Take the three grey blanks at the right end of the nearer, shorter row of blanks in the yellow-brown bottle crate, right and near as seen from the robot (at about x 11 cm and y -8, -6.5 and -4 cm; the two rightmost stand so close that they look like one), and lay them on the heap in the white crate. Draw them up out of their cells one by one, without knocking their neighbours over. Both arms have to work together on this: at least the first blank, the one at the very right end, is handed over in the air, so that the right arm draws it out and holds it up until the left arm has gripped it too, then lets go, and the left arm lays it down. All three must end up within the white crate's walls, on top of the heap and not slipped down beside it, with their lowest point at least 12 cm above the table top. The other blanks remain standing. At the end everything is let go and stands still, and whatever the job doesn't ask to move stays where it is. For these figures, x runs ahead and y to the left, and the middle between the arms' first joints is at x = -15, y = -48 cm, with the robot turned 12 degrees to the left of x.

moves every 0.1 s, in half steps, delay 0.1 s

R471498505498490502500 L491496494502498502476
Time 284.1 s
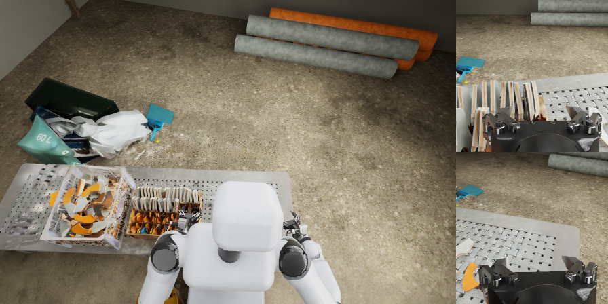C559 R583839356480559578597499525088e600751218 L451836365513555582599501484088e420764220

R442494507498482502500 L482494488503498505476
R424490512497476504500 L475492483505498505483
R421492511495476503500 L471490480505496507500e478468488
R424490514498476502500 L470492478505496507500e476468487
R421488511497476504500 L477490479505498505500
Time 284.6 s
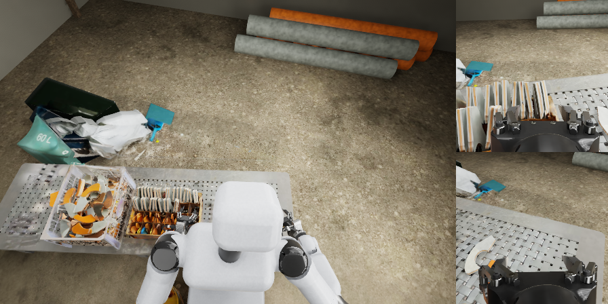C559 R569838358467561572591502541088e606752223 L446834362508553585599506487065e418759217

R424490512495476503500 L472492478503498507500
R424490512497476504500 L469492480503496507500
R424490512497476504500 L471490480505496507500
R423492510495476503500 L471490480505496507500
R424488514497476504500 L469492480505496507500e490470488
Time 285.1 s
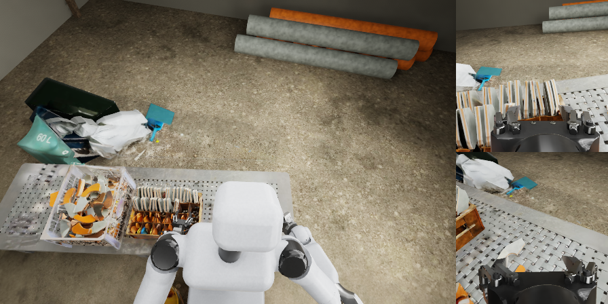C559 R550837360451563561581506559088e612756234 L439832357504549587599511490065e417753214

R424490512497476504500 L469492480505496505500e490472490
R425492510496476501500 L472494476503498507500
R429492511496478501500 L470494476503498507500
R428490513497478504493 L469492480505496507500
R427494511497476504493 L467494480505496507500
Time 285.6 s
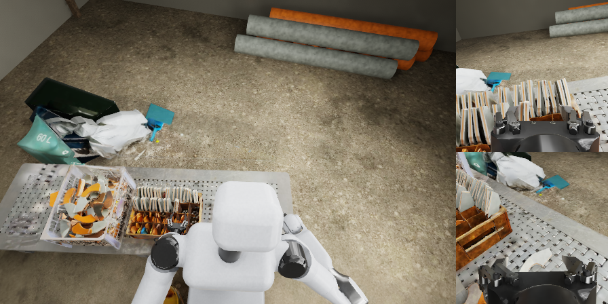C559 R531834363438563547567511574087e615764248 L432829353499545589598517493065e416746211

R429494511496476501495 L470494478505496507500
R428494513496478501493e500530575 L475496481503498507500
R426492515497478504494e497530579 L481498484501498504500
R427494509495476503500 L482496488502498502500
R429494511495476503494 L487498492
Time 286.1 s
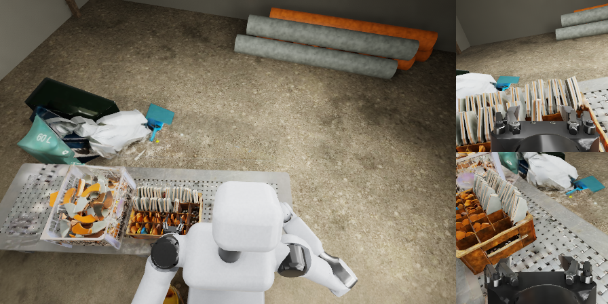C559 R512833365428563531550515586077e614772266 L426827349495542591598521496065e416742209

R428494513497478504494 L495502495
R430496513498478502500 Le489498504
R431496511496478501493e477520587 Le489498504
R430494513496478501494e475516589
R431496511496478501500
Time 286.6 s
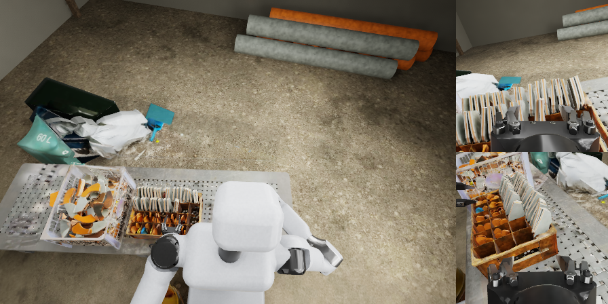C559 R493831367422562513531519593068e607779285 L425827348494542591597522496065e415741209

R428500513498480502494
R430504513498484502494
R431506511496486501500
R431510511496488499493
R430512513498490500494e456506559
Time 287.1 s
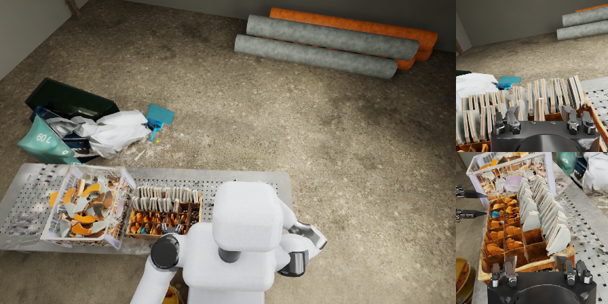C559 R475830370420560499515522596060e596784303 L425827348494542591598522496065e415741209

R431512511498492500500e457504555
R434516514500496500495
R433518512500498500495
R433522510
R433524512
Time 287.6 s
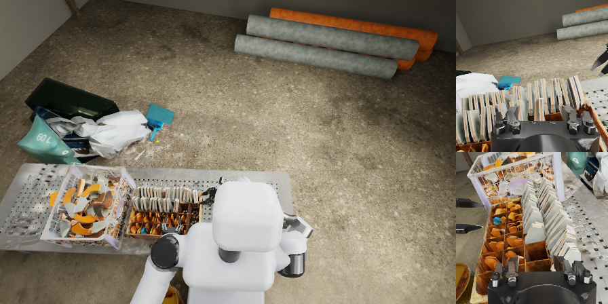C559 R457833372420560495511523597052e583786314 L425827348494542591598522496065e415741209

R433528510
R435530508e453498534
R436534504e457494535
R446536504
R455532500
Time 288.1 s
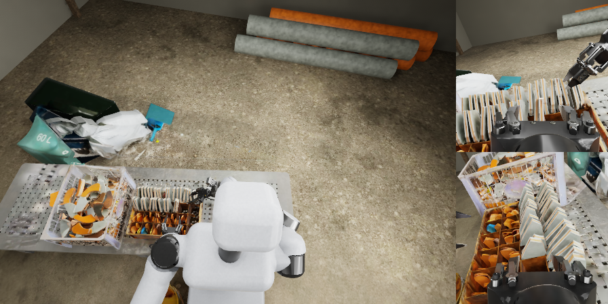C559 R440840374420560495511523597052e571787321 L425827348494542591598522496065e415741209

R465526504
R479518502
R484516501e496488524
R486516501e499484526
R487516502
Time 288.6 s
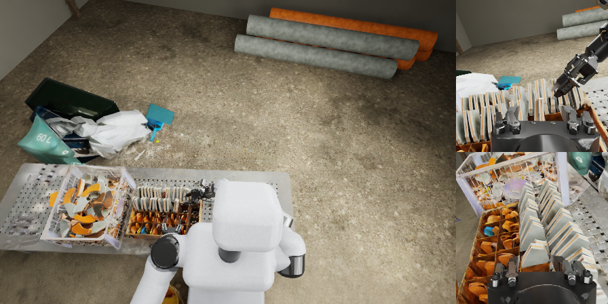C559 R432844374420559495511523597052e564787324 L425827348494542591598522496064e415741209

R488514500
R486510499
R490510500e497488518
R490510500e498486522
R492512500
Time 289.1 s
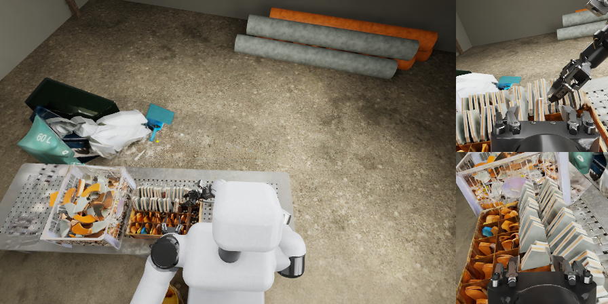C559 R429847374420560494511523597052e562786327 L425827348494542591598522496065e415741209

R494508501
R496502499
Re502494509
Re504494509
R502502502
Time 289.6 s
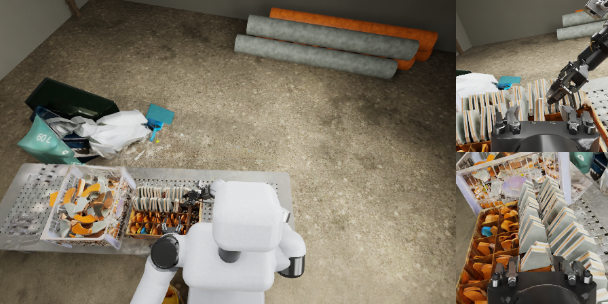C559 R428848374420560494511523597052e562784329 L425827348494542591598522496065e415741209

hold
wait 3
R498506502
R493512503
R487514502
R487514502e489490516
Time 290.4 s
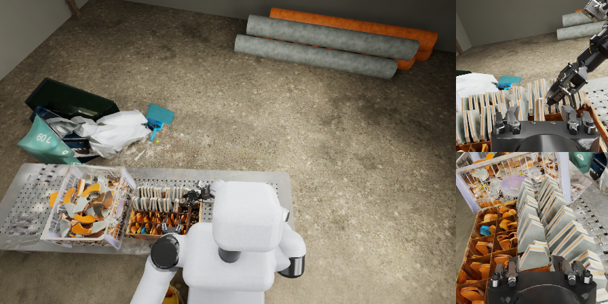C559 R427850374420560495511523597052e561784330 L425827348494542591598522496065e415741209

R489514502500500498500e492486519
R493514503
R492508499
R490508498
R490508500
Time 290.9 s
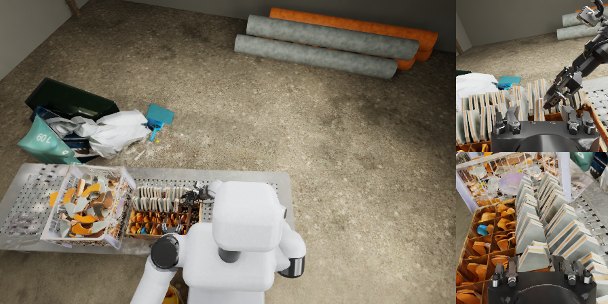C559 R424852375421560495511523597052e558782332 L425827348494542591598522496065e415741209

R492506499e495490513
R498504500500500498460e501490514
R502504500502498498460
R502502500500500500460
R502502500500500500460
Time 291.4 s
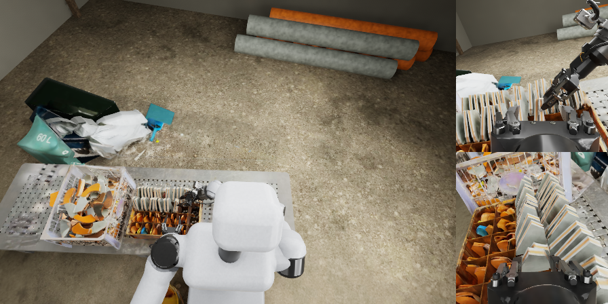C559 R423853375421560495511522597042e557781334 L425827348494542591598522496064e415741209

R502502500500500500460
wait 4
R498492502499500496490 L501494504
R495484503500500492490 L501490506
R498466502 L502484511502500500495
R502452500 L504480513
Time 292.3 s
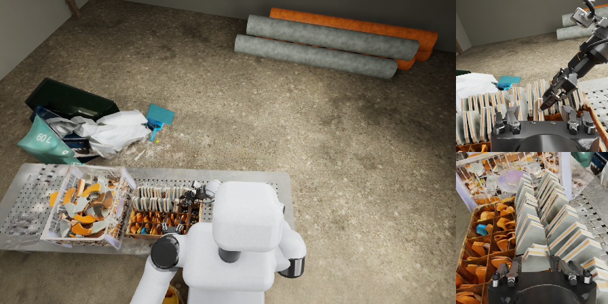C559 R423852375423563494511523597042e557780335 L426827348494542591598522496064e415741209

R506434501e532476522 L505472515502500500493
R508422501e537470529 L506466520502500498495
R508418500 L506464522502500498493
R507418497 L508462522502500498495
R502446498 L505476515
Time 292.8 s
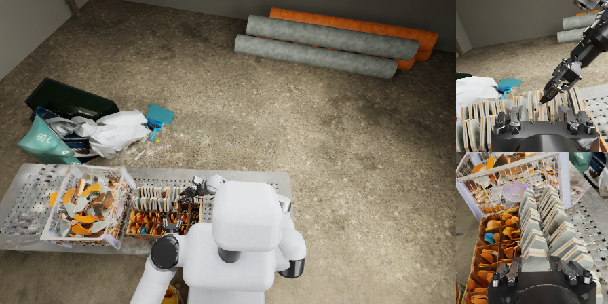C559 R426837375423564494512523597041e564775339 L427820352494541591598521497054e415740209

R500444498e521466526 L505476515502500500495
R507434497e528458534 L505472517500500500495
R504446499 L505472515
R501446492 L505472517502500498494
R504438491e520462526 L507472518502500498495
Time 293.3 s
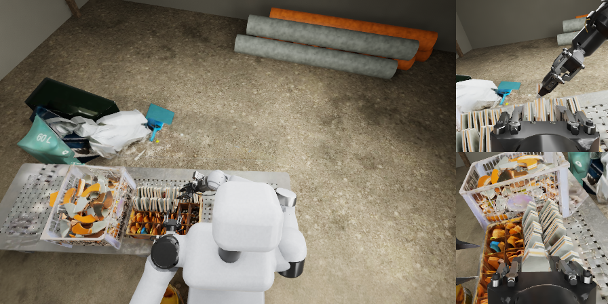C559 R428824375423564495512522597041e570769344 L428815355494541591598520497047e414740209

R500444500e518456532 L505474515
R500452498 L504478513502500500495
R501458492 L504480513
R499452496 L505476515
R498460498e511456527 L504480513502500498500
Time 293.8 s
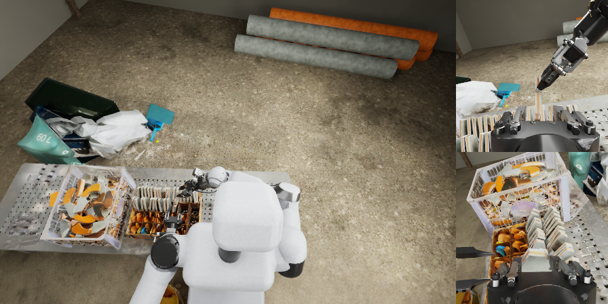C559 R429812375423563495512523597041e573762349 L430811358495541591598519497040e414741210

R501472496e511452527 L502482511
R503476496 L500486508
R499478496 L502486509
R499480496e507464518 L502488509
R498478498e506454523 L502488509
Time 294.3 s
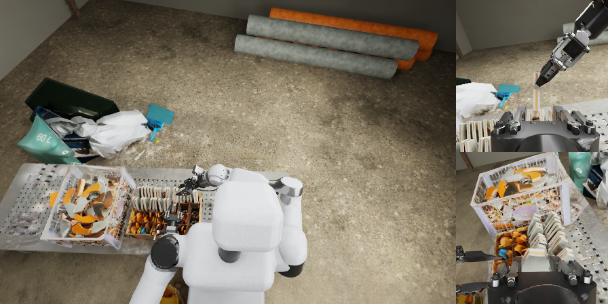C559 R429807374423563494512523597041e575755353 L430808359495540591598519497040e414741210

R500480498 L501490506
R501484494 L501490506
R499488494e503462517 L499492506
R498490498e501464516 L499492506
R500496500 L499494504
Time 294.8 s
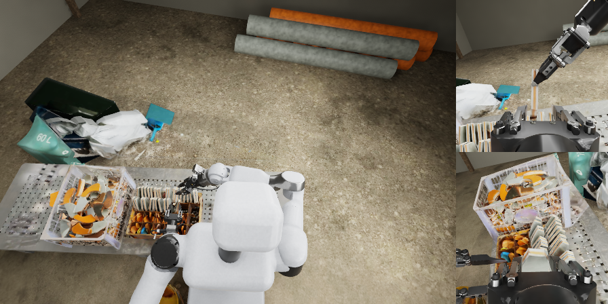C559 R429803374423563495512523597041e576747357 L431807360495540591598519497040e414742210

R499498496 L500494502
R499498496 L500496502
R499498496 L500496502
R499496496 L500496502
R497496495 L500496502
L500496502
hold
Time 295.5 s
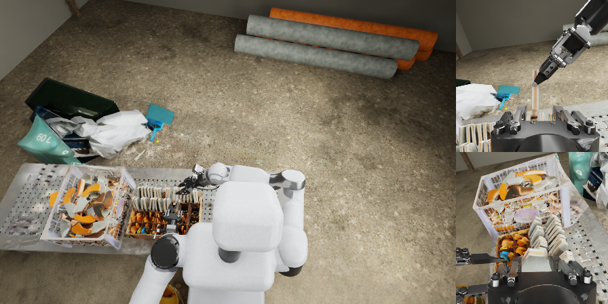C559 R430803374423563495512522597041e576745357 L431806360495540591598519497040e413742210

hold
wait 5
L496506509500500502500
L492512519497500504500
L491518529497500504490
L492516531497500504490
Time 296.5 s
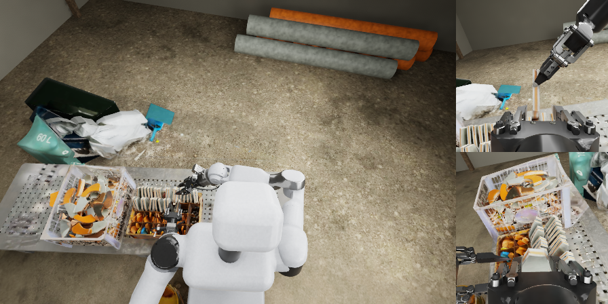C559 R429803374423563495511522597041e576745357 L430807363494541591598520497038e413745212

L495514528498500502493
L498512522
L499512516
L500510510500500502500
L502508509
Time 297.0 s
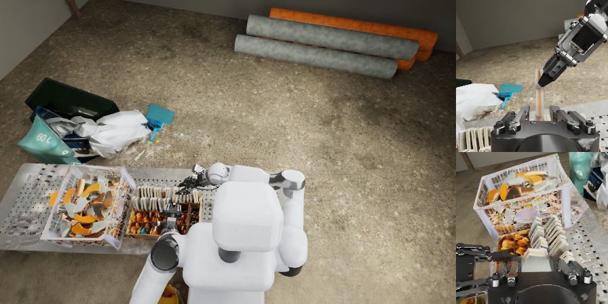C559 R429803374423563495511522597041e576745357 L428810369493542591598522497030e412752216

L502510511
L500510512
L500510512
L500508508498502500470
L502506502498502498470
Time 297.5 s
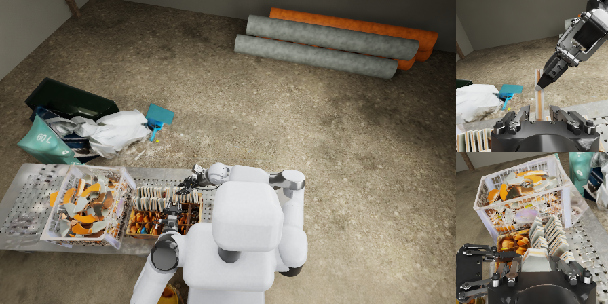C559 R429803374423563495511522597041e576745357 L428811371493542591597523497025e411755218

L500502500500500500481
L500502500500498500488
L500502500500500500488
L500502500500500500488
hold
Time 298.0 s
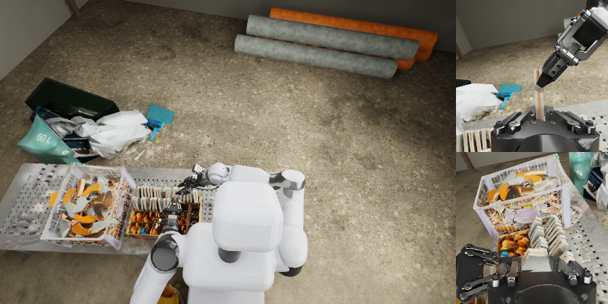C559 R429803374423563495511522597041e576745358 L428812371494542590597522496013e411756219

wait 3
R502502500500500500520
R502502500500500500520
R500502500500500500518
R502502500500500500506
hold
R502504500
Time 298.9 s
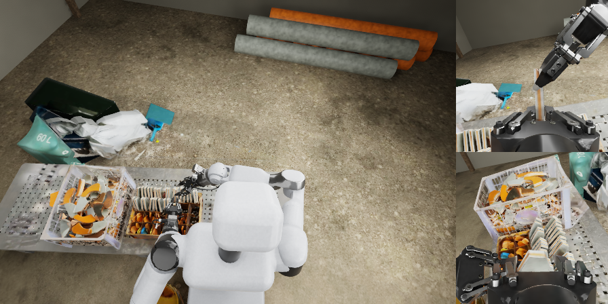C559 R429802374422563495511522597060e576744358 L428812371493542590597522496013e410755219

R502504500
R512496500 L489496502499502506490
R520488502 L479496504497506514490
R540478503e536452505 L460492507493510525490
R555470500e550436505 L448494506492512533490
R571480503 L443488510491512535490
R572490495 L444494508491512535490
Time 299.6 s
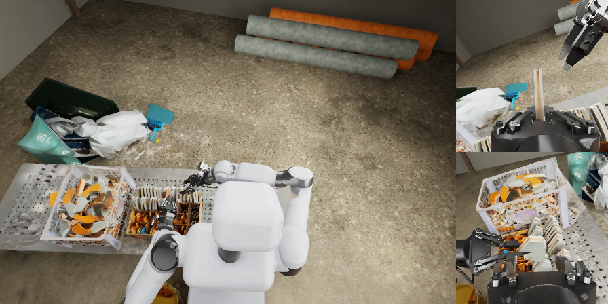C559 R438797375422562495512522597060e584737358 L420811373492545589591540488013e403752222

R546500492 L466494506496508522490
R546504494e534456494 L465500504494508521490
R559508491e545448488 L455504504491510529490
R551512499 L460500505494506521490
R546512492 L463504503494508521490
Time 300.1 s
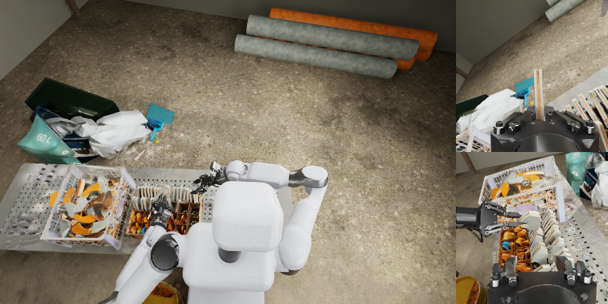C559 R452797374422562495512522597060e596728354 L410810374488548587578558478013e393746226

R561510491 L453506503490512531490
R551510499e534470484 L461504503494506523490
R546508494e529470485 L463504503494506521490
R560508493 L455508504491510529490
R549512497 L462504505494508521490
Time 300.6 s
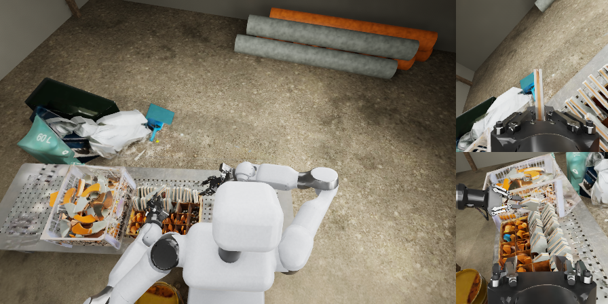C559 R464798373422562495511522597060e604724349 L402811375485550585563571469013e387741231

R544510494 L462504505494508521490
R557508490 L450506505490510531490
R558512497 L438504507491512537490
R538508495 L442504507491512537490
R517504495 L440508505489512537490
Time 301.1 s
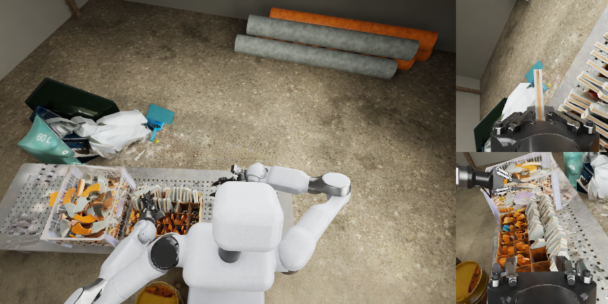C559 R476800372422563495511522597060e613722342 L391812377480551584539582459013e379733238

R508504500 L442506507489512535490
L438506507489512535490
L438506507489512537490e483478523
Re497488506 L429506507492510533490e489486514
Re497486506 L421504508493508527490
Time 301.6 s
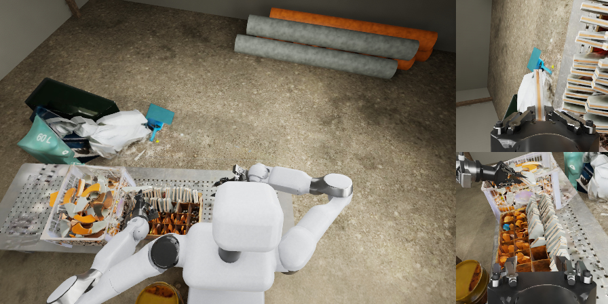C559 R478800372422563495511522597060e614721341 L377813379474551582508586449013e373726245

L428504507494506521490
L427502509495504515490
L425502510496502509490
L415500510498500510490e502508498
L444500506499500508490e503512494
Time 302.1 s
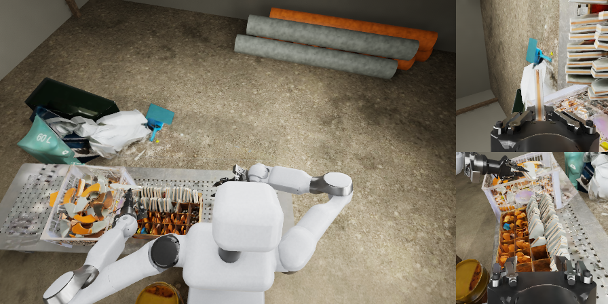C559 R478800372422563495511522597060e614720342 L361815382472551581493583445013e371723248

L442498505
L435496512
L412496512
L443496510
L444496508
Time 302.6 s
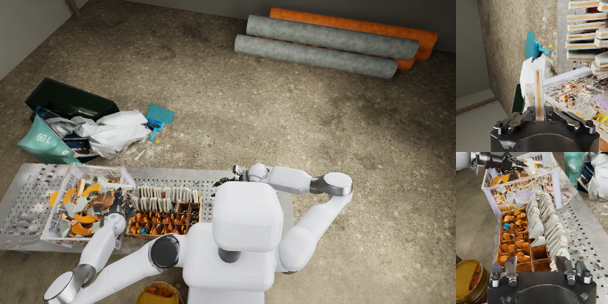C559 R478800372422563495511522597060e613719342 L346815383471551581491583445013e371724249

L435498512
L412496512
Re497490504 L442494507
Re497488504 L444496508
L437498511
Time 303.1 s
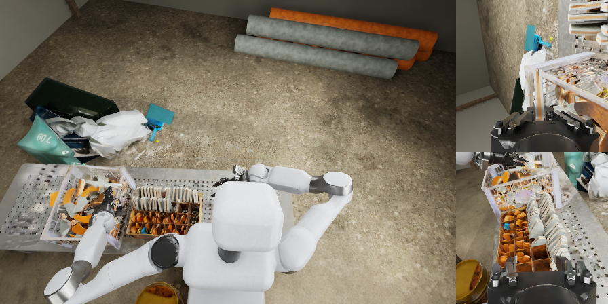C559 R478800372422563495511522597060e613719342 L333816385471551581491583445013e369724252

L415498510
L442500505
L444506506
L439514509
L423514508
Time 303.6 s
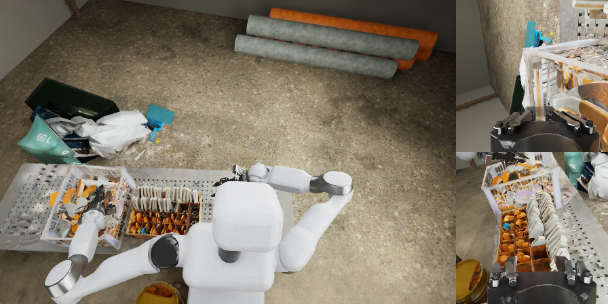C559 R478800372422563495511522597060e613718342 L319817388471551581491583445013e367724258

L444510504
L459518500
L469524502
L469524502
L473518503
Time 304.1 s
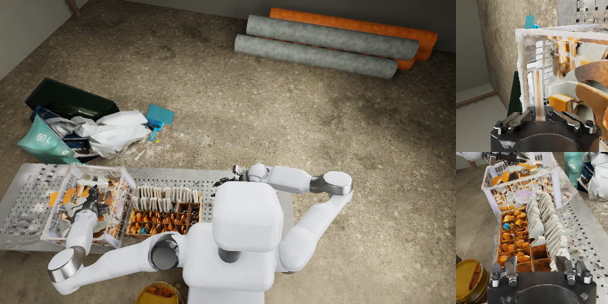C559 R478800372422563495511522597060e613718342 L309821389471550581491583445013e365725267

L477514502
L479512502
L484506501
L487504502
L488508500
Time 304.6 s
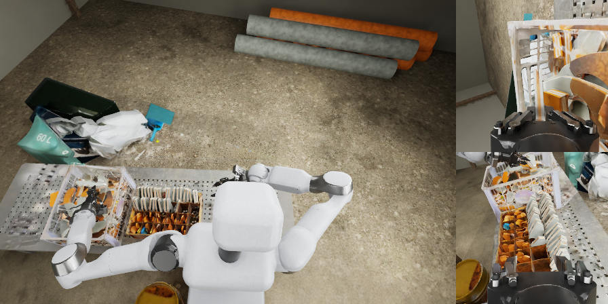C559 R478800372422563495511522597060e613718342 L305825390470551581491583445013e364727271

L488512500
L488510500
L492504500
L494500499
L494500497
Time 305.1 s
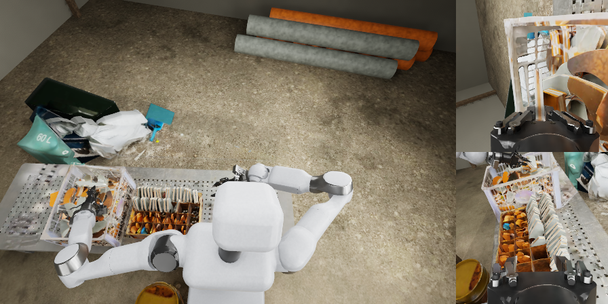C559 R478800372422563495511522597060e613718342 L304827390470550581491583445013e365730272

L494500497
L494500497
L494500497
L494500497
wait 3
L500500500500500500515
L500500500500500500515
L500500500500500500513
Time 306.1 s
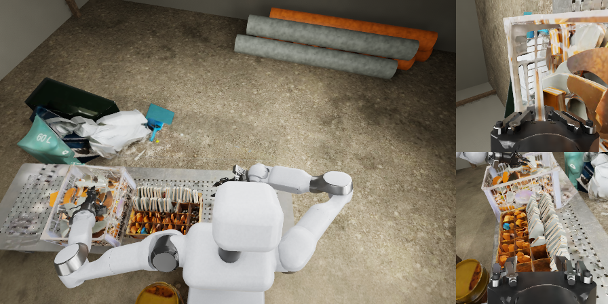C559 R478800372422563495511522597060e613718342 L303827390470550581491583445018e365730272

hold
hold
hold
hold
L504492491
L508484479
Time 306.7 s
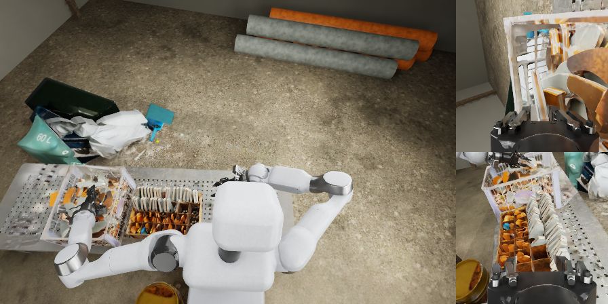C559 R478800372422563495511522597060e613718342 L303827390470550581491583445026e365729271

L525474464501500496500
L541468455501498494500
L538474460501498494500
L552484471505496487500
L566488482506494481500
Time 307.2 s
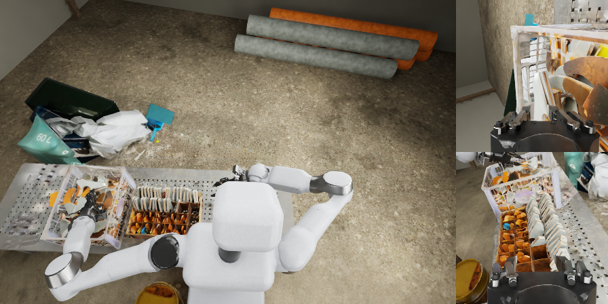C559 R478800372422563495511522597060e613718342 L309821381470550581496584446026e366722261

L576490484506494479500
L576488486508494479500
L577492482508494477500
L577494482506494479500
L576496484506492479500
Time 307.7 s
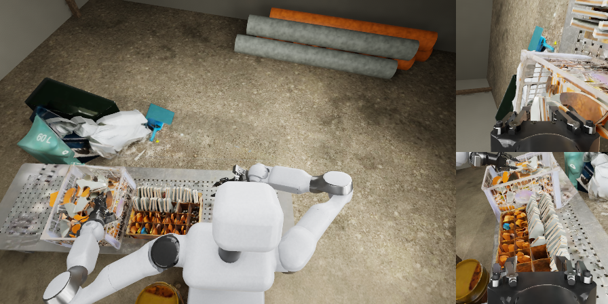C559 R478800372422563495511522597060e613718342 L326818376474551582515586451026e371724248

L580496487506492477500
L578500484506494477500
L578502484506494479505
L577508482506494479505
L579512482506494477500
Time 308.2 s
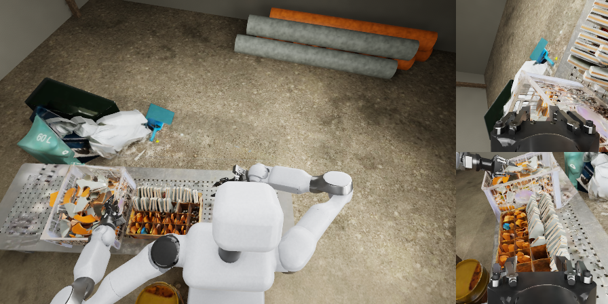C559 R478800372422563495511522597060e613718342 L344818371478551583534584458029e377725238

L576516484506492477500
L578518486506492477500
L578520486506494479500
L576522486506494479500
L576524486506494479500
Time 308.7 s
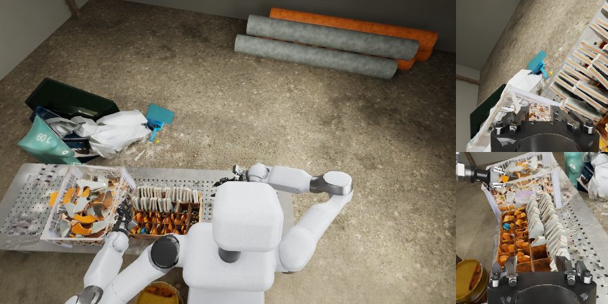C559 R478800372422563495511522597060e613718342 L361822367482550585552578465031e382729231

L574526485506494479500
L574526485506494477500
L576526486506492477500
L574526485506492479500
L574526487506494479500
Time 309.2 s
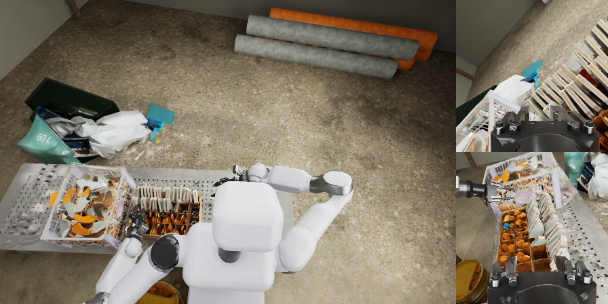C559 R478800372422563495511522597060e613718342 L378828363485548586567569473031e388736227

L574526487506494477500
L574524487506494477500
L574524485506492479500
L574526485506492479500
L576524486506494477500
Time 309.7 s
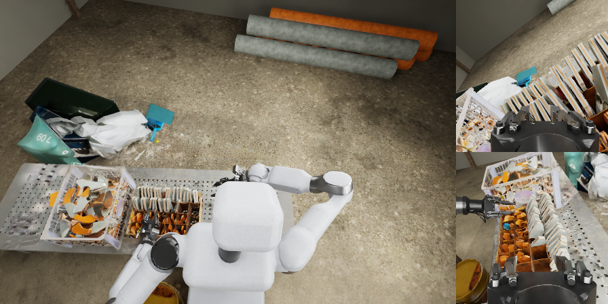C559 R478800372422563495511522597060e613718342 L395834359488546588580557481031e396743222

L574524487506494479500
L570528485504492478500
L570528485504494478500
L566536496506494481500
L558540505505494485500e540550503
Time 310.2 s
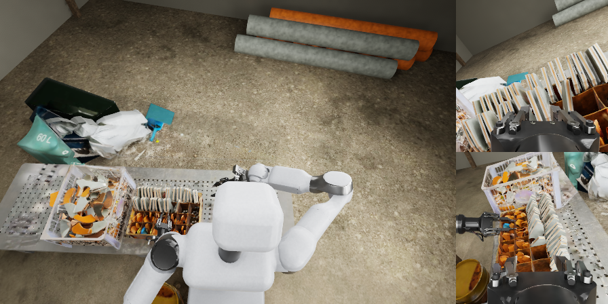C559 R478800372422563495511522597060e613718342 L412841356491544590590542489031e405750219

L551538510502496488500
L537526507501498492500
L526522513
L519522516501498496500
L515520515
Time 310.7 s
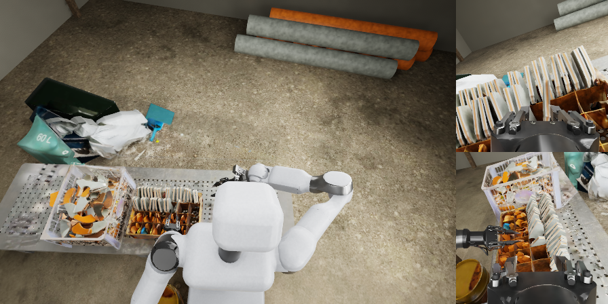C559 R478800372422563495511522597060e613718342 L421848358492542590593535492031e411759221

L512518510
L508516510
L508514510
L511512508
L511512508
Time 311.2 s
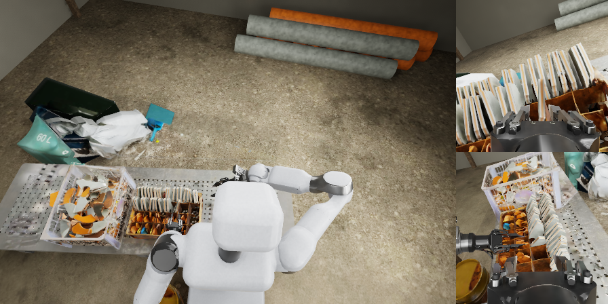C559 R478800372422563495511522597060e613718342 L423852361491542590594534493031e413764223

L509510506
L506506503
L504504501
hold
hold
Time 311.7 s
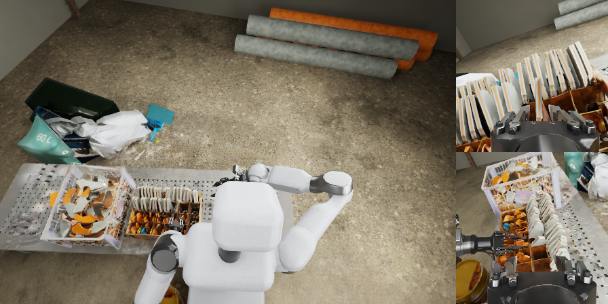C559 R478800372422563495511522597060e613718342 L424853362491542590594534493031e414766224

hold
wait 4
L500504512
L498508524500500498500
L495516546501498496500
L493526560
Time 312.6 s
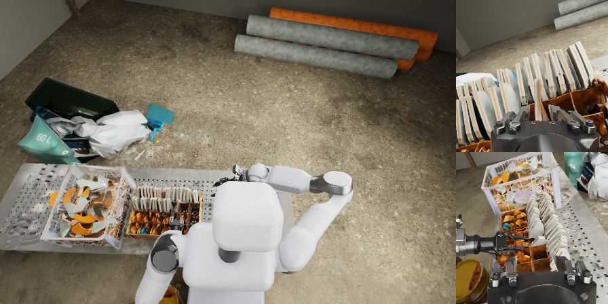C559 R478800372422563495511522597060e613718342 L424855365491543590594533493031e414768227

L496520554500500498495
L495516538500500498495
L497510516500500500470
L499504506500500500472
L502502500498500500484
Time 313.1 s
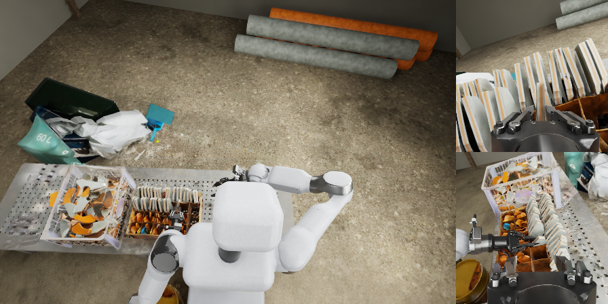C559 R478800372422563495511522597060e613718342 L423858374491542590594533494014e415775233

L500502498498500500488
L500502498500500500488
L500502498500500500488
L504496503
L505490507
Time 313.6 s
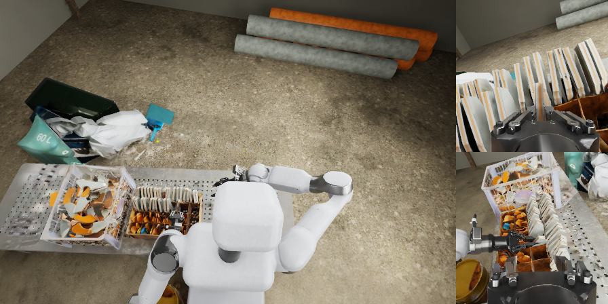C559 R478800372422563495511522597060e613718342 L423858375491543590594533494012e415775233

L513462505
L522436504
L532406502
L536392501
L536380503
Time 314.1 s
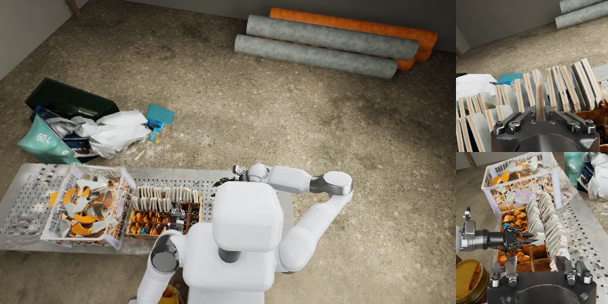C559 R478800372422563495511522597060e613718342 L427847374491544589594533494013e414771230

L532380502
L518378503
L508376501
L498380502
L496384501
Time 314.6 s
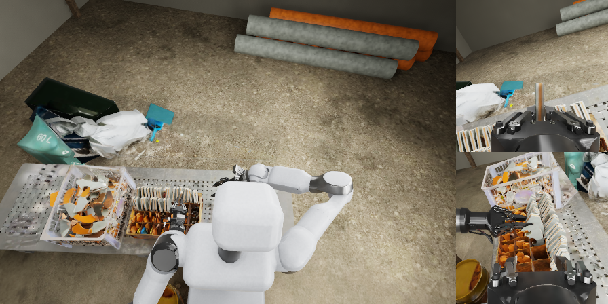C559 R478800372422563495511522597060e613718342 L432820374491544589594533494012e412763224

L496428501
L499466504
L500496500
L500494502
L502494502
L502494502
L502494500
L502494502
L502494502
L502496500
L502494500
L502494502
L502494502
L489494502499504506490
L479492502498506512490
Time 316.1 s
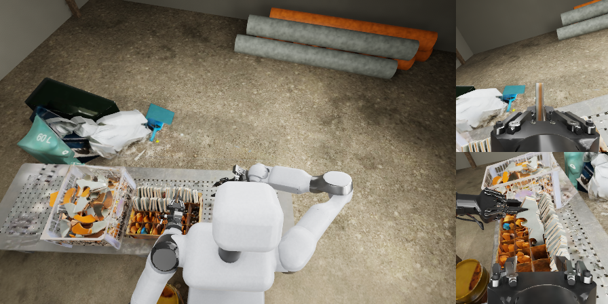C559 R478800372422563495511522597060e613718342 L431809374491544590594533493012e409759222

L459488502496510524490
L449486503492512533490
L440486503491514537490
L444484504494514533490
L442490503491514535490
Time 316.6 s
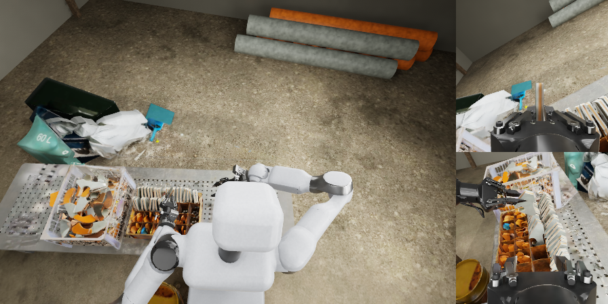C559 R478800372422563495511522597060e613718342 L420807374489547588583553482012e399752225

L441496501491514535490
L440498503491514535490
L441502501491512535490
L441502501491512537490
L443504501489514535490
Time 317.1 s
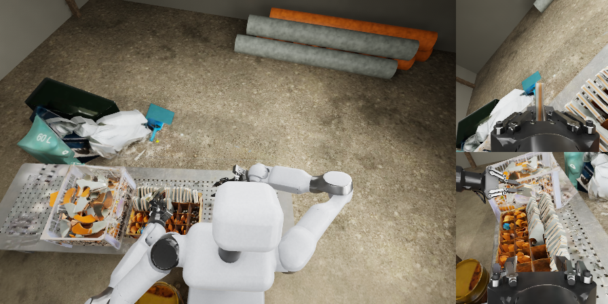C559 R478800372422563495511522597060e613718342 L406807374484550585560574468012e387740230

L443502501489514535490
L440502503491514537490
L443504501489514535490
L441504501489512535490
L441502501491512535490e483472515
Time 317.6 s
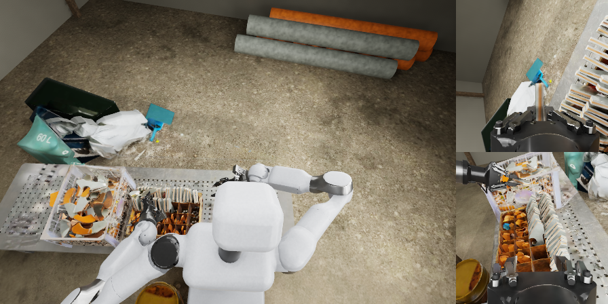C559 R478800372422563495511522597060e613718342 L392809375478551583530584455012e378729237

L443504501489514535490e488476512
L436504502489512535490
L432502504491514535490
L427504500493510527490
L423506500494506519490e503494494
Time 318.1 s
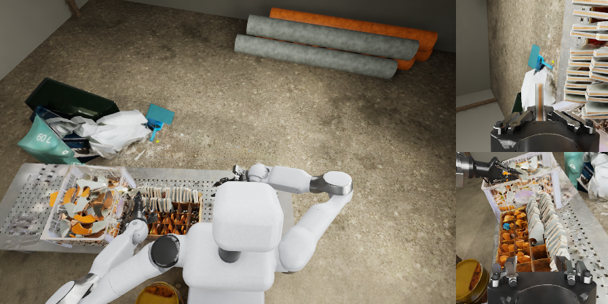C559 R478800372422563495511522597060e613718342 L376810375472551582498585447012e374722241

L422504504495506517490e505502493
L418504503498502512490
L420502505499500506490
L420504503499500504490
L449500503
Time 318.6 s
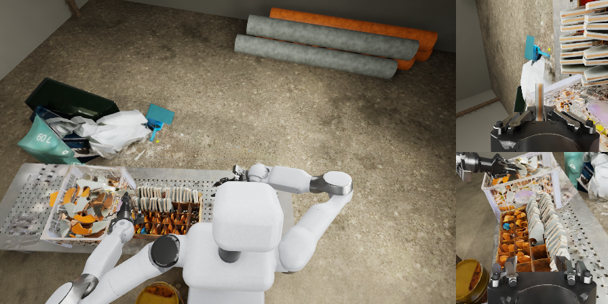C559 R478800372422563495511522597060e613718342 L358812375470551581488582444012e375721240

L449500501
L442502503
L420502503
L448498505
L448498506
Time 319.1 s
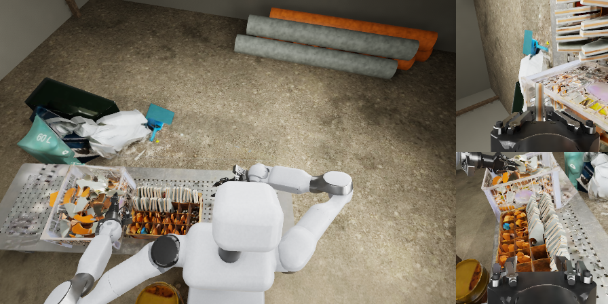C559 R478800372422563495511522597060e613718342 L343814375470551581488582444012e374721241

L442500507
L420500505
L448498505
L448498505
L440502507
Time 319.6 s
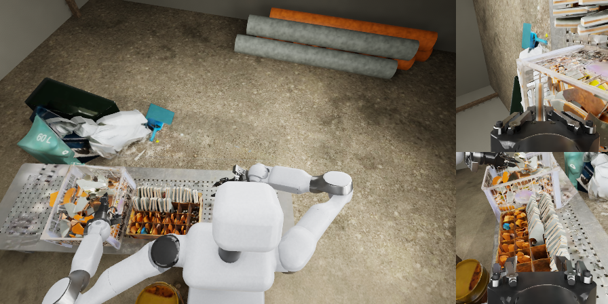C559 R478800372422563495511522597060e613718342 L330815375470551581487582444012e372722245

L420504503
L451502503
L453508503
L444516506
L429518501
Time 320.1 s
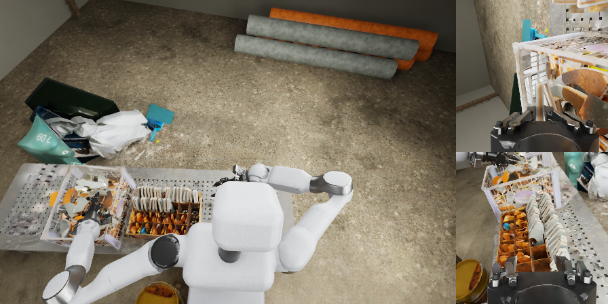C559 R478800372422563495511522597060e613718342 L317817376470550581487582444012e370723250

L451512499
L467518502
L477524506
L475524503
L479520502
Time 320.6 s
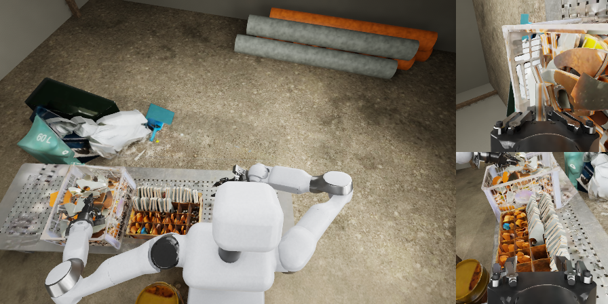C559 R478800372422563495511522597060e613718342 L306822376470550581487582444012e367725257

L483514503
L487510504
L491506504
L493506505
L493508505
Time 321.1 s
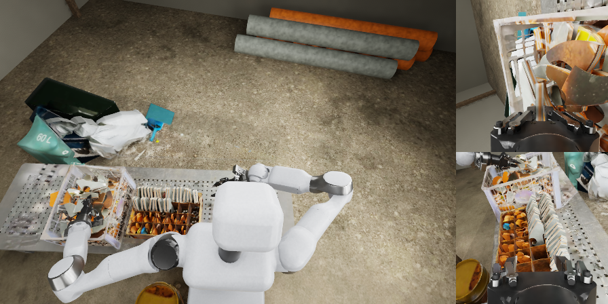C559 R478800372422563495511522597060e613718342 L303826376469550581487582444012e366727261

L491510504
L493508505
L497500506e502510498
L501498504
hold
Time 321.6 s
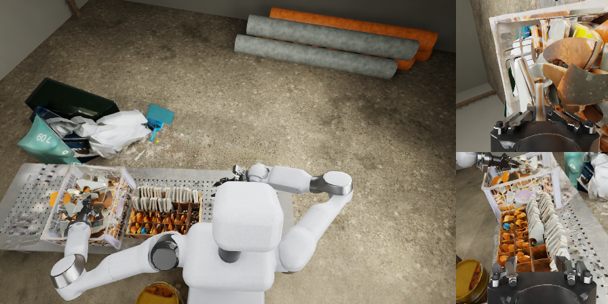C559 R478800372422563495511522597060e613718342 L301828376469550581487582444012e366729263

L502498502
L502498502
L502498502
L502498502
hold
L500498502500500500515
L502500502500500500515
L502500502500500500513
hold
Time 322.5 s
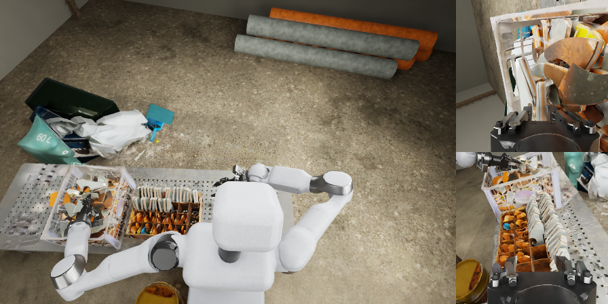C559 R478800372422563495511522597060e613718342 L301827376470550581487582444025e367729262

hold
hold
hold
L504492489
L508482477
L523472462501498496500
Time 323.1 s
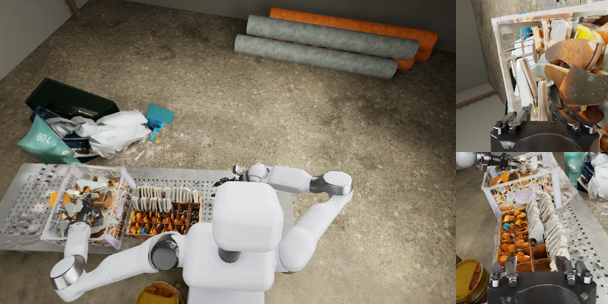C559 R478800372422563495511522597060e613718342 L302826375470550581487582444026e367728260

L538468452502496490500
L536470460502498490500
L549480477503496484500
L565486488502492476500
L564490494502492476500
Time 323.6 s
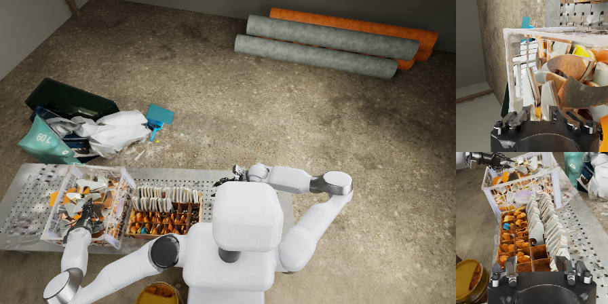C559 R478800372422563495511522597060e613718342 L311820367472552580498584445026e371723248

L562488495504492478500
L569490493505490474500
L562492493504492478500
L562490495504492478500
L568492495505490474500
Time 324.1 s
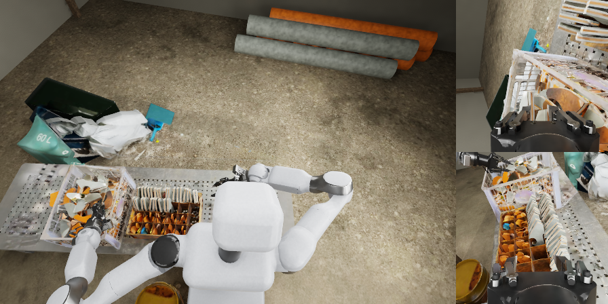C559 R478800372422563495511522597060e613718342 L327818366476555580520583448026e376723239

L558494493504492478500
L558498495502492476500
L565502492503490472500
L554500496504494480500
L554506494502492478500
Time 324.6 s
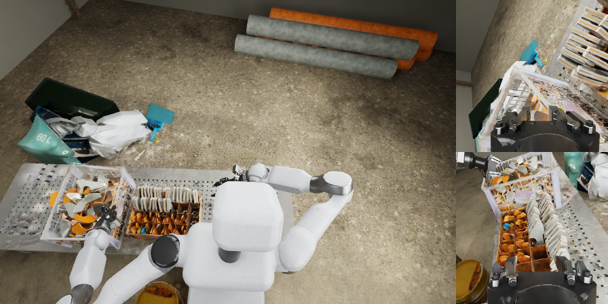C559 R478800372422563495511522597060e613718342 L343818364482557580542578454026e380724233

L564512494504488470500
L552510495504492478500
L552514495504494478495
L560520495503490472495
L548518495502492480500
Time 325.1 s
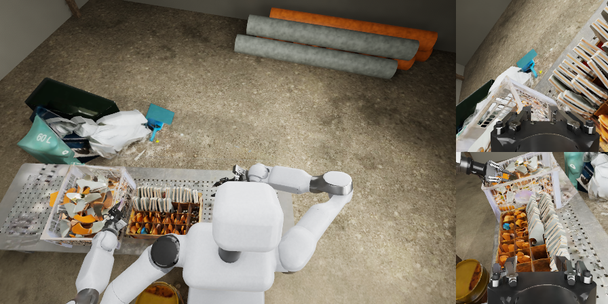C559 R478800372422563495511522597060e613718342 L356820363488558581561568460024e384727229

L549518497502492478500
L560522497504488470500
L548518495502492478500
L547518497504494478500
L558522497505490472500
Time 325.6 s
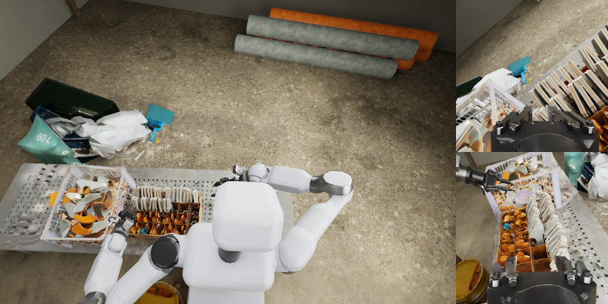C559 R478800372422563495511522597060e613718342 L368824363494558581577555467022e387732226

L546520494502492478500
L547518497502492478500
L558520497503488472500
L548518495502492478500
L547518497504492478500
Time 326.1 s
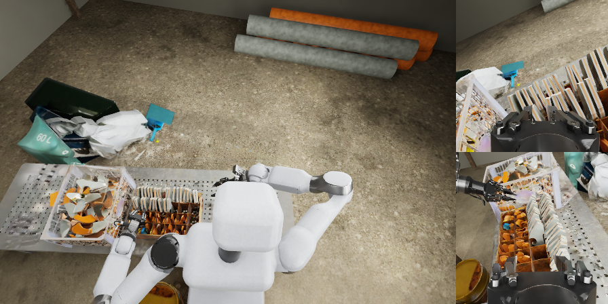C559 R478800372422563495511522597060e613718342 L381829362499556583589537475022e391737224

L558522497505490472500
L546520494502492478500
L545516496502492478500e529528489
L559520499503488472500e537538487
L548520495502492478500
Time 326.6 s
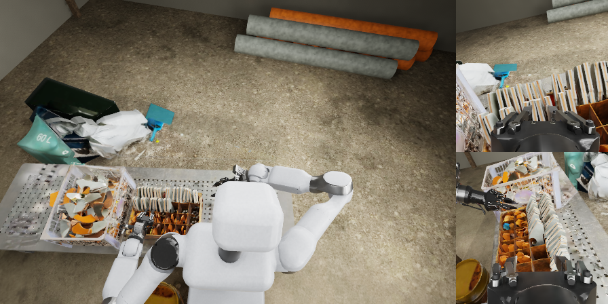C559 R478800372422563495511522597060e613718342 L393833361504553584597519484022e396743222

L541526508503496484500
L542534514503494484500
L546540513501494484500
L531528510502494490500
L518524512501496494500
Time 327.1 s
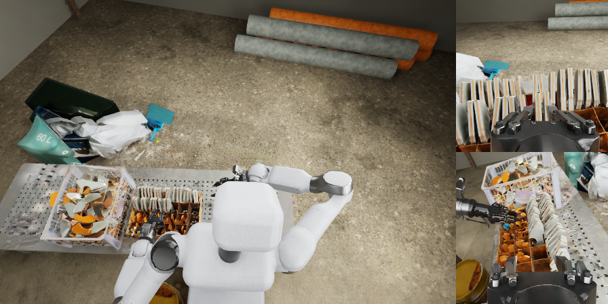C559 R478800372422563495511522597060e613718342 L404840364507551586599505489022e401752223

L514526511
L510524512
L509520508
L507516507
L507516505
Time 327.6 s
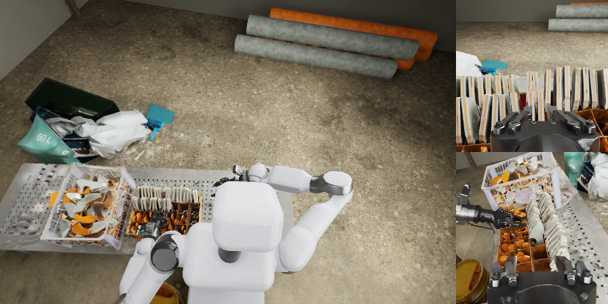C559 R478800372422563495511522597060e613718342 L408845367508550586599503490022e403758226

L505516505
L506516503
L506514503
L502510500
L500506500
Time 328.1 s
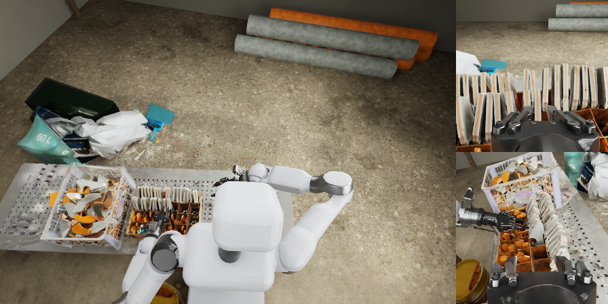C559 R478800372422563495511522597060e613718342 L409847369508550586599503490022e403760227

L498506498
L498504498
L498504498
L498504498
L498504498
L499504496
L499504496
L498504498
L498504498
L499504496
L499504496
L499506504498498498500
L502508511
L503510517
L501514516
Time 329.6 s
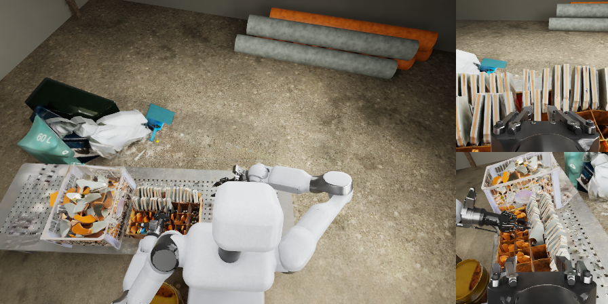C559 R478800372422563495511522597060e613718342 L410848370508551586600502490022e403762228

L499514514
L500514512
L500512510
L501510506
L503508505
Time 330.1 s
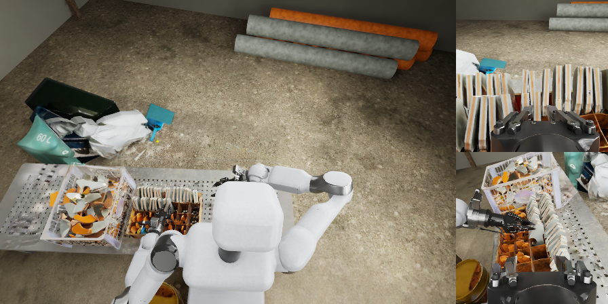C559 R478800372422563495511522597060e613718342 L410850374508550586600501490022e404765232

L505510505
L505510507
L504512509
L502512509500500500492
L500512510500500500492
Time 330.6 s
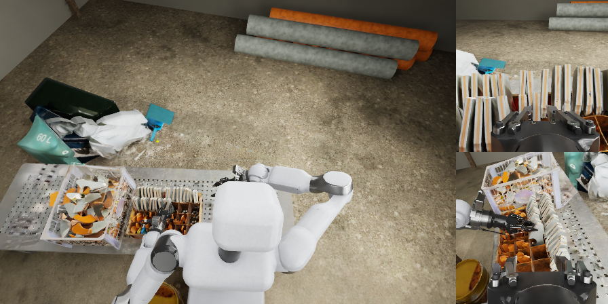C559 R478800372422563495511522597060e613718342 L411852376508550586600502490021e404767233

L499510504498498500480
L500506500498500500484
L500504498500500500488
L500504498500500500488
L501504496500500500488
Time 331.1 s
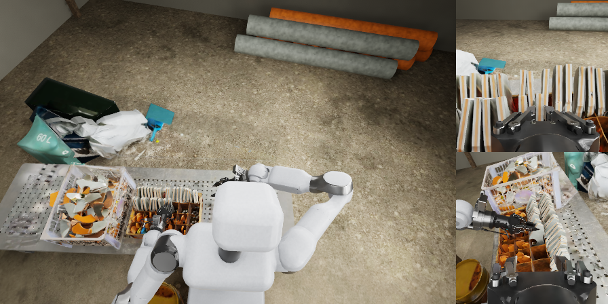C559 R478800372422563495511522597060e613718342 L411852378507551586600502490013e404768234

L502498500
L501492504
L503464505
L501436504
L502404502
L504390501
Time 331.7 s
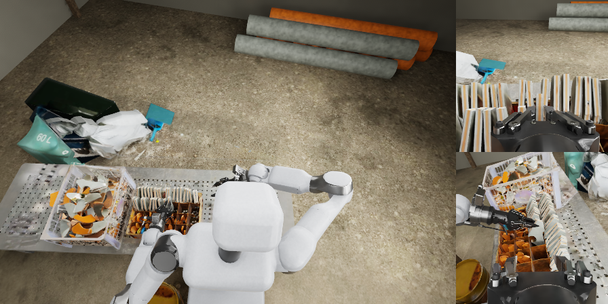C559 R478800372422563495511522597060e613718342 L412845378508551585600501490013e403765233

L506380503
L504380503
L500380500
L496380499
L492384500
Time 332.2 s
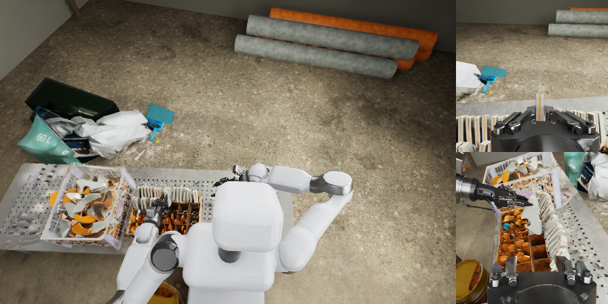C559 R478800372422563495511522597060e613718342 L413817378508551585600501490013e400755226

L490388500
L494432501
L498474502
hold
hold
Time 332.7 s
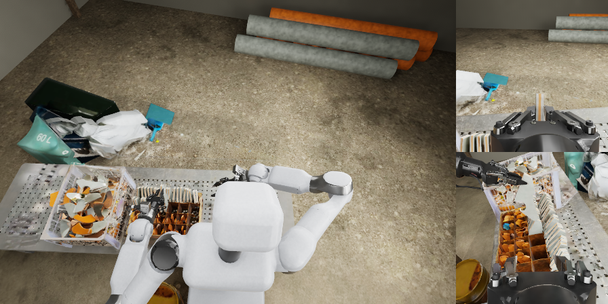C559 R478800372422563495511522597060e613718342 L411800378508551586600502490013e399750224

hold
L490498498499502506490
L480498496497504514490
L462494495497510526490
L454494493496514534490e458444508
L446494494495512538490e457438510
L447494492495512538490
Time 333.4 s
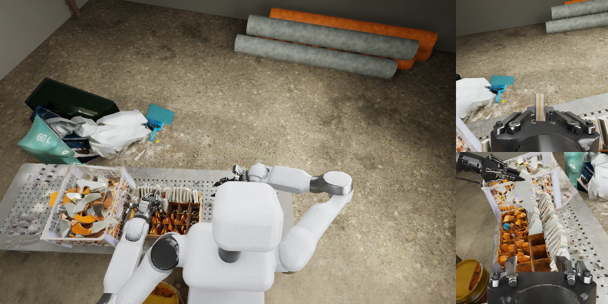C559 R478800372422563495511522597060e613718342 L405800377504554584596520482013e393742225

L447496492495514536490
L447498492495514536490
L447502492495514536490
L449502492495514536490
L447504492495512538490
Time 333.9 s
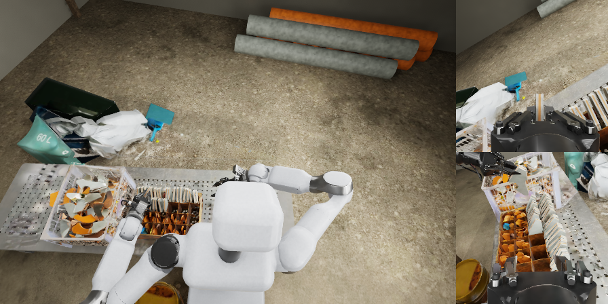C559 R478800372422563495511522597060e613718342 L392799375496557582582549469013e387731226

L449504492495512538490
L449504492495514536490
L446504494495514536490
L447504492493512535490
L449504492495514536490
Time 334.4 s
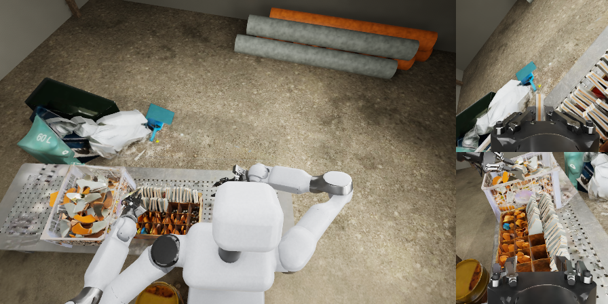C559 R478800372422563495511522597060e613718342 L380800373487558580557570458013e383722229

L448502494495514538490
L445506492495512538490
L447502492495512536490
L447504490495514536490
L446502494495514536490
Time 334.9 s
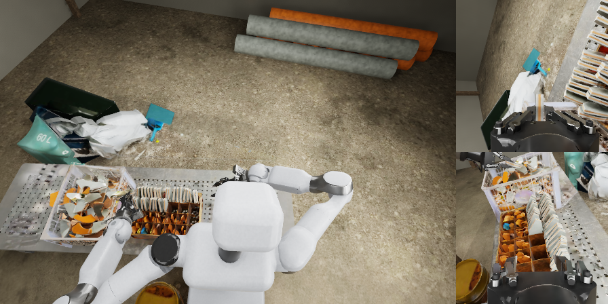C559 R478800372422563495511522597060e613718342 L368801371479556580526582449013e380715232

L447506492495512536490
L436506492495512538490
L427512488493514535490
L449510488496508522490e500504500
L447510490498502512490e503514494
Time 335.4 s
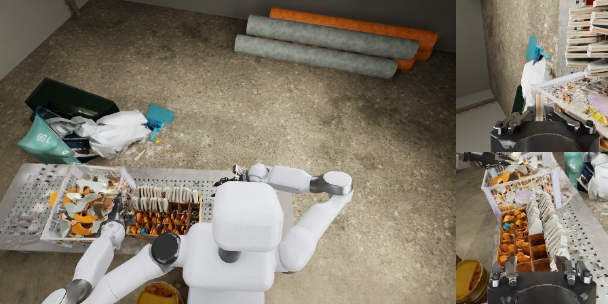C559 R478800372422563495511522597060e613718342 L354803370472552581493583444013e377710236

L440512493500502510490
L419516489500502512490
L447512492499502508490
L445512492
L440514493
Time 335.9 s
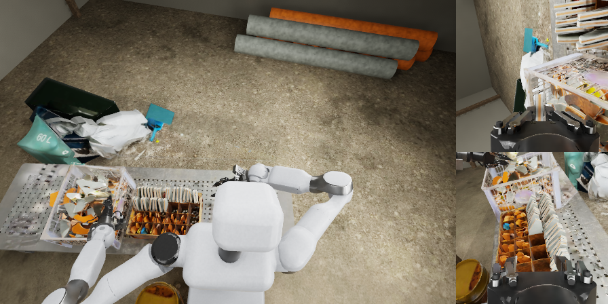C559 R478800372422563495511522597060e613718342 L341806368470551581486581444013e377712236

L419518487
L445512490
L445512492
L438516492
L421518489e490520519
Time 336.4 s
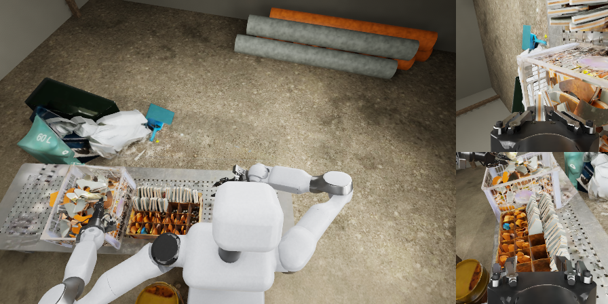C559 R478800372422563495511522597060e613718342 L328810366471551581485582444013e375713240

L445512490e494516511
L447516492
L442526493
L429530489
L447520490
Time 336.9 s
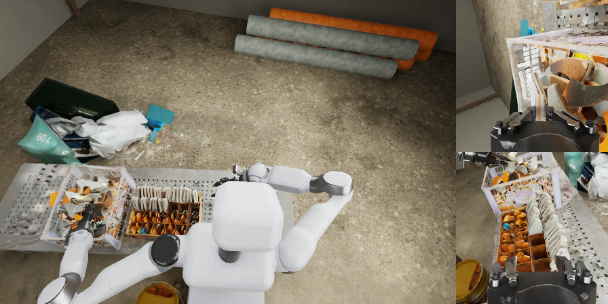C559 R478800372422563495511522597060e613718342 L313815364471550581485582444013e372717245

L461522493
L470526496
L471528494
L474522495
L480518496
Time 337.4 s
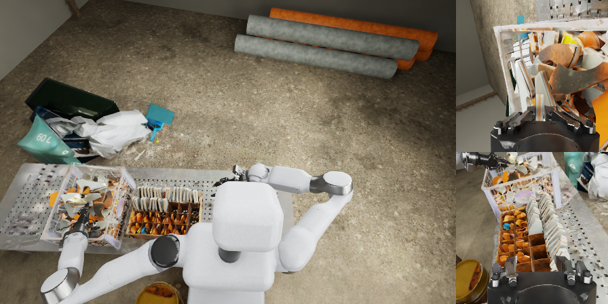C559 R478800372422563495511522597060e613718342 L305821362470551581485581444013e369720251

L484514499
L488508500
L488508500
L490510500
L490512498
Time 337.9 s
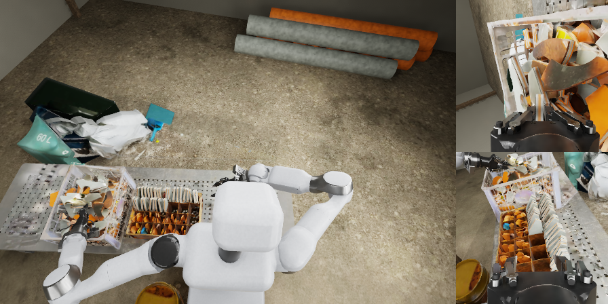C559 R478800372422563495511522597060e613718342 L302825362470551581485581444013e368722254

L490508498
L492504500
L496500501
hold
hold
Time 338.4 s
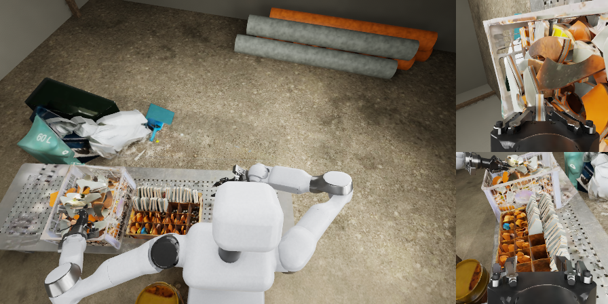C559 R478800372422563495511522597060e613718342 L301827362470551581485581444013e368723256

hold
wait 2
L498498500500500502515
L498498500500500502515
L500500500500500500513
hold
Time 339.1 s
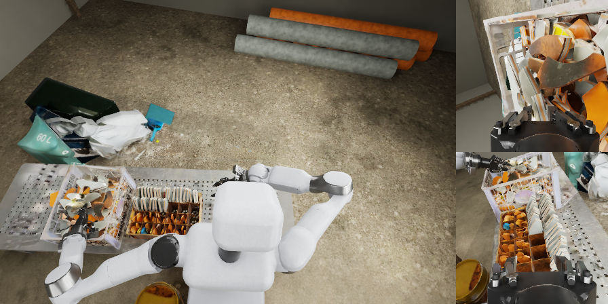C559 R478800372422563495511522597060e613718342 L301826362470550581485581444025e368723256

hold
hold
hold
L504492491
L508484479
L520468459
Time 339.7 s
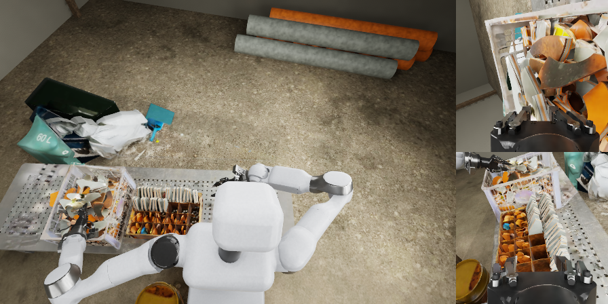C559 R478800372422563495511522597060e613718342 L301825361470550581485582444026e368722254

L529452444
L545434447
L557426458
L562426473
L555434476
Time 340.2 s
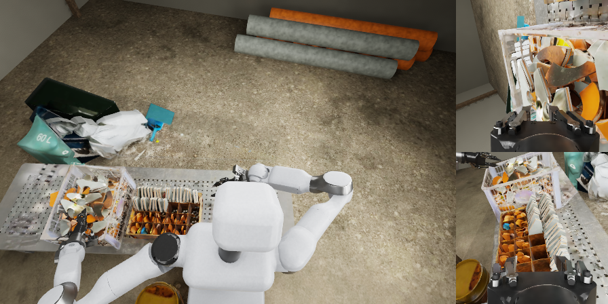C559 R478800372422563495511522597060e613718342 L311812349470550581485581444027e376713238

L533460488e532488457
L513486496e516504479
L504496503
hold
hold
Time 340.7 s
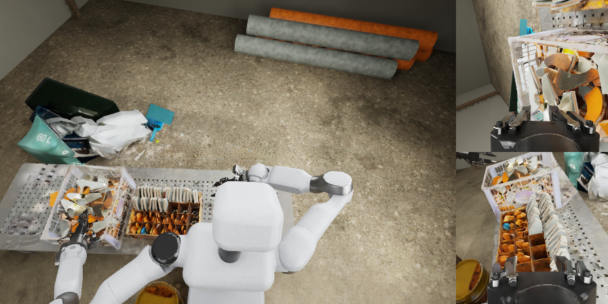C559 R478800372422563495511522597060e613718342 L316805347470550581485581444027e381709230

hold
hold
hold
hold
hold
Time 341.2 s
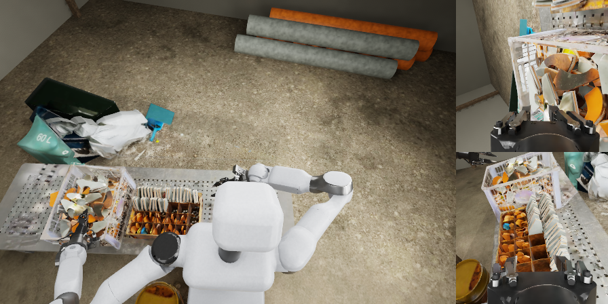C559 R478800372422563495511522597060e613718342 L317805347470550581485581444027e381709230

hold
hold
hold
hold
hold
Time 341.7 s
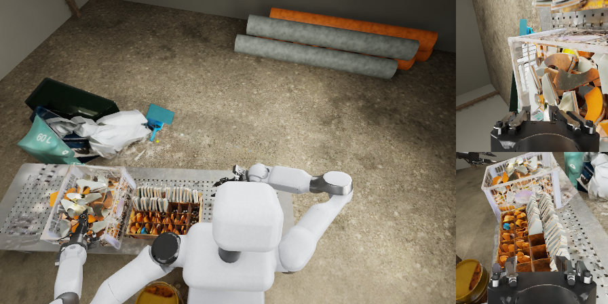C559 R478800372422563495511522597060e613718342 L316805347470550581485581444027e381709230

hold
hold
hold
hold
hold
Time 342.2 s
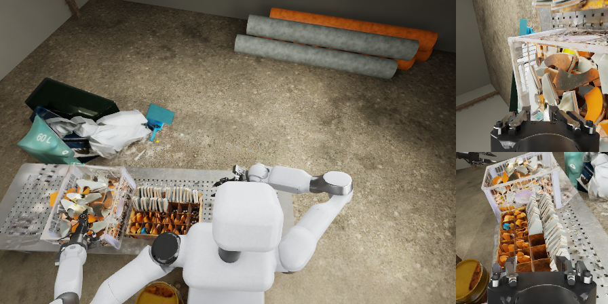C559 R478800372422563495511522597060e613718342 L316805347470550581485581444027e381709230

done
